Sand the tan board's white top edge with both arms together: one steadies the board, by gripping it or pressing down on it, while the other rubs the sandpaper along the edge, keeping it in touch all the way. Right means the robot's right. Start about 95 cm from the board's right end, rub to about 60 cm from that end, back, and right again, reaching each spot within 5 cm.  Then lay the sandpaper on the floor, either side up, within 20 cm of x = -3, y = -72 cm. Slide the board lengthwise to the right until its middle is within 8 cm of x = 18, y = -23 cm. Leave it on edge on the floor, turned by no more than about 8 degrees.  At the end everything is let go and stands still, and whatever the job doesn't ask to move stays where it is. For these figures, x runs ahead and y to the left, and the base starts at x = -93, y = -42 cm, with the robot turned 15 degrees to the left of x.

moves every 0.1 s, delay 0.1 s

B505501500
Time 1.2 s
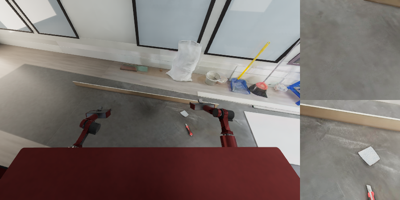C553 R602693383498569572600503501092e609653252 L397699370501567574600497501092e390655237 E500554

R499497502 L499498502 B510502499
R499497502 L500498502 B515503498
R500498501 B518503497
R499498501 B519504497
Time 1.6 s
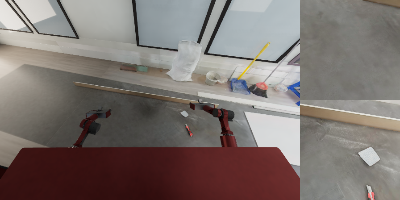C554 R605694383498569572600503500092e611653251 L400700371502567574600497500092e393655238 E500554

R499497501 B519504497
B519504497
B519504497
B520504496
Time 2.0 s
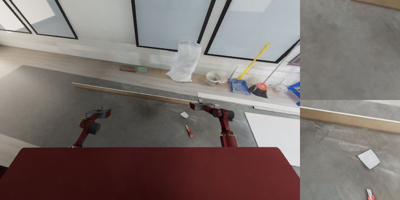C554 R602694385498569572600503501092e608653253 L397700373502567574600497501092e390655239 E500554

B520504496
B520504497
B520504497
B519504497
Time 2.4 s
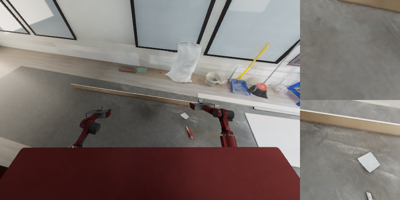C554 R603698380498569572600503500092e608657249 L397703369502567574600497500092e390659236 E500554

B519504496
B519504496
B519504497
B519504497
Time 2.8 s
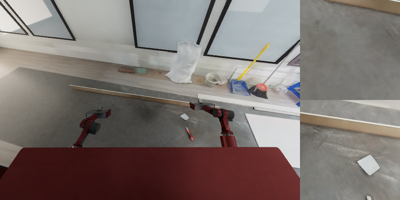C554 R603695383498569572600503501092e609654252 L398700371502567574600497501092e391656237 E500554

B519504497
B519504497
B520504496
B520504496
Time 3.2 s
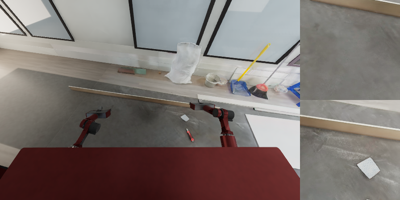C554 R601695384497569572600503501092e608655253 L395701370501567574600497501092e389657237 E500554

B520504496
B519504497
B519504497
B519504497
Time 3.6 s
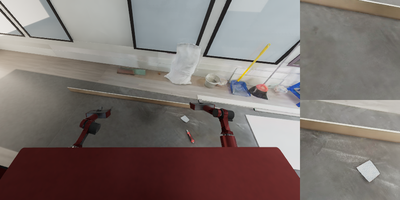C554 R603700381497569572600503502092e611660250 L398706366501567574600497502092e393662232 E500554

B519504497
B519504496
B520504496
B520504496
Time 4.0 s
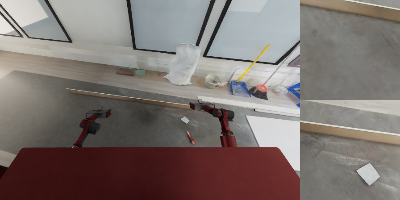C554 R601695388497569572600503502092e609654257 L396700374501567574600497502092e390656240 E500554

B520504497
B519504497
B519504497
B519504497
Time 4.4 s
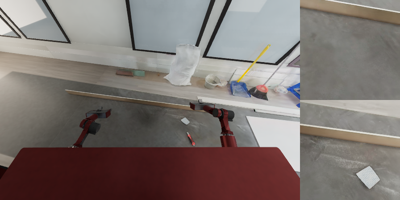C553 R605691384498569572600503500092e611651253 L400697373502567574600497500092e392653240 E500554

B519504496
B520504496
B519504496
B519504496
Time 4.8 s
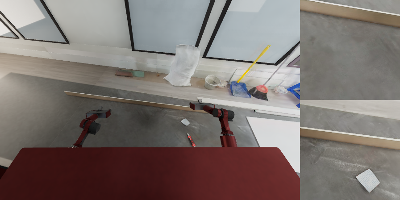C554 R603693385499569572600503500092e608653253 L397699375502567574600497500092e389655241 E500554

B519504497
B519504497
B520504497
B520504497
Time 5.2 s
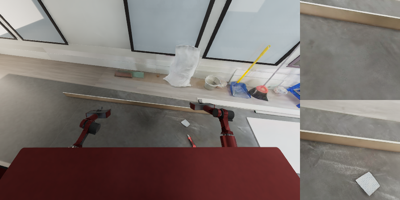C553 R601694385498569572600503501092e608653253 L396699373502567574600497501092e389655239 E500554

B520504497
B519504497
B519504496
B519504496
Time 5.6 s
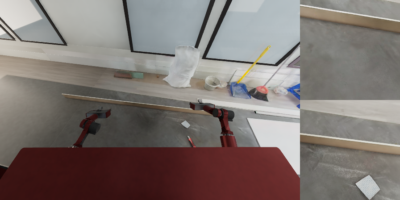C554 R605691383498569572600503500092e610650252 L399697372502567574600497500092e391652239 E500554

B519504497
B519504497
B520504497
B520504496
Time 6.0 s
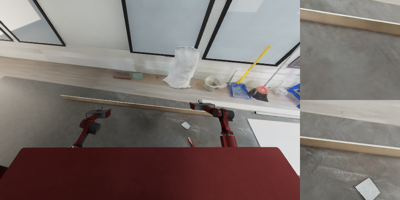C554 R600694381499569572600503499092e604654249 L394700372503567574600497499092e385656239 E500554

B520504496
B519504497
B519504497
B519504497
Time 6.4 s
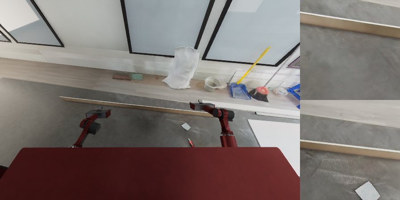C554 R599694383498569572600503500092e606653252 L394700371502567574600497501092e387655238 E500554

B519504496
B519504496
B519504496
B519504497
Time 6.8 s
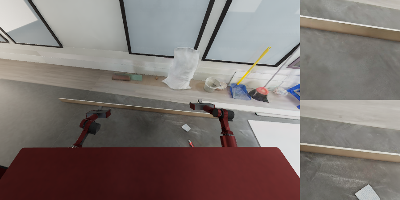C554 R600697384496569572600503503092e610656253 L395702366500567574600497503092e392658233 E500554

B519504497
B520504497
B520504497
B520504496
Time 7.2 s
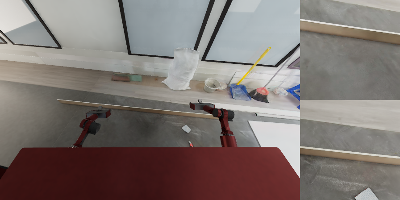C554 R604694386498569572600503501092e610653254 L398699373502567574600497501092e392655240 E500554

B519504496
B519504496
B519504497
B519504497
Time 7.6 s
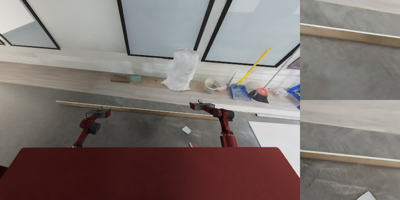C554 R599692383498569572600503501092e606652252 L394698371501567574600497501092e387654237 E500554

B519504497
B519504497
B519504496
B519504496
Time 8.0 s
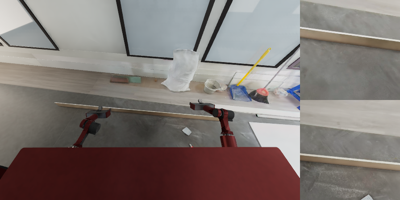C553 R604694385498569572600503501092e611654254 L399700372501567574600497501092e392656239 E500554

B520504497
B520504497
B520504497
B519504497
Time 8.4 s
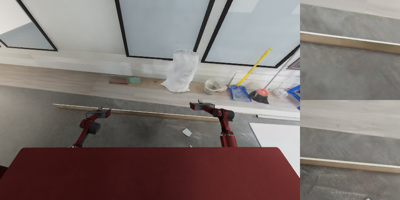C553 R601688387498569572600503500092e607648255 L395694375502567574600497500092e388650242 E500554

B519504496
B519504496
B519504497
B519504497
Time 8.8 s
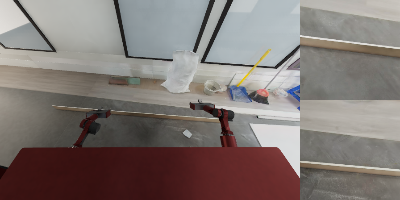C554 R600695382498569572600503501092e606654251 L394700370502567574600497501092e387656236 E500554

B519504497
B519504496
B519504496
B520504496
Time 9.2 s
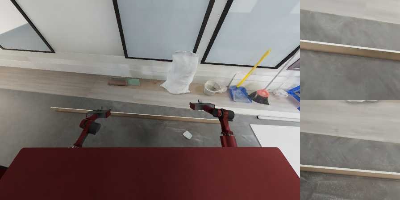C553 R601692386498569572600503500092e607652255 L395698374502567574600497500092e388654241 E500554

B520504497
B520504497
B519504497
B519504497
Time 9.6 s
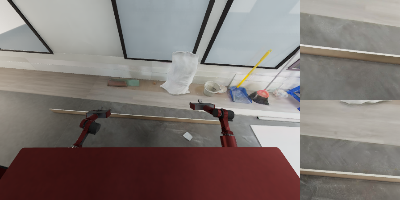C554 R602693385497569572600503502092e609653254 L397699371501567574600497502092e391655237 E500554

B519504496
B519504496
B519504497
B519504497
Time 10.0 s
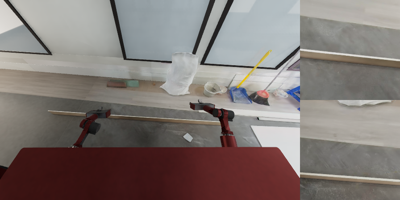C554 R601692384499569572600503500092e605652252 L395698374502567574600497500092e387654240 E500554

B519505497
B519505496
B520505496
B520504497
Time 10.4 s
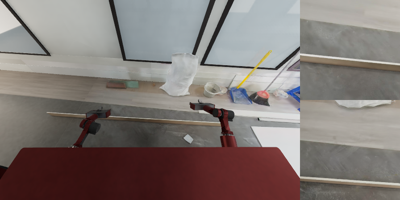C553 R600693384498569572600503500092e606653252 L394699372502567574600497501092e387655238 E500554

B520504497
B519504497
B519504497
B519504496
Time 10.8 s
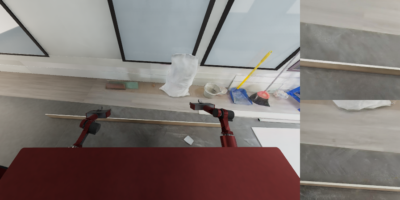C554 R599694381498569572600503500092e605653250 L394700371502567574600497500092e386655237 E500554

B519504496
B519504496
B519504497
B519504497
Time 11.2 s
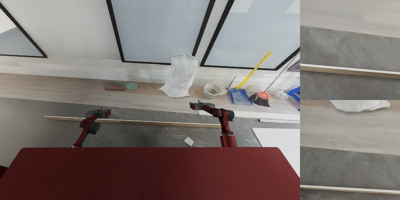C553 R605691383498569572600503501092e612650252 L400697371502567574600497501092e393652237 E500554

B519504497
B519504497
B519504497
B519504496
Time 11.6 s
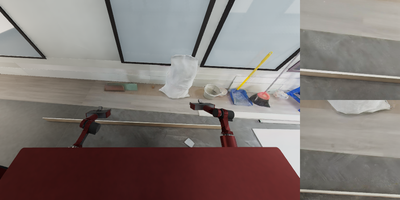C553 R597692388497569572600503502092e605651256 L392697372501567574600497502092e387653239 E500554

B519504496
B519504496
B520504496
B520504497
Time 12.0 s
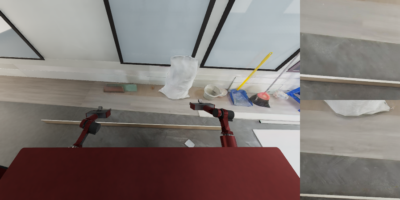C554 R604695383498569572600503501092e610655251 L399701371502567574600497501092e392657237 E500554

B520504497
B519504497
B519504497
B519504496
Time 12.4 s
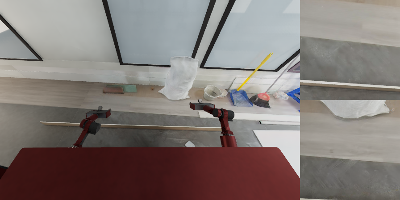C553 R605695385499569572600503500092e610655253 L399701375502567574600497500092e391657241 E500554

B519504496
B519504497
B519504497
B519504497
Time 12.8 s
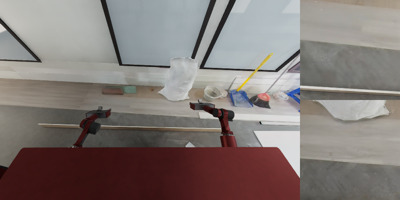C554 R602695384498569572600503501092e609654253 L397700372502567574600497501092e390656238 E500554

B519504496
B519504496
B520504497
B520504497
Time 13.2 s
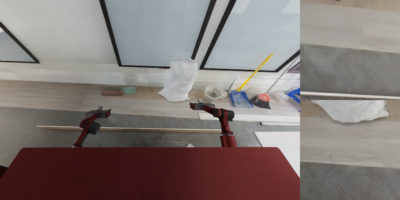C553 R604696388497569572600503502092e612656257 L399702372500567574600497502092e394658239 E500554

B520504497
B519504496
B519503496
B519503496
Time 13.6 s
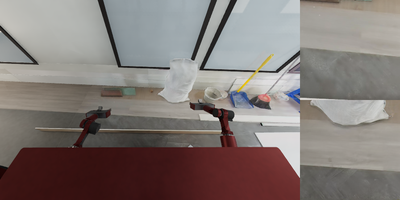C554 R603694383498569572600503501092e609653252 L398699371502567574600497501092e391655237 E500554

B519503496
B519503497
B520503497
B520503497
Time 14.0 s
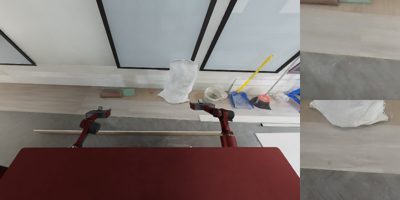C554 R603694385497569572600503502092e612654253 L398700369500567574600497502092e393656236 E500554

B520503497
B520503496
B519502497
B519502497
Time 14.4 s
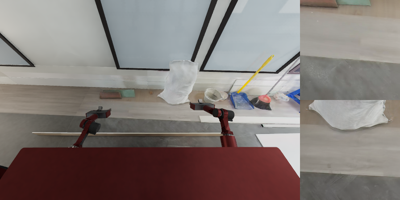C554 R602694383499569572600503499092e607654251 L396700373503567574600497500092e388656240 E500554

B514501497
B510501498
B505500499
hold
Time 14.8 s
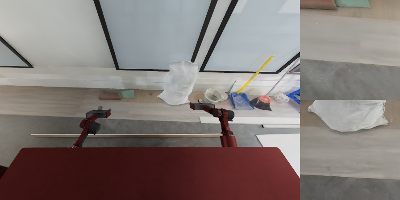C553 R604696381498569572600503501092e610655250 L399701369502567574600497501092e392657236 E500554

hold
hold
R500507500e500507500 L500507500e500507500
R500514500e500514500 L500514500e499514500
R500518500e500518500 L499518500e500518500
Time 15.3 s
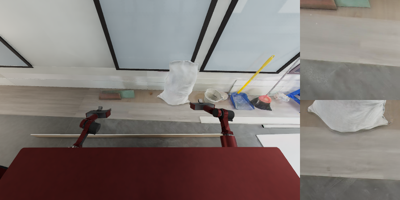C553 R604697381498569572600502501092e610657250 L399703369502567574600497501092e392659235 E500554

R500518500e500518500 L500518500e500518500
R500518500e500518500 L500518500e500518500
R500518500e500518500 L500517500e500518500
R500518500e500518500 L500517500e500518500
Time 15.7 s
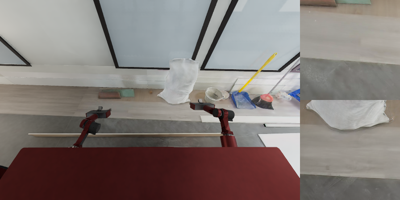C553 R604694382498569572600502500092e609654250 L398700371502567574600497500092e390656238 E500554

R500518500e500518500 L500518500e500518500
R500518500e500518500 L500518500e500518500
R500518500e500518500 L500518500e500518500
R500518500e500518500 L500518500e500518500
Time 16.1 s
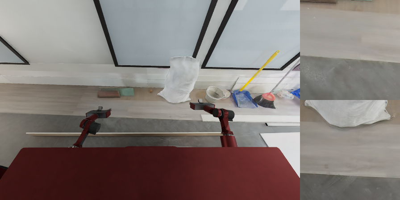C554 R602696385497569572600502501092e609656254 L396702371501567574600497501092e390658238 E500554

R500518500e500518500 L500518500e500518500
R500518500e500518500 L500518500e500518500
R500518500e500518500 L500518500e500518500
R500518500e500517500 L500518500e500517500
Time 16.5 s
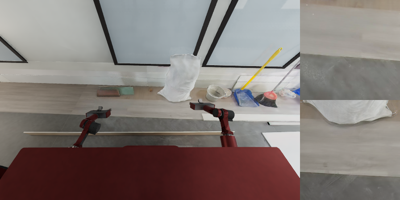C554 R601696382498569572600502501092e607656250 L395702369502567574600497501092e389658235 E500554

R500518500e500517500 L500518500e500517500
R500517500e500518500 L500518500e500518500
R500518500e500518500 L500518500e500518500
R500518500e500518500 L500518500e500518500
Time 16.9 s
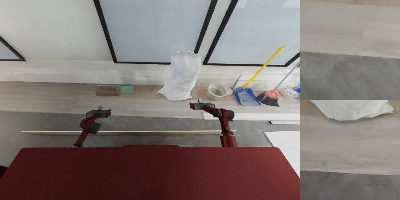C554 R603696384497569572600502502092e610656253 L398702370501567574600497501092e392658237 E500554

R500518500e500518500 L500518500e500518500
R500518500e500518500 L500518500e500518500
R500518500e500518500 L500518500e500518500
R500518500e500518500 L500518500e500518500
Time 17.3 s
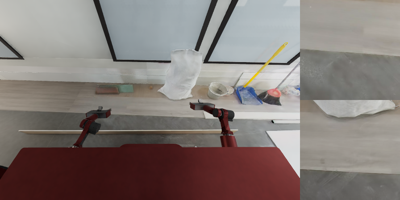C554 R601695382498569572600502501092e608655251 L396701369502567574600497501092e389657236 E500554

R500518500e500518500 L500518500e500518500
R500518500e500518500 L500518500e500518500
R500518500e500518500 L500518500e500518500
R500517500e500518500 L500518500e500518500
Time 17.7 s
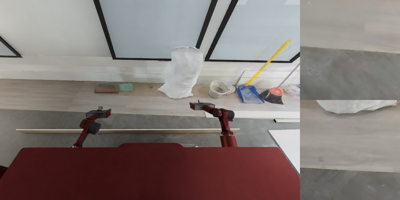C553 R605692384497569572600502501092e612652252 L400698370501567574600497501092e394654237 E500554

R500517500e500518500 L501517500e500518500
R500518500e500518500 L500518500e500518500
R500518500e500518500 L500518500e500518500
R500518500e500518500 L500518500e500518500
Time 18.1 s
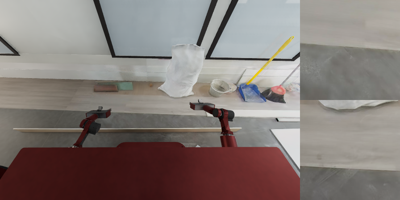C554 R599692384498569572600502501092e606652253 L394698371501567574600497501092e388654237 E500554

R500518500e500518500 L500518500e500518500
R500518500e500518500 L500518500e500518500
R500518500e500517500 L500518500e500517500
R500518500e500517500 L500518500e500517500
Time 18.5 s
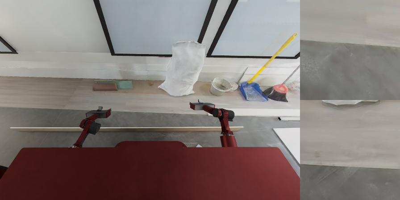C554 R602696382497569572600502502092e609656251 L396702368501567574600497501092e390658235 E500554

R500518500e500518500 L500517500e500518500
R500518500e500518500 L500518500e500518500
R500518500e500518500 L500518500e500518500
R500518500e500518500 L500518500e500518500
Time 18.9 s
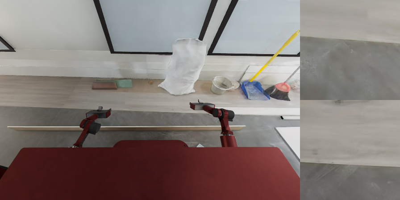C553 R604692384497569572600502502092e612651253 L399698370501567574600497502092e393653236 E500554

R500518500e500518500 L500518500e500518500
R500518500e500518500 L500518500e500518500
R500518500e500518500 L500518500e500518500
R500518500e500518500 L500518500e500518500
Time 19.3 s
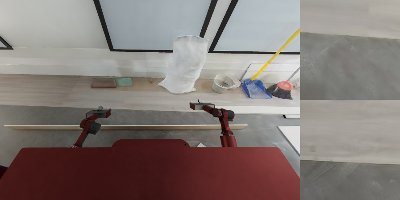C553 R603694381499569572600502499092e607654250 L397701372503567574600497499092e389656239 E500554

R500518500e500518500 L500518500e500518500
R500517500e500518500 L500518500e500518500
R500518500e500518500 L500518500e500518500
R500518500e500518500 L500518500e500518500
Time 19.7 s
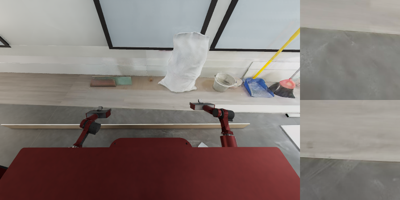C554 R604695383498569572600502500092e610655252 L398701372502567574600497500092e391657238 E500554

R500518500e500518500 L500518500e500518500
R500518500e500518500 L500518500e500518500
R500518500e500518500 L500518500e500518500
R500518500e500518500 L500518500e500518500
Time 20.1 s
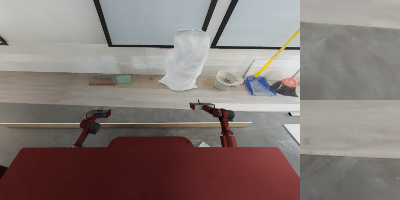C554 R602693381498569572600502501092e608652250 L396699369502567574600497501092e390654235 E500554

R500518500e500518500 L500517500e500518500
R500518500e500517500 L500518500e500518500
R500518500e500517500 L500518500e500518500
R500511500e500512500 L500512500e500512500
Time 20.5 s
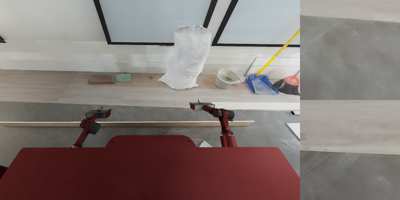C553 R603695385497569572600502501092e610654253 L398701371501567574600497501092e391656238 E500554

R501505500e500506500 L500506500e500506500
R500503500e500503500 L500503500e500503500
R500503500e500504500 L500503500e500504500
R500502500e500505501 L500502500e500505500
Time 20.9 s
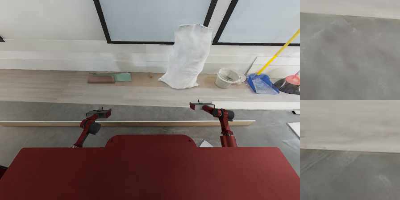C553 R604693385498569572600503501092e611652254 L399699372502567574600497501092e392654238 E500554

R500502500e501506501 L500502499e500506500
R500504500e500505500 L500504500e500505500
R500503500e500504500 L500503500e500503500
R500503500e500504500 L500502500e499504500
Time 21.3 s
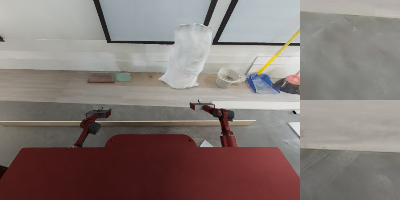C553 R601695386497569572600503502092e609654254 L396701371501567574600497501092e390656238 E500554

R500503500e500505501 L500503500e499505500
R500503500e500506501 L500503500e500506500
R500503500e501505501 L500504500e500505500
R500502500e500504500 L500503500e500504500
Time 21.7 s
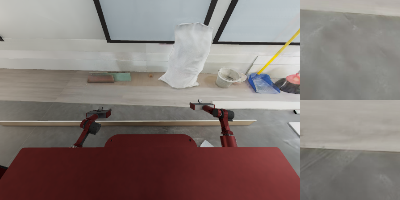C553 R601695386497569572600502502092e609654254 L396701371501567574600497501092e390656238 E500554

R500503500e500505500 L500502500e500505500
R500503500e500506501 L500503500e500506500
R500504500e500504500 L500503500e500504500
R500503500e500503500 L500503500e500503500
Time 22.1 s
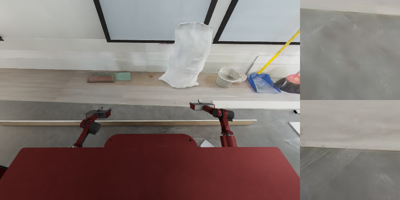C553 R604692380498569572600502500092e609652249 L398698370502567574600497500092e390654236 E500554

R500502500e500504500 L500503500e499504500
R500502500e501505500 L500502500e499505500
Re501505500 Le500505500
Re500502500 Le500502500
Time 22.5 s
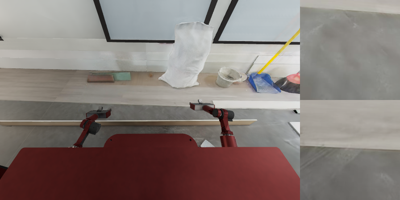C553 R604693380498569572600502500092e609652249 L398699370502567574600497500092e390654236 E500554

Re500500500 Le500500500
Re500500500 Le500500500
Re500500500 Le500500500
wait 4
R502501496500499500500 L500501499500502500500
R503501492 L500501498499504500500
R507503482500496500500 L499500496497508500500
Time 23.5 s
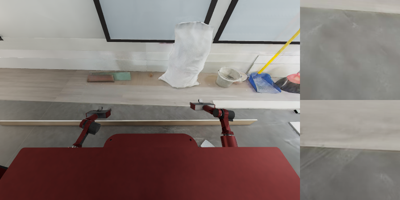C553 R604692380498569572600502500092e611652247 L399698370504567574600497498092e387653237 E500554

R510504474500493500500 L499500494497512500500
R515506463500491499500 L497499492496516501500
R517506455501489499500 L498500490494520502500
R520507450501488500500 L497499489494523503500
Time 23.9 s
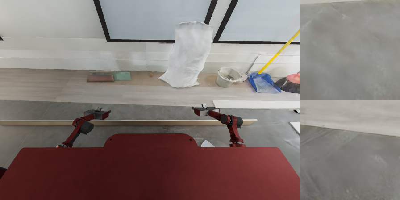C553 R609694364489569572599502514092e624650233 L398698366520572566597497475092e365646241 E500554

R521507448500488500500 L496499488494525503500
R521508448500488500500 L495499487493525504500
R520508448500488500500 L495498487494525504500
R521507448500489500500 L495498488495525504500
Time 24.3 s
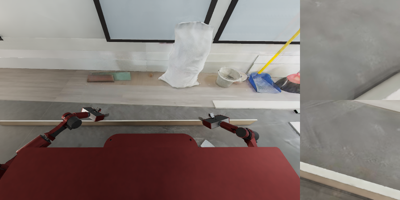C553 R616696346477568570595502530092e640643216 L398698361536578551583498445092e342632252 E500554

R521507448500489499500 L495498488495524505500
R520507448500488500500 L495497488495524506500
R520507448500488500500 L495497489495524506500
R521507448500489500500 L495497489496524506500
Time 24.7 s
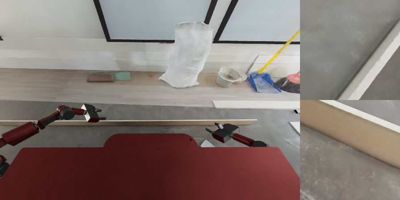C553 R623698324464567565588500548092e655629200 L397697356545584530557499418092e329616266 E500554

R520507448500489501500 L496497488497524506500
R519507450499489501500 L497497489498522506500
R518507451499489501500 L497498490498521506500
R516506458500491501500 L498499492499518505500
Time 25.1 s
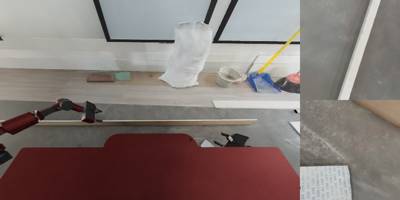C553 R631701303453567558578500563092e660619189 L395696351544589511525499403092e328609276 E500554

R513505464500493501500 L499498493500515504500
R510503471500494500500 L498499494500512503500
R508503477500495500500 L498499495499509502500
R506502485500497500500 L499500496499506502500
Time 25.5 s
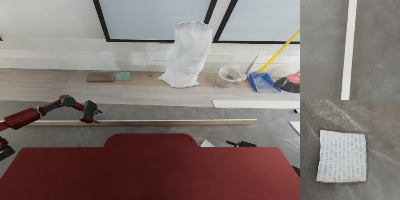C553 R636702288447567553571500571092e660615183 L394696348540592501504500400092e329607280 E500554

R504501491500498500500 L499500498500504501500
R502501496
hold
hold
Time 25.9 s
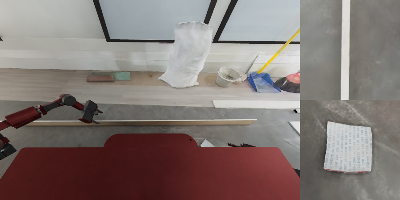C553 R637703285446567551569500573092e660614182 L394696348539592499499499400092e330606282 E500554

hold
R497503502 L500505500500500500494
R494506505 L499510501500500500494
R487514512 L498522502500500500481
R482521517 L498532502500500500482
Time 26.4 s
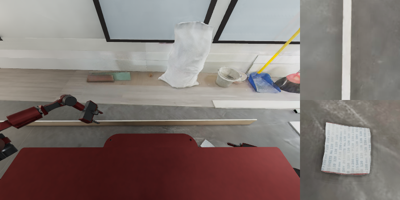C553 R636704287445566551568500573092e659616184 L393699348539592499499499400082e331608282 E500554

R476528522 L499538501500500500477
R473534525 L499541502500500500482
R476536521 L500535501500500500485
R482535517 L502527500500500499489
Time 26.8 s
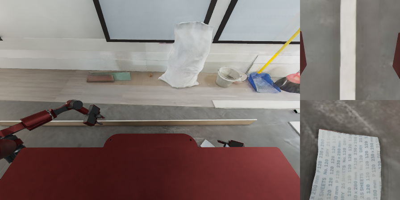C553 R627717295445567551568500573092e652627191 L392714349538592499499499400053e338615282 E500554

R489530510 L501517500500500499493
R494525506 L501511499499499500495
R497517502 L500505500500500500460
R498511501 L500501500500500500460
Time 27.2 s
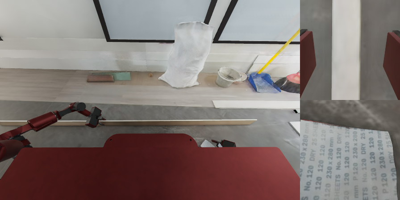C553 R623729298446567551569500572092e645635198 L393721349539592499499499400031e342619283 E500554

R500505501 L500500500500500500482
L500501500500500500492
L500501500500500500492
L500500500500500500492
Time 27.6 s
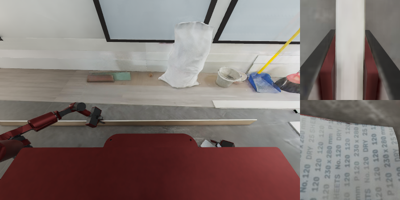C553 R623731299446567551569500572092e644637200 L393721349539592499499500400010e342619283 E500554

R499501499
R498502498
R498502498
R498502498
R499503499
R500503500
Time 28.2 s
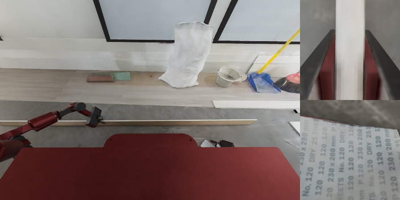C553 R622732298446566551569500573092e643637200 L393721349539592499499500400010e342619283 E500554

R500504500
R500503500
R500503500
R500503500
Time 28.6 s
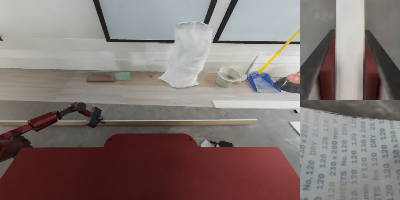C553 R622733298446567551569500573092e643637200 L393721349539592499499500400010e342619283 E500554

R500502500
R500502500
R500503500
R500504500
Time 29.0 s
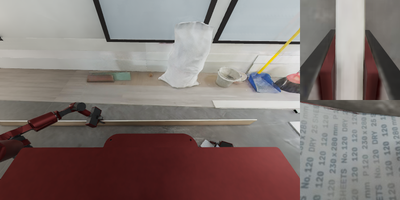C553 R622734298446567551569500573092e642638200 L393721349539592499499500400010e342619283 E500554

R500503500
R500503500
R500503500
R500503500
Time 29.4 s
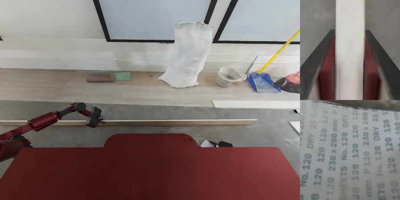C553 R622735297446567551569500573092e642638201 L393721349539592499499500400010e342619283 E500554

R500503501
R500504500
R500500500
R500500500
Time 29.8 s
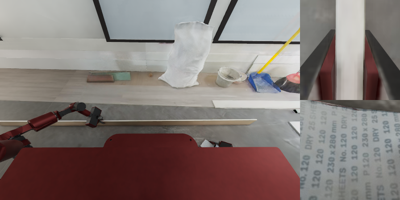C553 R622735298445566551569500573092e641639202 L393721349539592499499499400010e342619283 E500554

R500500499
R501499499
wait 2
R500500500
R500500501500500500460
R500500500500500500460
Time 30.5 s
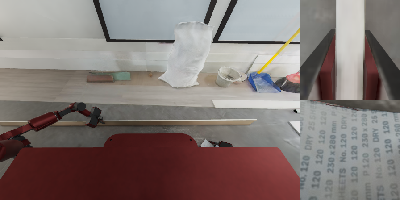C553 R622735298445566551569500573087e641639202 L393721349539592499499499400010e342619283 E500554

R500500500500500500460
R500500500500500500460
R500500500500500500460
hold
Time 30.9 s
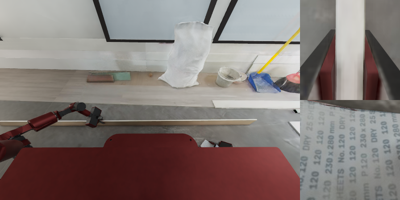C553 R622735298445566551569500573081e642639201 L393721349539592499499499400010e342619283 E500554

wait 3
R500495500
R500490500500499500490
R500477499500498500490
R500466500500497500490
R500455499500495500490
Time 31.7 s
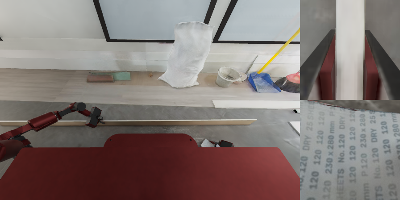C553 R621727298444566550567501574081e646635198 L393721349539592499499499400010e342619283 E500554

R499446500500494499490
R490449503500493499490
R482455506500491499490
R469467511501490500490
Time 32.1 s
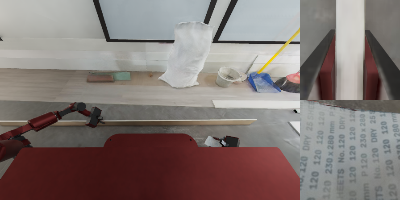C553 R617705300439566544559501580081e654628196 L393721349539592499499499400010e342619283 E500554

R460478516501490500490
R452490520500490500490
R447496522500489500490
R444498523501488500490
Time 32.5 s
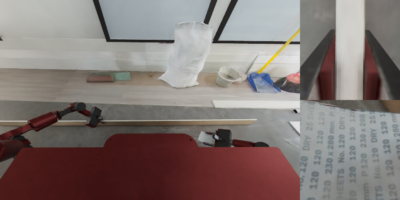C553 R598700307434567534546501589081e654632206 L393721349539592499499499400010e342619283 E500554

R444499524501489500490
R444499524500489500490
R444499523500489500490
R444499523501489500490
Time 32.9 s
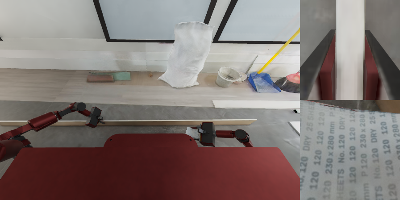C553 R575700317429567523531500595081e645642224 L393721349539592499499499400010e342619283 E500554

R443499523501489500490
R443498524500489500490
R443498523500489501490
R443498523500491501490
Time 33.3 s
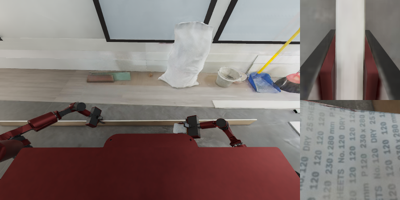C553 R555700325426567513518500598081e633648241 L393721349539592499499499400010e342619283 E500554

R442499523500492500490
R441499524500493500490
R440499524500494500490
R441500523501495500490
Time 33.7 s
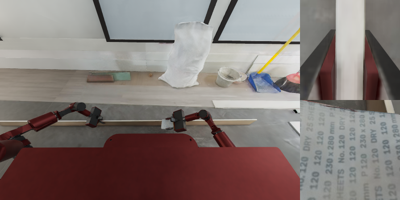C553 R531700335425566504507501600081e616649259 L393721349539592499499499400010e342619283 E500554

R442501523501497501490
R449504520500498501490
R456508517
R469514512500498500490
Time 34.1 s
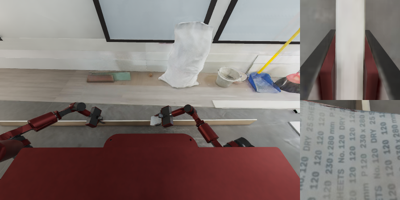C553 R509702344425566501502501600081e599646272 L393721349539592499499499400010e342619283 E500554

R480518507
R490515503
R496510501
R499504500
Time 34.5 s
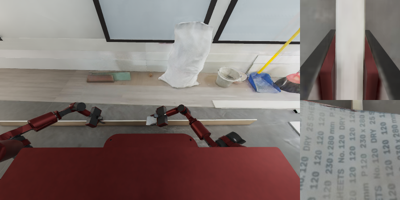C553 R502709347425567500501501600081e591643277 L393721349539592499499499400010e342619283 E500554

hold
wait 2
R501501501
R501502503
R502503503
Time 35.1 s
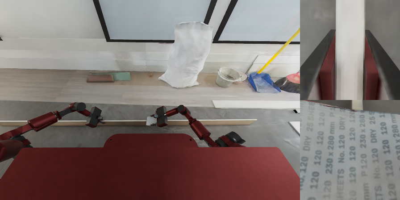C553 R502710347425566500501501600081e590643278 L393721349539592499499499400010e342619283 E500554

R501502502
R501501502
hold
hold
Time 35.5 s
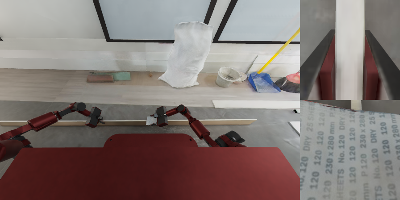C553 R502710347425566499500502600081e590643279 L393721349539592499499499400010e342619283 E500554

hold
hold
hold
R500500500
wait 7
R506500501
R512500501
R514502500
R515504500
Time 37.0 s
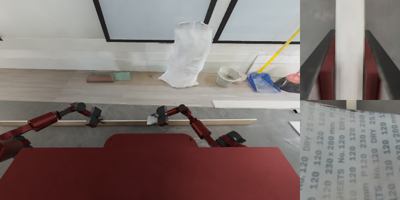C553 R505710348425566500501501600081e592643278 L393721349539592499499499400010e342619283 E500554

R515505500
R515505500
R515503500
R511502500
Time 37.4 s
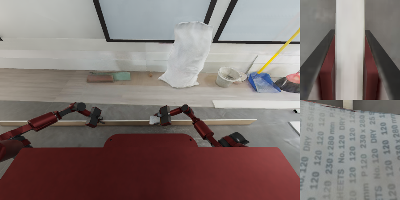C553 R510710349424565501501500600081e595644278 L393721349539592499499499400010e342619283 E500554

R512502500
R514501500
R516501500
R515501500
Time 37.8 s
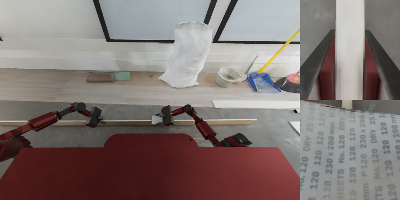C553 R515710349424565501501500600081e598644277 L393721349539592499499499400010e342619283 E500554

R515501500
R516501500
R516501500
R512502500
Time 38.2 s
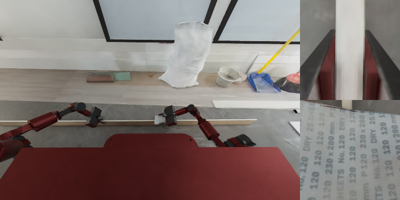C553 R522710349424565501501500600081e602644276 L393721349539592499499499400010e342619283 E500554

R511502500
R513501500
R516502499
R516502499
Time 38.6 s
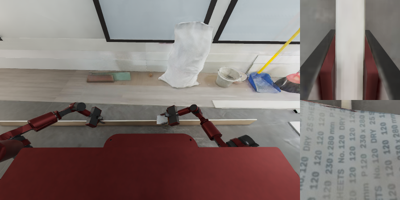C553 R527710349424565501501500600081e605645275 L393721349539592499499500400010e342619283 E500554

R515501500
R515501500
R516501500
R512501500
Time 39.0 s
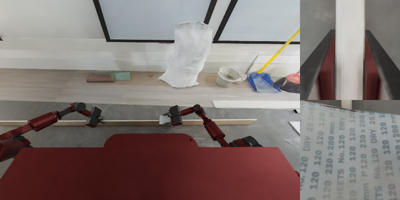C553 R533710349424565501501500600081e608645275 L393721349539592499499500400010e342619283 E500554

R512501500
R514500500
R515501500
R515501500
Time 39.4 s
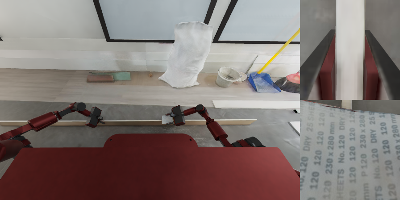C553 R538710349424565501501500600081e612644274 L393721349539592499499500400010e342619283 E500554

R515502500
R515501500
R515501500
R512501500
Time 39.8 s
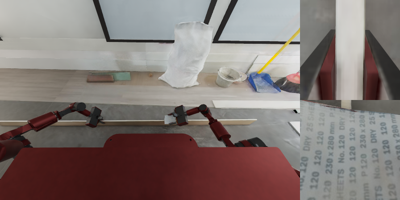C553 R543710349424565501501500600081e614644274 L393721349539592499499500400010e342619283 E500554

R511501500
R513501499
R515501500
R515501500
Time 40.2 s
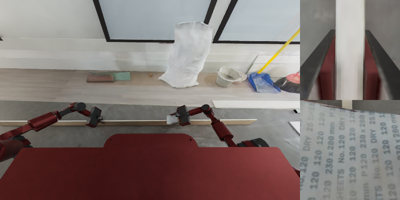C553 R549710349424565500501500600081e617644273 L393721349539592499499500400010e342619283 E500554

R515503500
R515503500
R515501500
R513502499
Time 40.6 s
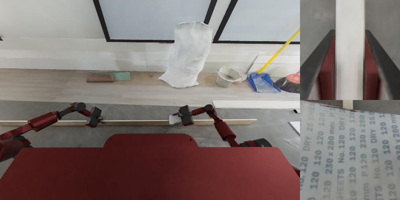C553 R554710349424565500500500600081e620643273 L393721349539592499499500400010e342619283 E500554

R513502499
R514501500
R516500500
R516500500
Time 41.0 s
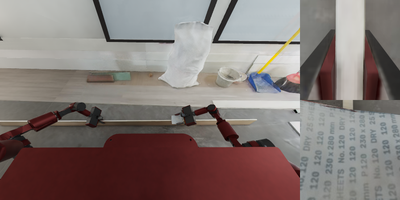C553 R559710348424565500500500600081e622643273 L393721349539592499499500400010e342619283 E500554

R516501499
R515500500
R515501500
R512501500
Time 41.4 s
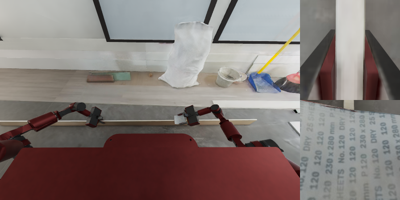C553 R565710348424565500500500600081e625642273 L393721349539592499499500400010e342619283 E500554

R512501500
R514501500
R515501500
R515501500
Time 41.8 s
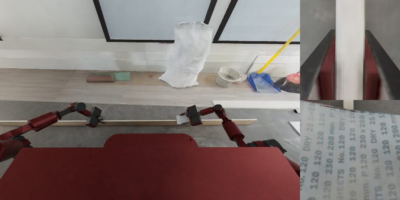C553 R570710348424565500500500600081e627641273 L393721349539592499499500400010e342619283 E500554

R515501500
R515501500
R514500500
R512500500
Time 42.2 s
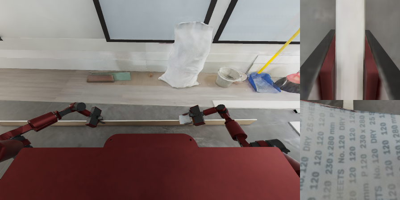C553 R576710348424565500500500600081e630640273 L393721349539592499499500400010e342619283 E500554

R511500500
R510501499
R510501500
R509501500
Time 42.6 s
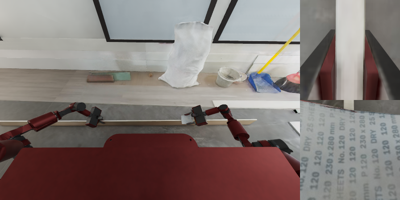C553 R581710348424565500500500600081e632639273 L393721349539592499499500400010e342619283 E500554

R508501500
R507501500
R507501500
R507501500
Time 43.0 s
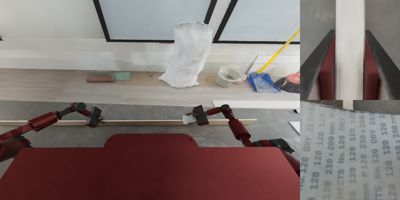C553 R584710348424565500501500600081e633638274 L393721349539592499499500400010e342619283 E500554

R506501499
R505502499
R504502500
R504502500
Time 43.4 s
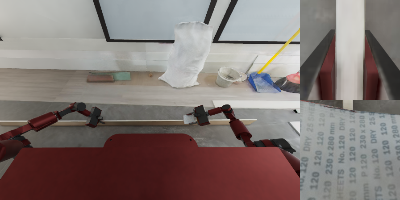C553 R586710348424565500500500600081e633638274 L393721349539592499499500400010e342619283 E500554

R505501500
R504501500
R504501499
R504501499
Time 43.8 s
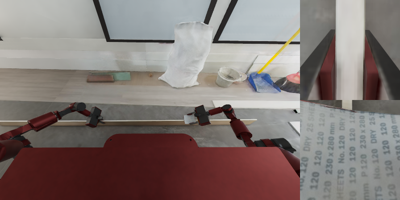C553 R587710349424565500501500600081e634637275 L393721349539592499499500400010e342619283 E500554

R505501500
R504501500
R504501500
R504501499
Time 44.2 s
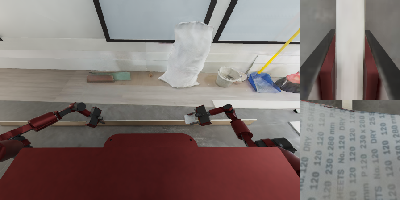C553 R588710349424565500500500600081e634637275 L393721349539592499499500400010e342619283 E500554

R505501499
R503501500
hold
hold
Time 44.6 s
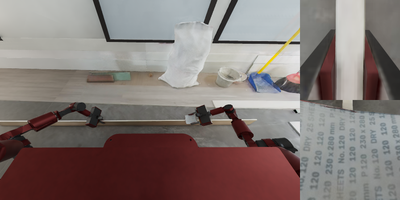C553 R589710348424565500501500600081e635637275 L393721349539592499499500400010e342619283 E500554

hold
R501501499
R500500500
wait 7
R496500500
R492500499
R491500500
R491501500
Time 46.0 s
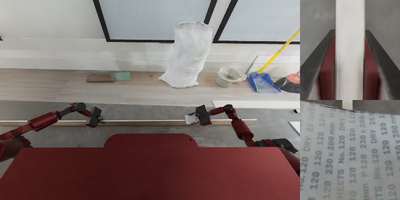C553 R589710348425566501500500600081e635637274 L393721349539592499499500400010e342619283 E500554

R490501499
R490500499
R490500500
R490501500
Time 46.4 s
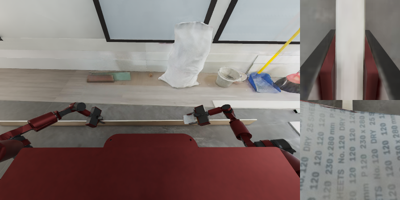C553 R585710348425566501501500600081e633638274 L393721349539592499499500400010e342619283 E500554

R490500499
R490500499
R490501499
R494500500
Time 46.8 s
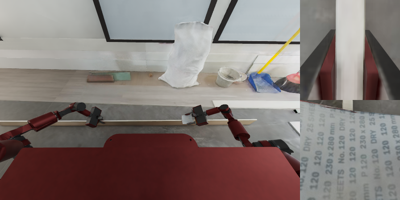C553 R581710348425566501501500600081e631639273 L393721349539592499499500400010e342619283 E500554

R493500500
R491501499
R490500500
R490500500
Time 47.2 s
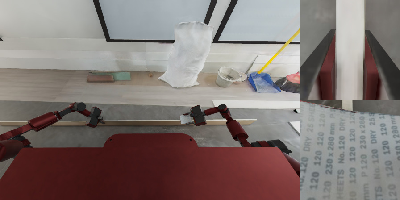C553 R577710349425566501501500600081e630640273 L393721349539592499499500400010e342619283 E500554

R490500499
R490501499
R490500500
R490500500
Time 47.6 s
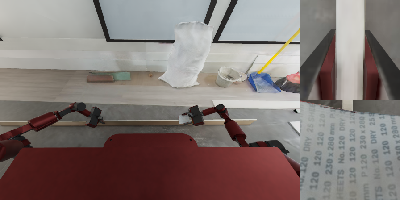C553 R574710348425566501500500600081e628641273 L393721349539592499499500400010e342619283 E500554

R490501499
R490500499
R490500500
R494501500
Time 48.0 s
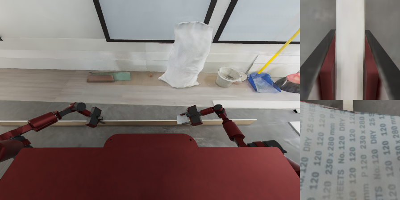C553 R569710348425566500500500600081e627641272 L393721349539592499499500400010e342619283 E500554

R494500500
R492500499
R490500499
R490501499
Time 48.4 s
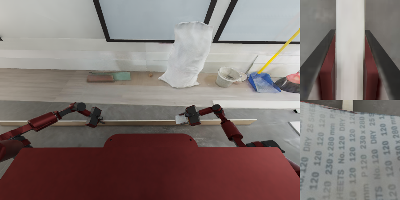C553 R566710348425566500500500600081e625642272 L393721349539592499499500400010e342619283 E500554

R490500500
R490500500
R490501499
R490500499
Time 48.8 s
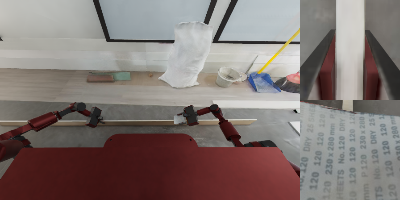C553 R562710348425566501500500600081e623643272 L393721349539592499499500400010e342619283 E500554

R490500500
R490500500
R490501500
R494501500
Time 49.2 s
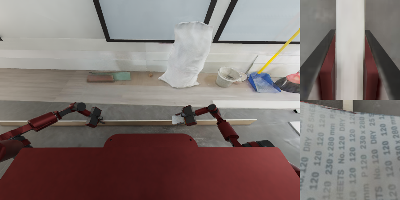C553 R559710349425566500500500600081e621643272 L393721349539592499499500400010e342619283 E500554

R494500499
R492500499
R490500499
R490500500
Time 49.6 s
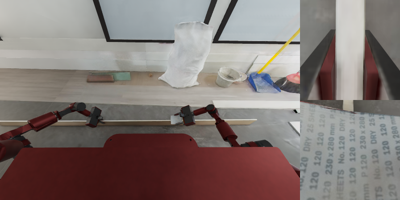C553 R555710348425566500500500600081e619643272 L393721349539592499499500400010e342619283 E500554

R490500500
R490501500
R490501499
R490500499
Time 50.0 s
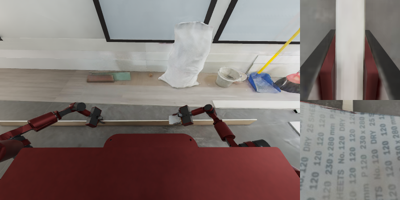C553 R551710349425566501501500600081e617644273 L393721349539592499499500400010e342619283 E500554

R490500499
R490500500
R490500500
R494500499
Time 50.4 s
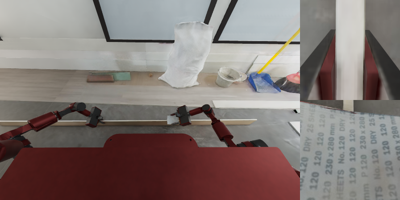C553 R548710348425566500500500600081e616644273 L393721349539592499499500400010e342619283 E500554

R495501499
R492501500
R490500500
R490500499
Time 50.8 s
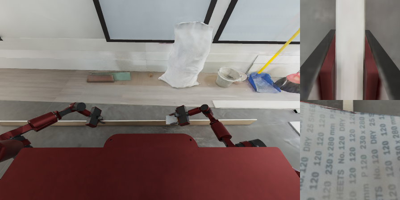C553 R544710349425566500500500600081e614644273 L393721349539592499499500400010e342619283 E500554

R490500499
R490500500
R490500500
R490500500
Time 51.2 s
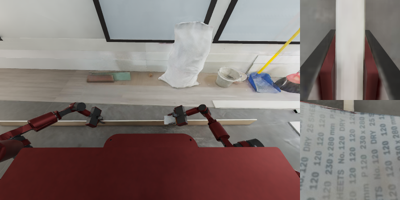C553 R540710348425566500500500600081e611645273 L393721349539592499499500400010e342619283 E500554

R490500499
R490500499
R490500500
R494500500
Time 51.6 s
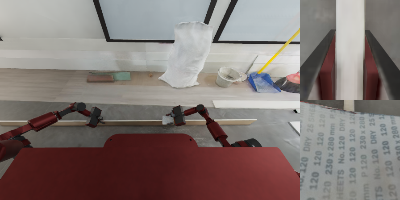C553 R537710348425566500500500600081e609645273 L393721349539592499499500400010e342619283 E500554

R494501500
R492501500
R490500499
R490500499
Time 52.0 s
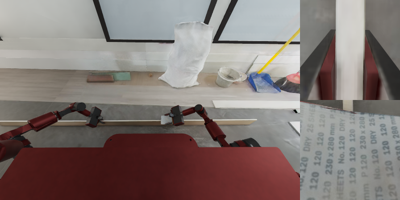C553 R533710349425566500501500600081e607645274 L393721349539592499499500400010e342619283 E500554

R490500500
R490500500
R490501499
R490500499
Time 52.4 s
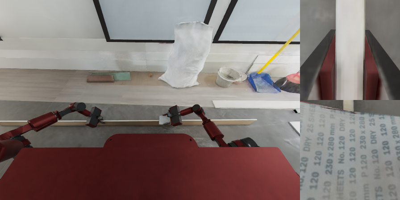C553 R529710349425566500500500600081e605645274 L393721349539592499499500400010e342619283 E500554

R490500500
R490500500
R490501499
R494501499
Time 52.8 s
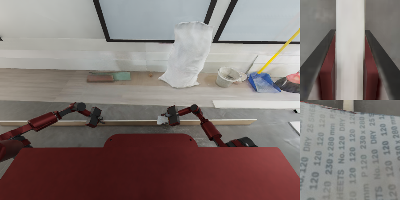C553 R526710349425566500500500600081e603645275 L393721349539592499499500400010e342619283 E500554

R495500500
R492500500
R490500499
R490501499
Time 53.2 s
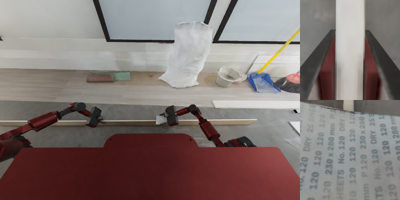C553 R523710348425566500500500600081e601645275 L393721349539592499499500400010e342619283 E500554

R490500500
R490500500
R491501499
R491500499
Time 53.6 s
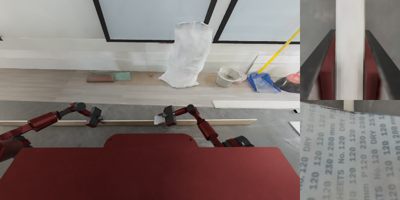C553 R518710349425566500500500600081e598645275 L393721349539592499499500400010e342619283 E500554

R490500500
R490500500
R490500499
R494501499
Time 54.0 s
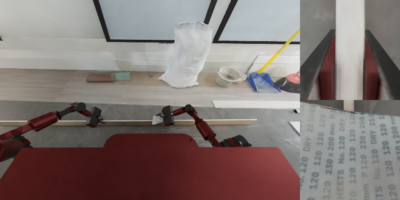C553 R515710348425566500500500600081e596644276 L393721349539592499499500400010e342619283 E500554

R494500500
R492500500
R491501499
R491500499
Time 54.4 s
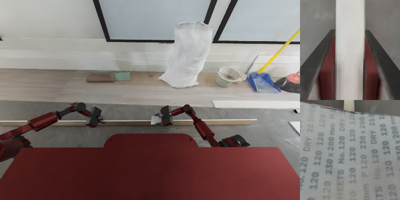C553 R511710348425566500500500600081e594644276 L393721349539592499499500400010e342619283 E500554

R492500500
R493501500
R493500500
R494500499
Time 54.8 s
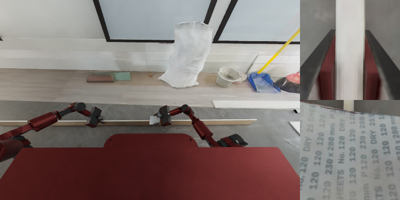C553 R509710349425566500501500600081e592644277 L393721349539592499499500400010e342619283 E500554

R495500499
R495500499
R496500500
R497501500
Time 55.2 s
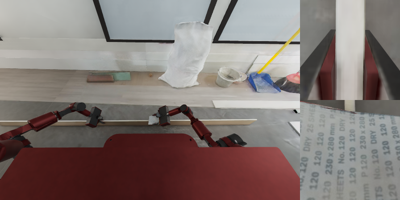C553 R507710348425566500500500600081e591644277 L393721349539592499499500400010e342619283 E500554

R496501500
R496500500
R497500499
R497500499
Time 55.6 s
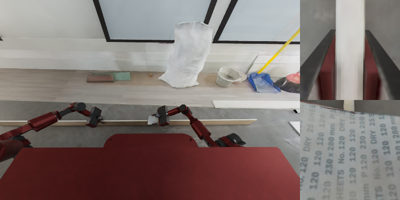C553 R505710349425566500500500600081e589643277 L393721349539592499499500400010e342619283 E500554

R496500500
R496501500
R497500500
R497500499
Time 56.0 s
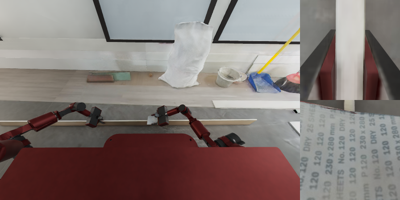C553 R504710348425566500501500600081e589643278 L393721349539592499499500400010e342619283 E500554

R497501499
R497500500
hold
hold
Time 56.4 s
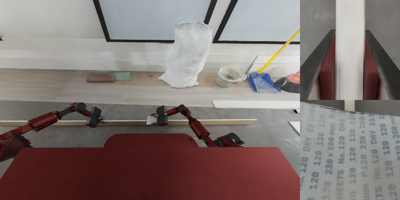C553 R503710348425566500500500600081e588643278 L393721349539592499499500400010e342619283 E500554

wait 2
R506501500
R512501500
R515501499
R515501500
R514501500
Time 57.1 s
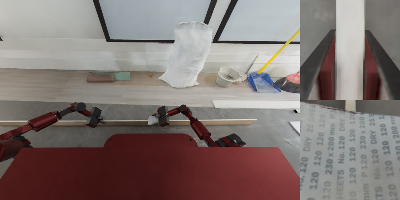C553 R507710348424566501501500600081e591644277 L393721349539592499499500400010e342619283 E500554

R514501500
R515500500
R511502500
R511504500
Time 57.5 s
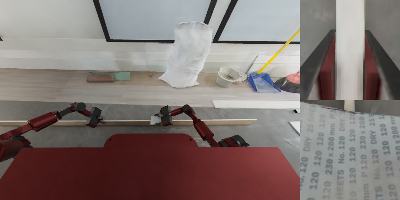C553 R512710348424565501501500600081e594644276 L393721349539592499499500400010e342619283 E500554

R513503500
R516502500
R516501500
R515503500
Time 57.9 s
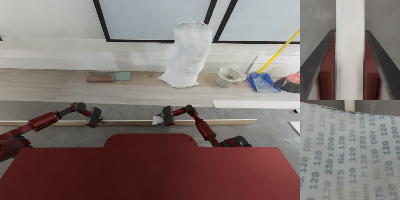C553 R517710348424565500501500600081e597645275 L393721349539592499499500400010e342619283 E500554

R515503500
R516502499
R513501499
R512500500
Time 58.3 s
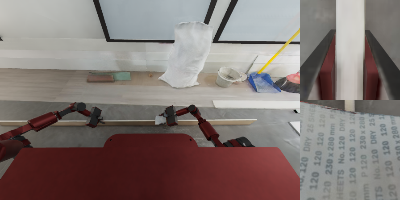C553 R523710348424565500501500600081e601645275 L393721349539592499499500400010e342619283 E500554

R514501500
R515500500
R515500500
R516501499
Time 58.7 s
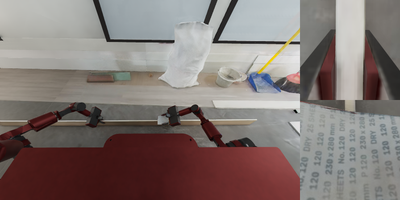C553 R528710348424565500501501600081e603645274 L393721349539592499499500400010e342619283 E500554

R515501499
R515501500
R511501500
R511500500
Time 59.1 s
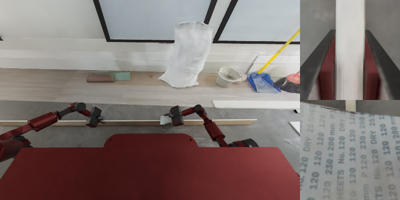C553 R534710348424565500501501600081e607645273 L393721349539592499499500400010e342619283 E500554

R514500500
R515501500
R515501500
R515503500
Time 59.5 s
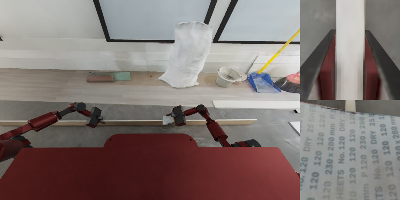C553 R540710348424565500500500600081e610645273 L393721349539592499499500400010e342619283 E500554

R515503500
R515501500
R512501500
R512501499
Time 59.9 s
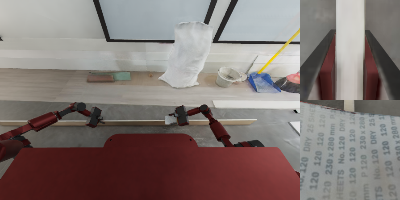C553 R545710348424565500501500600081e613645273 L393721349539592499499500400010e342619283 E500554

R513501499
R515500500
R515502500
R516503500
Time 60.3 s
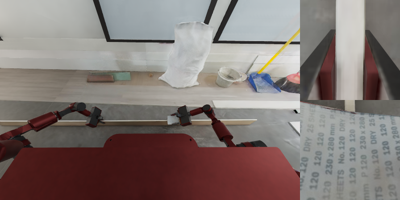C553 R550710348424565500500500600081e615644272 L393721349539592499499500400010e342619283 E500554

R515501500
R516500500
R512501500
R512501500
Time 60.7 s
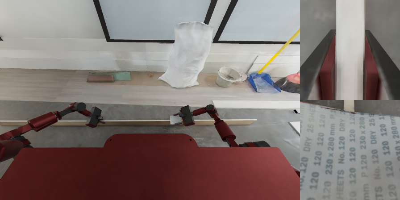C553 R556710348424565500500500600081e618644272 L393721349539592499499500400010e342619283 E500554

R513500500
R515501499
R515500499
R515500500
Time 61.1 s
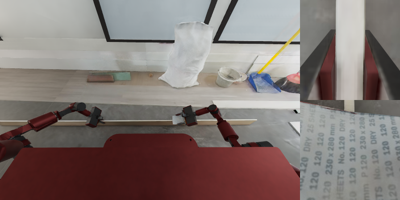C553 R562710348424565500500500600081e621643272 L393721349539592499499500400010e342619283 E500554

R515501500
R515501500
R511501500
R511500500
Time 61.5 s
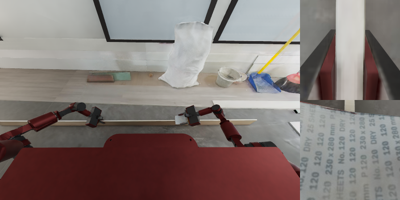C553 R567710348424565500501500600081e624642272 L393721349539592499499500400010e342619283 E500554

R513500500
R516501500
R515500500
R515500500
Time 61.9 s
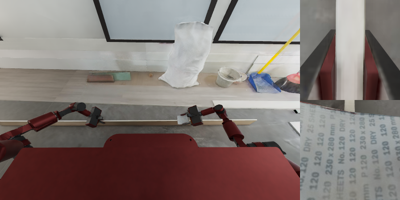C553 R572710348424565500500500600081e626641272 L393721349539592499499500400010e342619283 E500554

R515500500
R514502500
R511502500
R509501500
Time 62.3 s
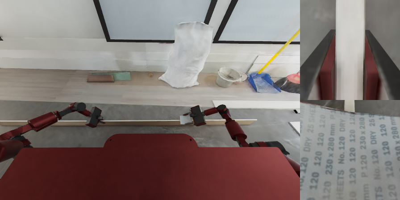C553 R578710348424565500500500600081e629640273 L393721349539592499499500400010e342619283 E500554

R510501500
R510500500
R509500500
R509500500
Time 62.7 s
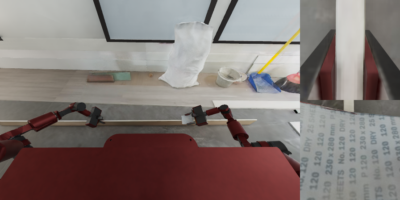C553 R582710348424565500501500600081e630639273 L393721349539592499499500400010e342619283 E500554

R508500500
R507500500
R506500500
R505501500
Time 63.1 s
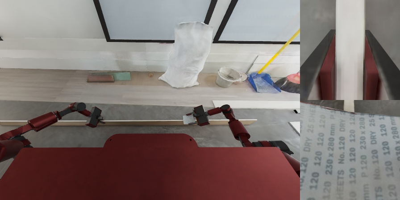C553 R585710348424565500501500600081e631639274 L393721349539592499499500400010e342619283 E500554

R504501500
R504500500
R504500500
R504500500
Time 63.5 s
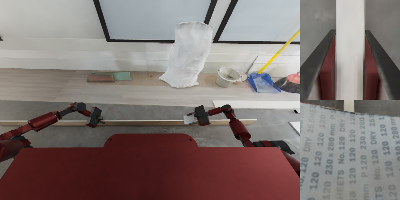C553 R586710348424565500501500600081e632638274 L393721349539592499499500400010e342619283 E500554

R504500500
R504501500
R504501500
R503500500
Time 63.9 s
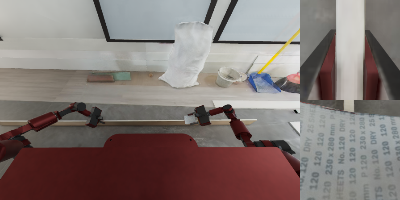C553 R588710348424565500500500600081e633638274 L393721349539592499499500400010e342619283 E500554

R503500500
R503500500
R504500500
R504501500
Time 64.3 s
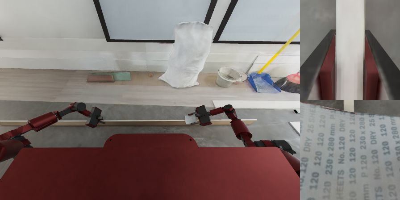C553 R589710348424565500501500600081e633638274 L393721349539592499499500400010e342619283 E500554

R502501500
hold
R501500500
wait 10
R500495500
R501490499
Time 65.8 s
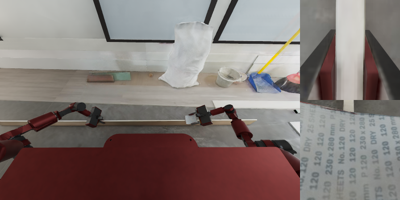C553 R590710348425566500500500600081e634638273 L393721349539592499499500400010e342619283 E500554

R506485491500503500490
R510483483500505500490
R519491469500509500490
R524497460500512500490
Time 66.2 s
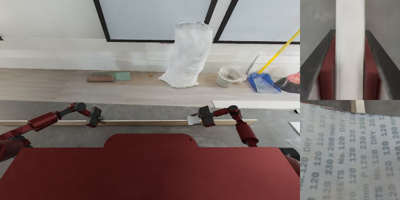C553 R593705343425566504506500600081e638640263 L393721349539592499499500400010e342619283 E500554

R528505453499513500490
R529507452500513500490
R530509452500514500490
R529509452499514500490
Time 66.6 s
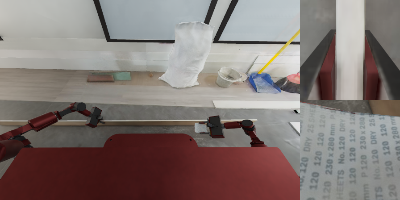C553 R606706322428566520527500596081e646641232 L393721349539592499499500400010e342619283 E500554

R528514452499513500490
R528519453500513500490
R524529457500510501490
R521537462499507501490
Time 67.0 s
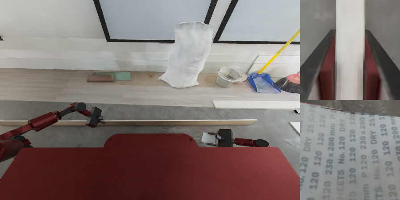C553 R617713305433567532543500590081e647638211 L393721349539592499499500400010e342619283 E500554

R515538473499505500490
R511537481
R506531487
R504525492
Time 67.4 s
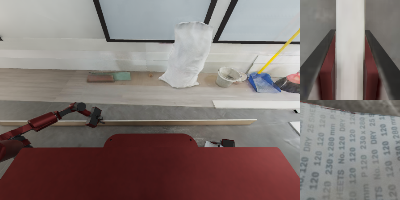C553 R623728293434567534547501588081e644639206 L393721349539592499499500400010e342619283 E500554

R502516496
R502509498
R501504499500501501514
R500501500500501501511
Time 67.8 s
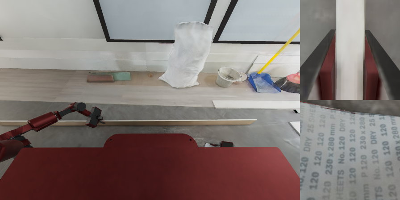C553 R625735291435567535548501588084e642640209 L393721349539592499499500400010e342619283 E500554

R499500501500500500507
hold
hold
hold
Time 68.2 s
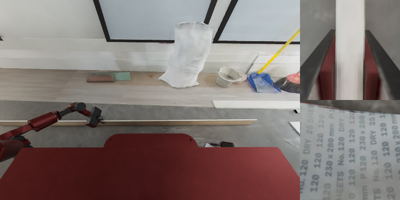C553 R625735291435567535548501588092e642640209 L393721349539592499499500400010e342619283 E500554

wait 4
R500496500 L500498500
R500491500 L500496500
R502481499 L502496500
R504473497 L504496499
R511464494 L510496499
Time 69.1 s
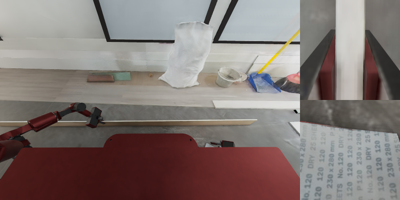C553 R624729292434567536548501588092e644638206 L393721348538592498499498400010e342619282 E500554

R516457491 L515496500
R522457487 L521498500
R525460485 L525499500
R524466486 L531499500
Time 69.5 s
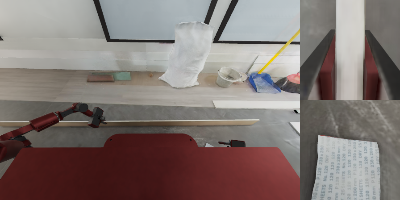C553 R631712288434566536548501588092e651631197 L399720347538593498499498400010e343620283 E500554

R521471488 L535499500
R517477490 L539500499
R514482492 L541500499
R509488495 L542499500
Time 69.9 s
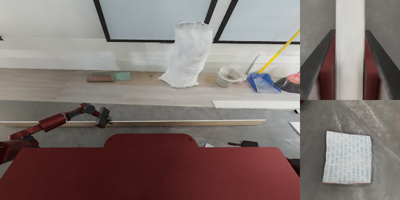C553 R640699283434567536548500588092e657623191 L416720346537593498499498400010e351624285 E500554

R505493497 L544499500
R502497498 L545499500
L545499499e531517502
L544499499e533518500
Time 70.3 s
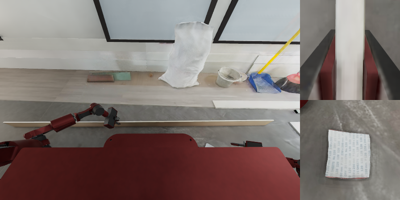C553 R642698282435567536548500588092e658621190 L433720346537593498499498400010e361630287 E500554

L543499499
L540499500
L537499500
L533498500e529511500
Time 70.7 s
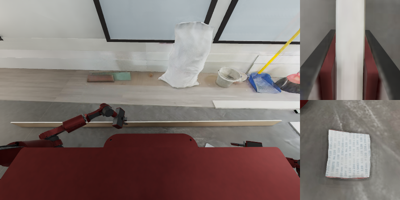C553 R642697282435567536548501588092e658621190 L448720345537593498499498400010e371634288 E500554

L530498500e528511498
L525500500
L520502500
L514503500
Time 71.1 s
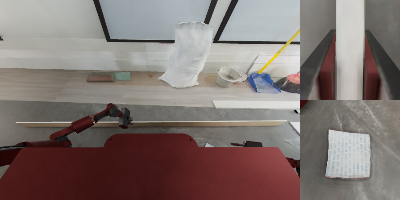C553 R642697282435567536548501588092e658621190 L459721345537593498499498400010e381637288 E500554

L509502501
L504502501
L502502501e507505495
Le507505495
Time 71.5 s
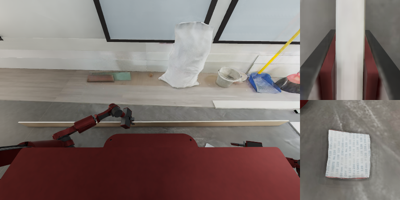C553 R642697282435567536548501588092e658621190 L462721346538593498499499400010e384638288 E500554

hold
hold
hold
L501500500500500500529
L501500500500500500529
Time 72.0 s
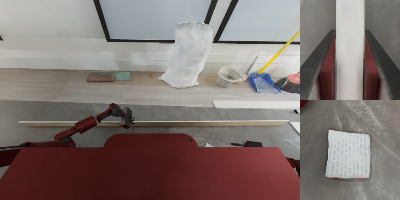C553 R642697282435567536548501588092e658621190 L462721346538593498499499400017e385638287 E500554

L500500500500500500513
hold
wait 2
L500495500
L500490500
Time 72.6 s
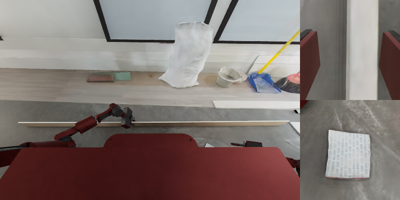C553 R642697282435567536548501588092e658621190 L463720346538592499499499400038e385638287 E500554

L498479500500500500508
L496469500500500500508
L490459501500500500513
L484452501500500500511
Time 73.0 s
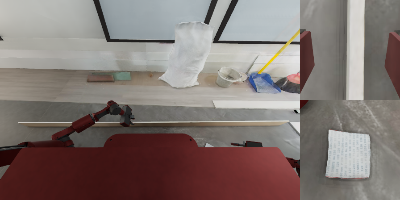C553 R642697282435567536548501588092e658621190 L462708346539592499499499400054e381637288 E500554

L481455500500500500513
L481461501500500500510
L484470501500500500508
L487476501501500500506e491496501
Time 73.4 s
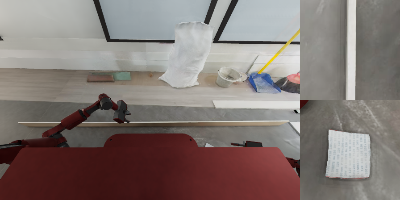C553 R642697282435567536548501588092e658621190 L455692346539592498499499400068e374633290 E500554

L492484500e495498500
L496490500
L497496500
hold
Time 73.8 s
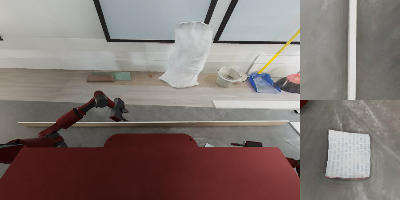C553 R642697282435567536548501588092e658621190 L452686346539592499499500400072e371632290 E500554

hold
hold
hold
hold
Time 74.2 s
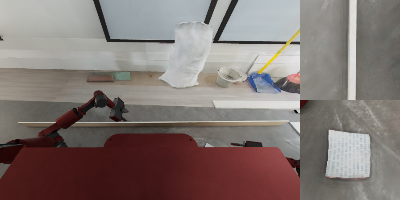C553 R642697282435567536548501588092e658621190 L452686346539592499499500400072e370632290 E500554

hold
hold
hold
hold
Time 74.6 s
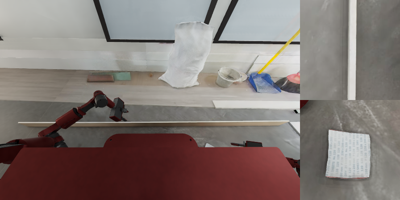C553 R642697282435567536548501588092e658621190 L452686346539592499499500400072e370632290 E500554

hold
hold
hold
hold
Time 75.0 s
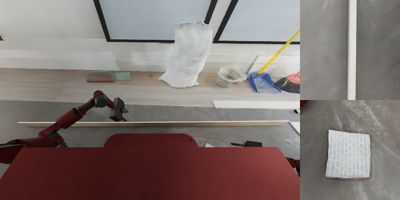C553 R642697282435567536548501588092e658621190 L452686346539592499499500400072e370632290 E500554

done
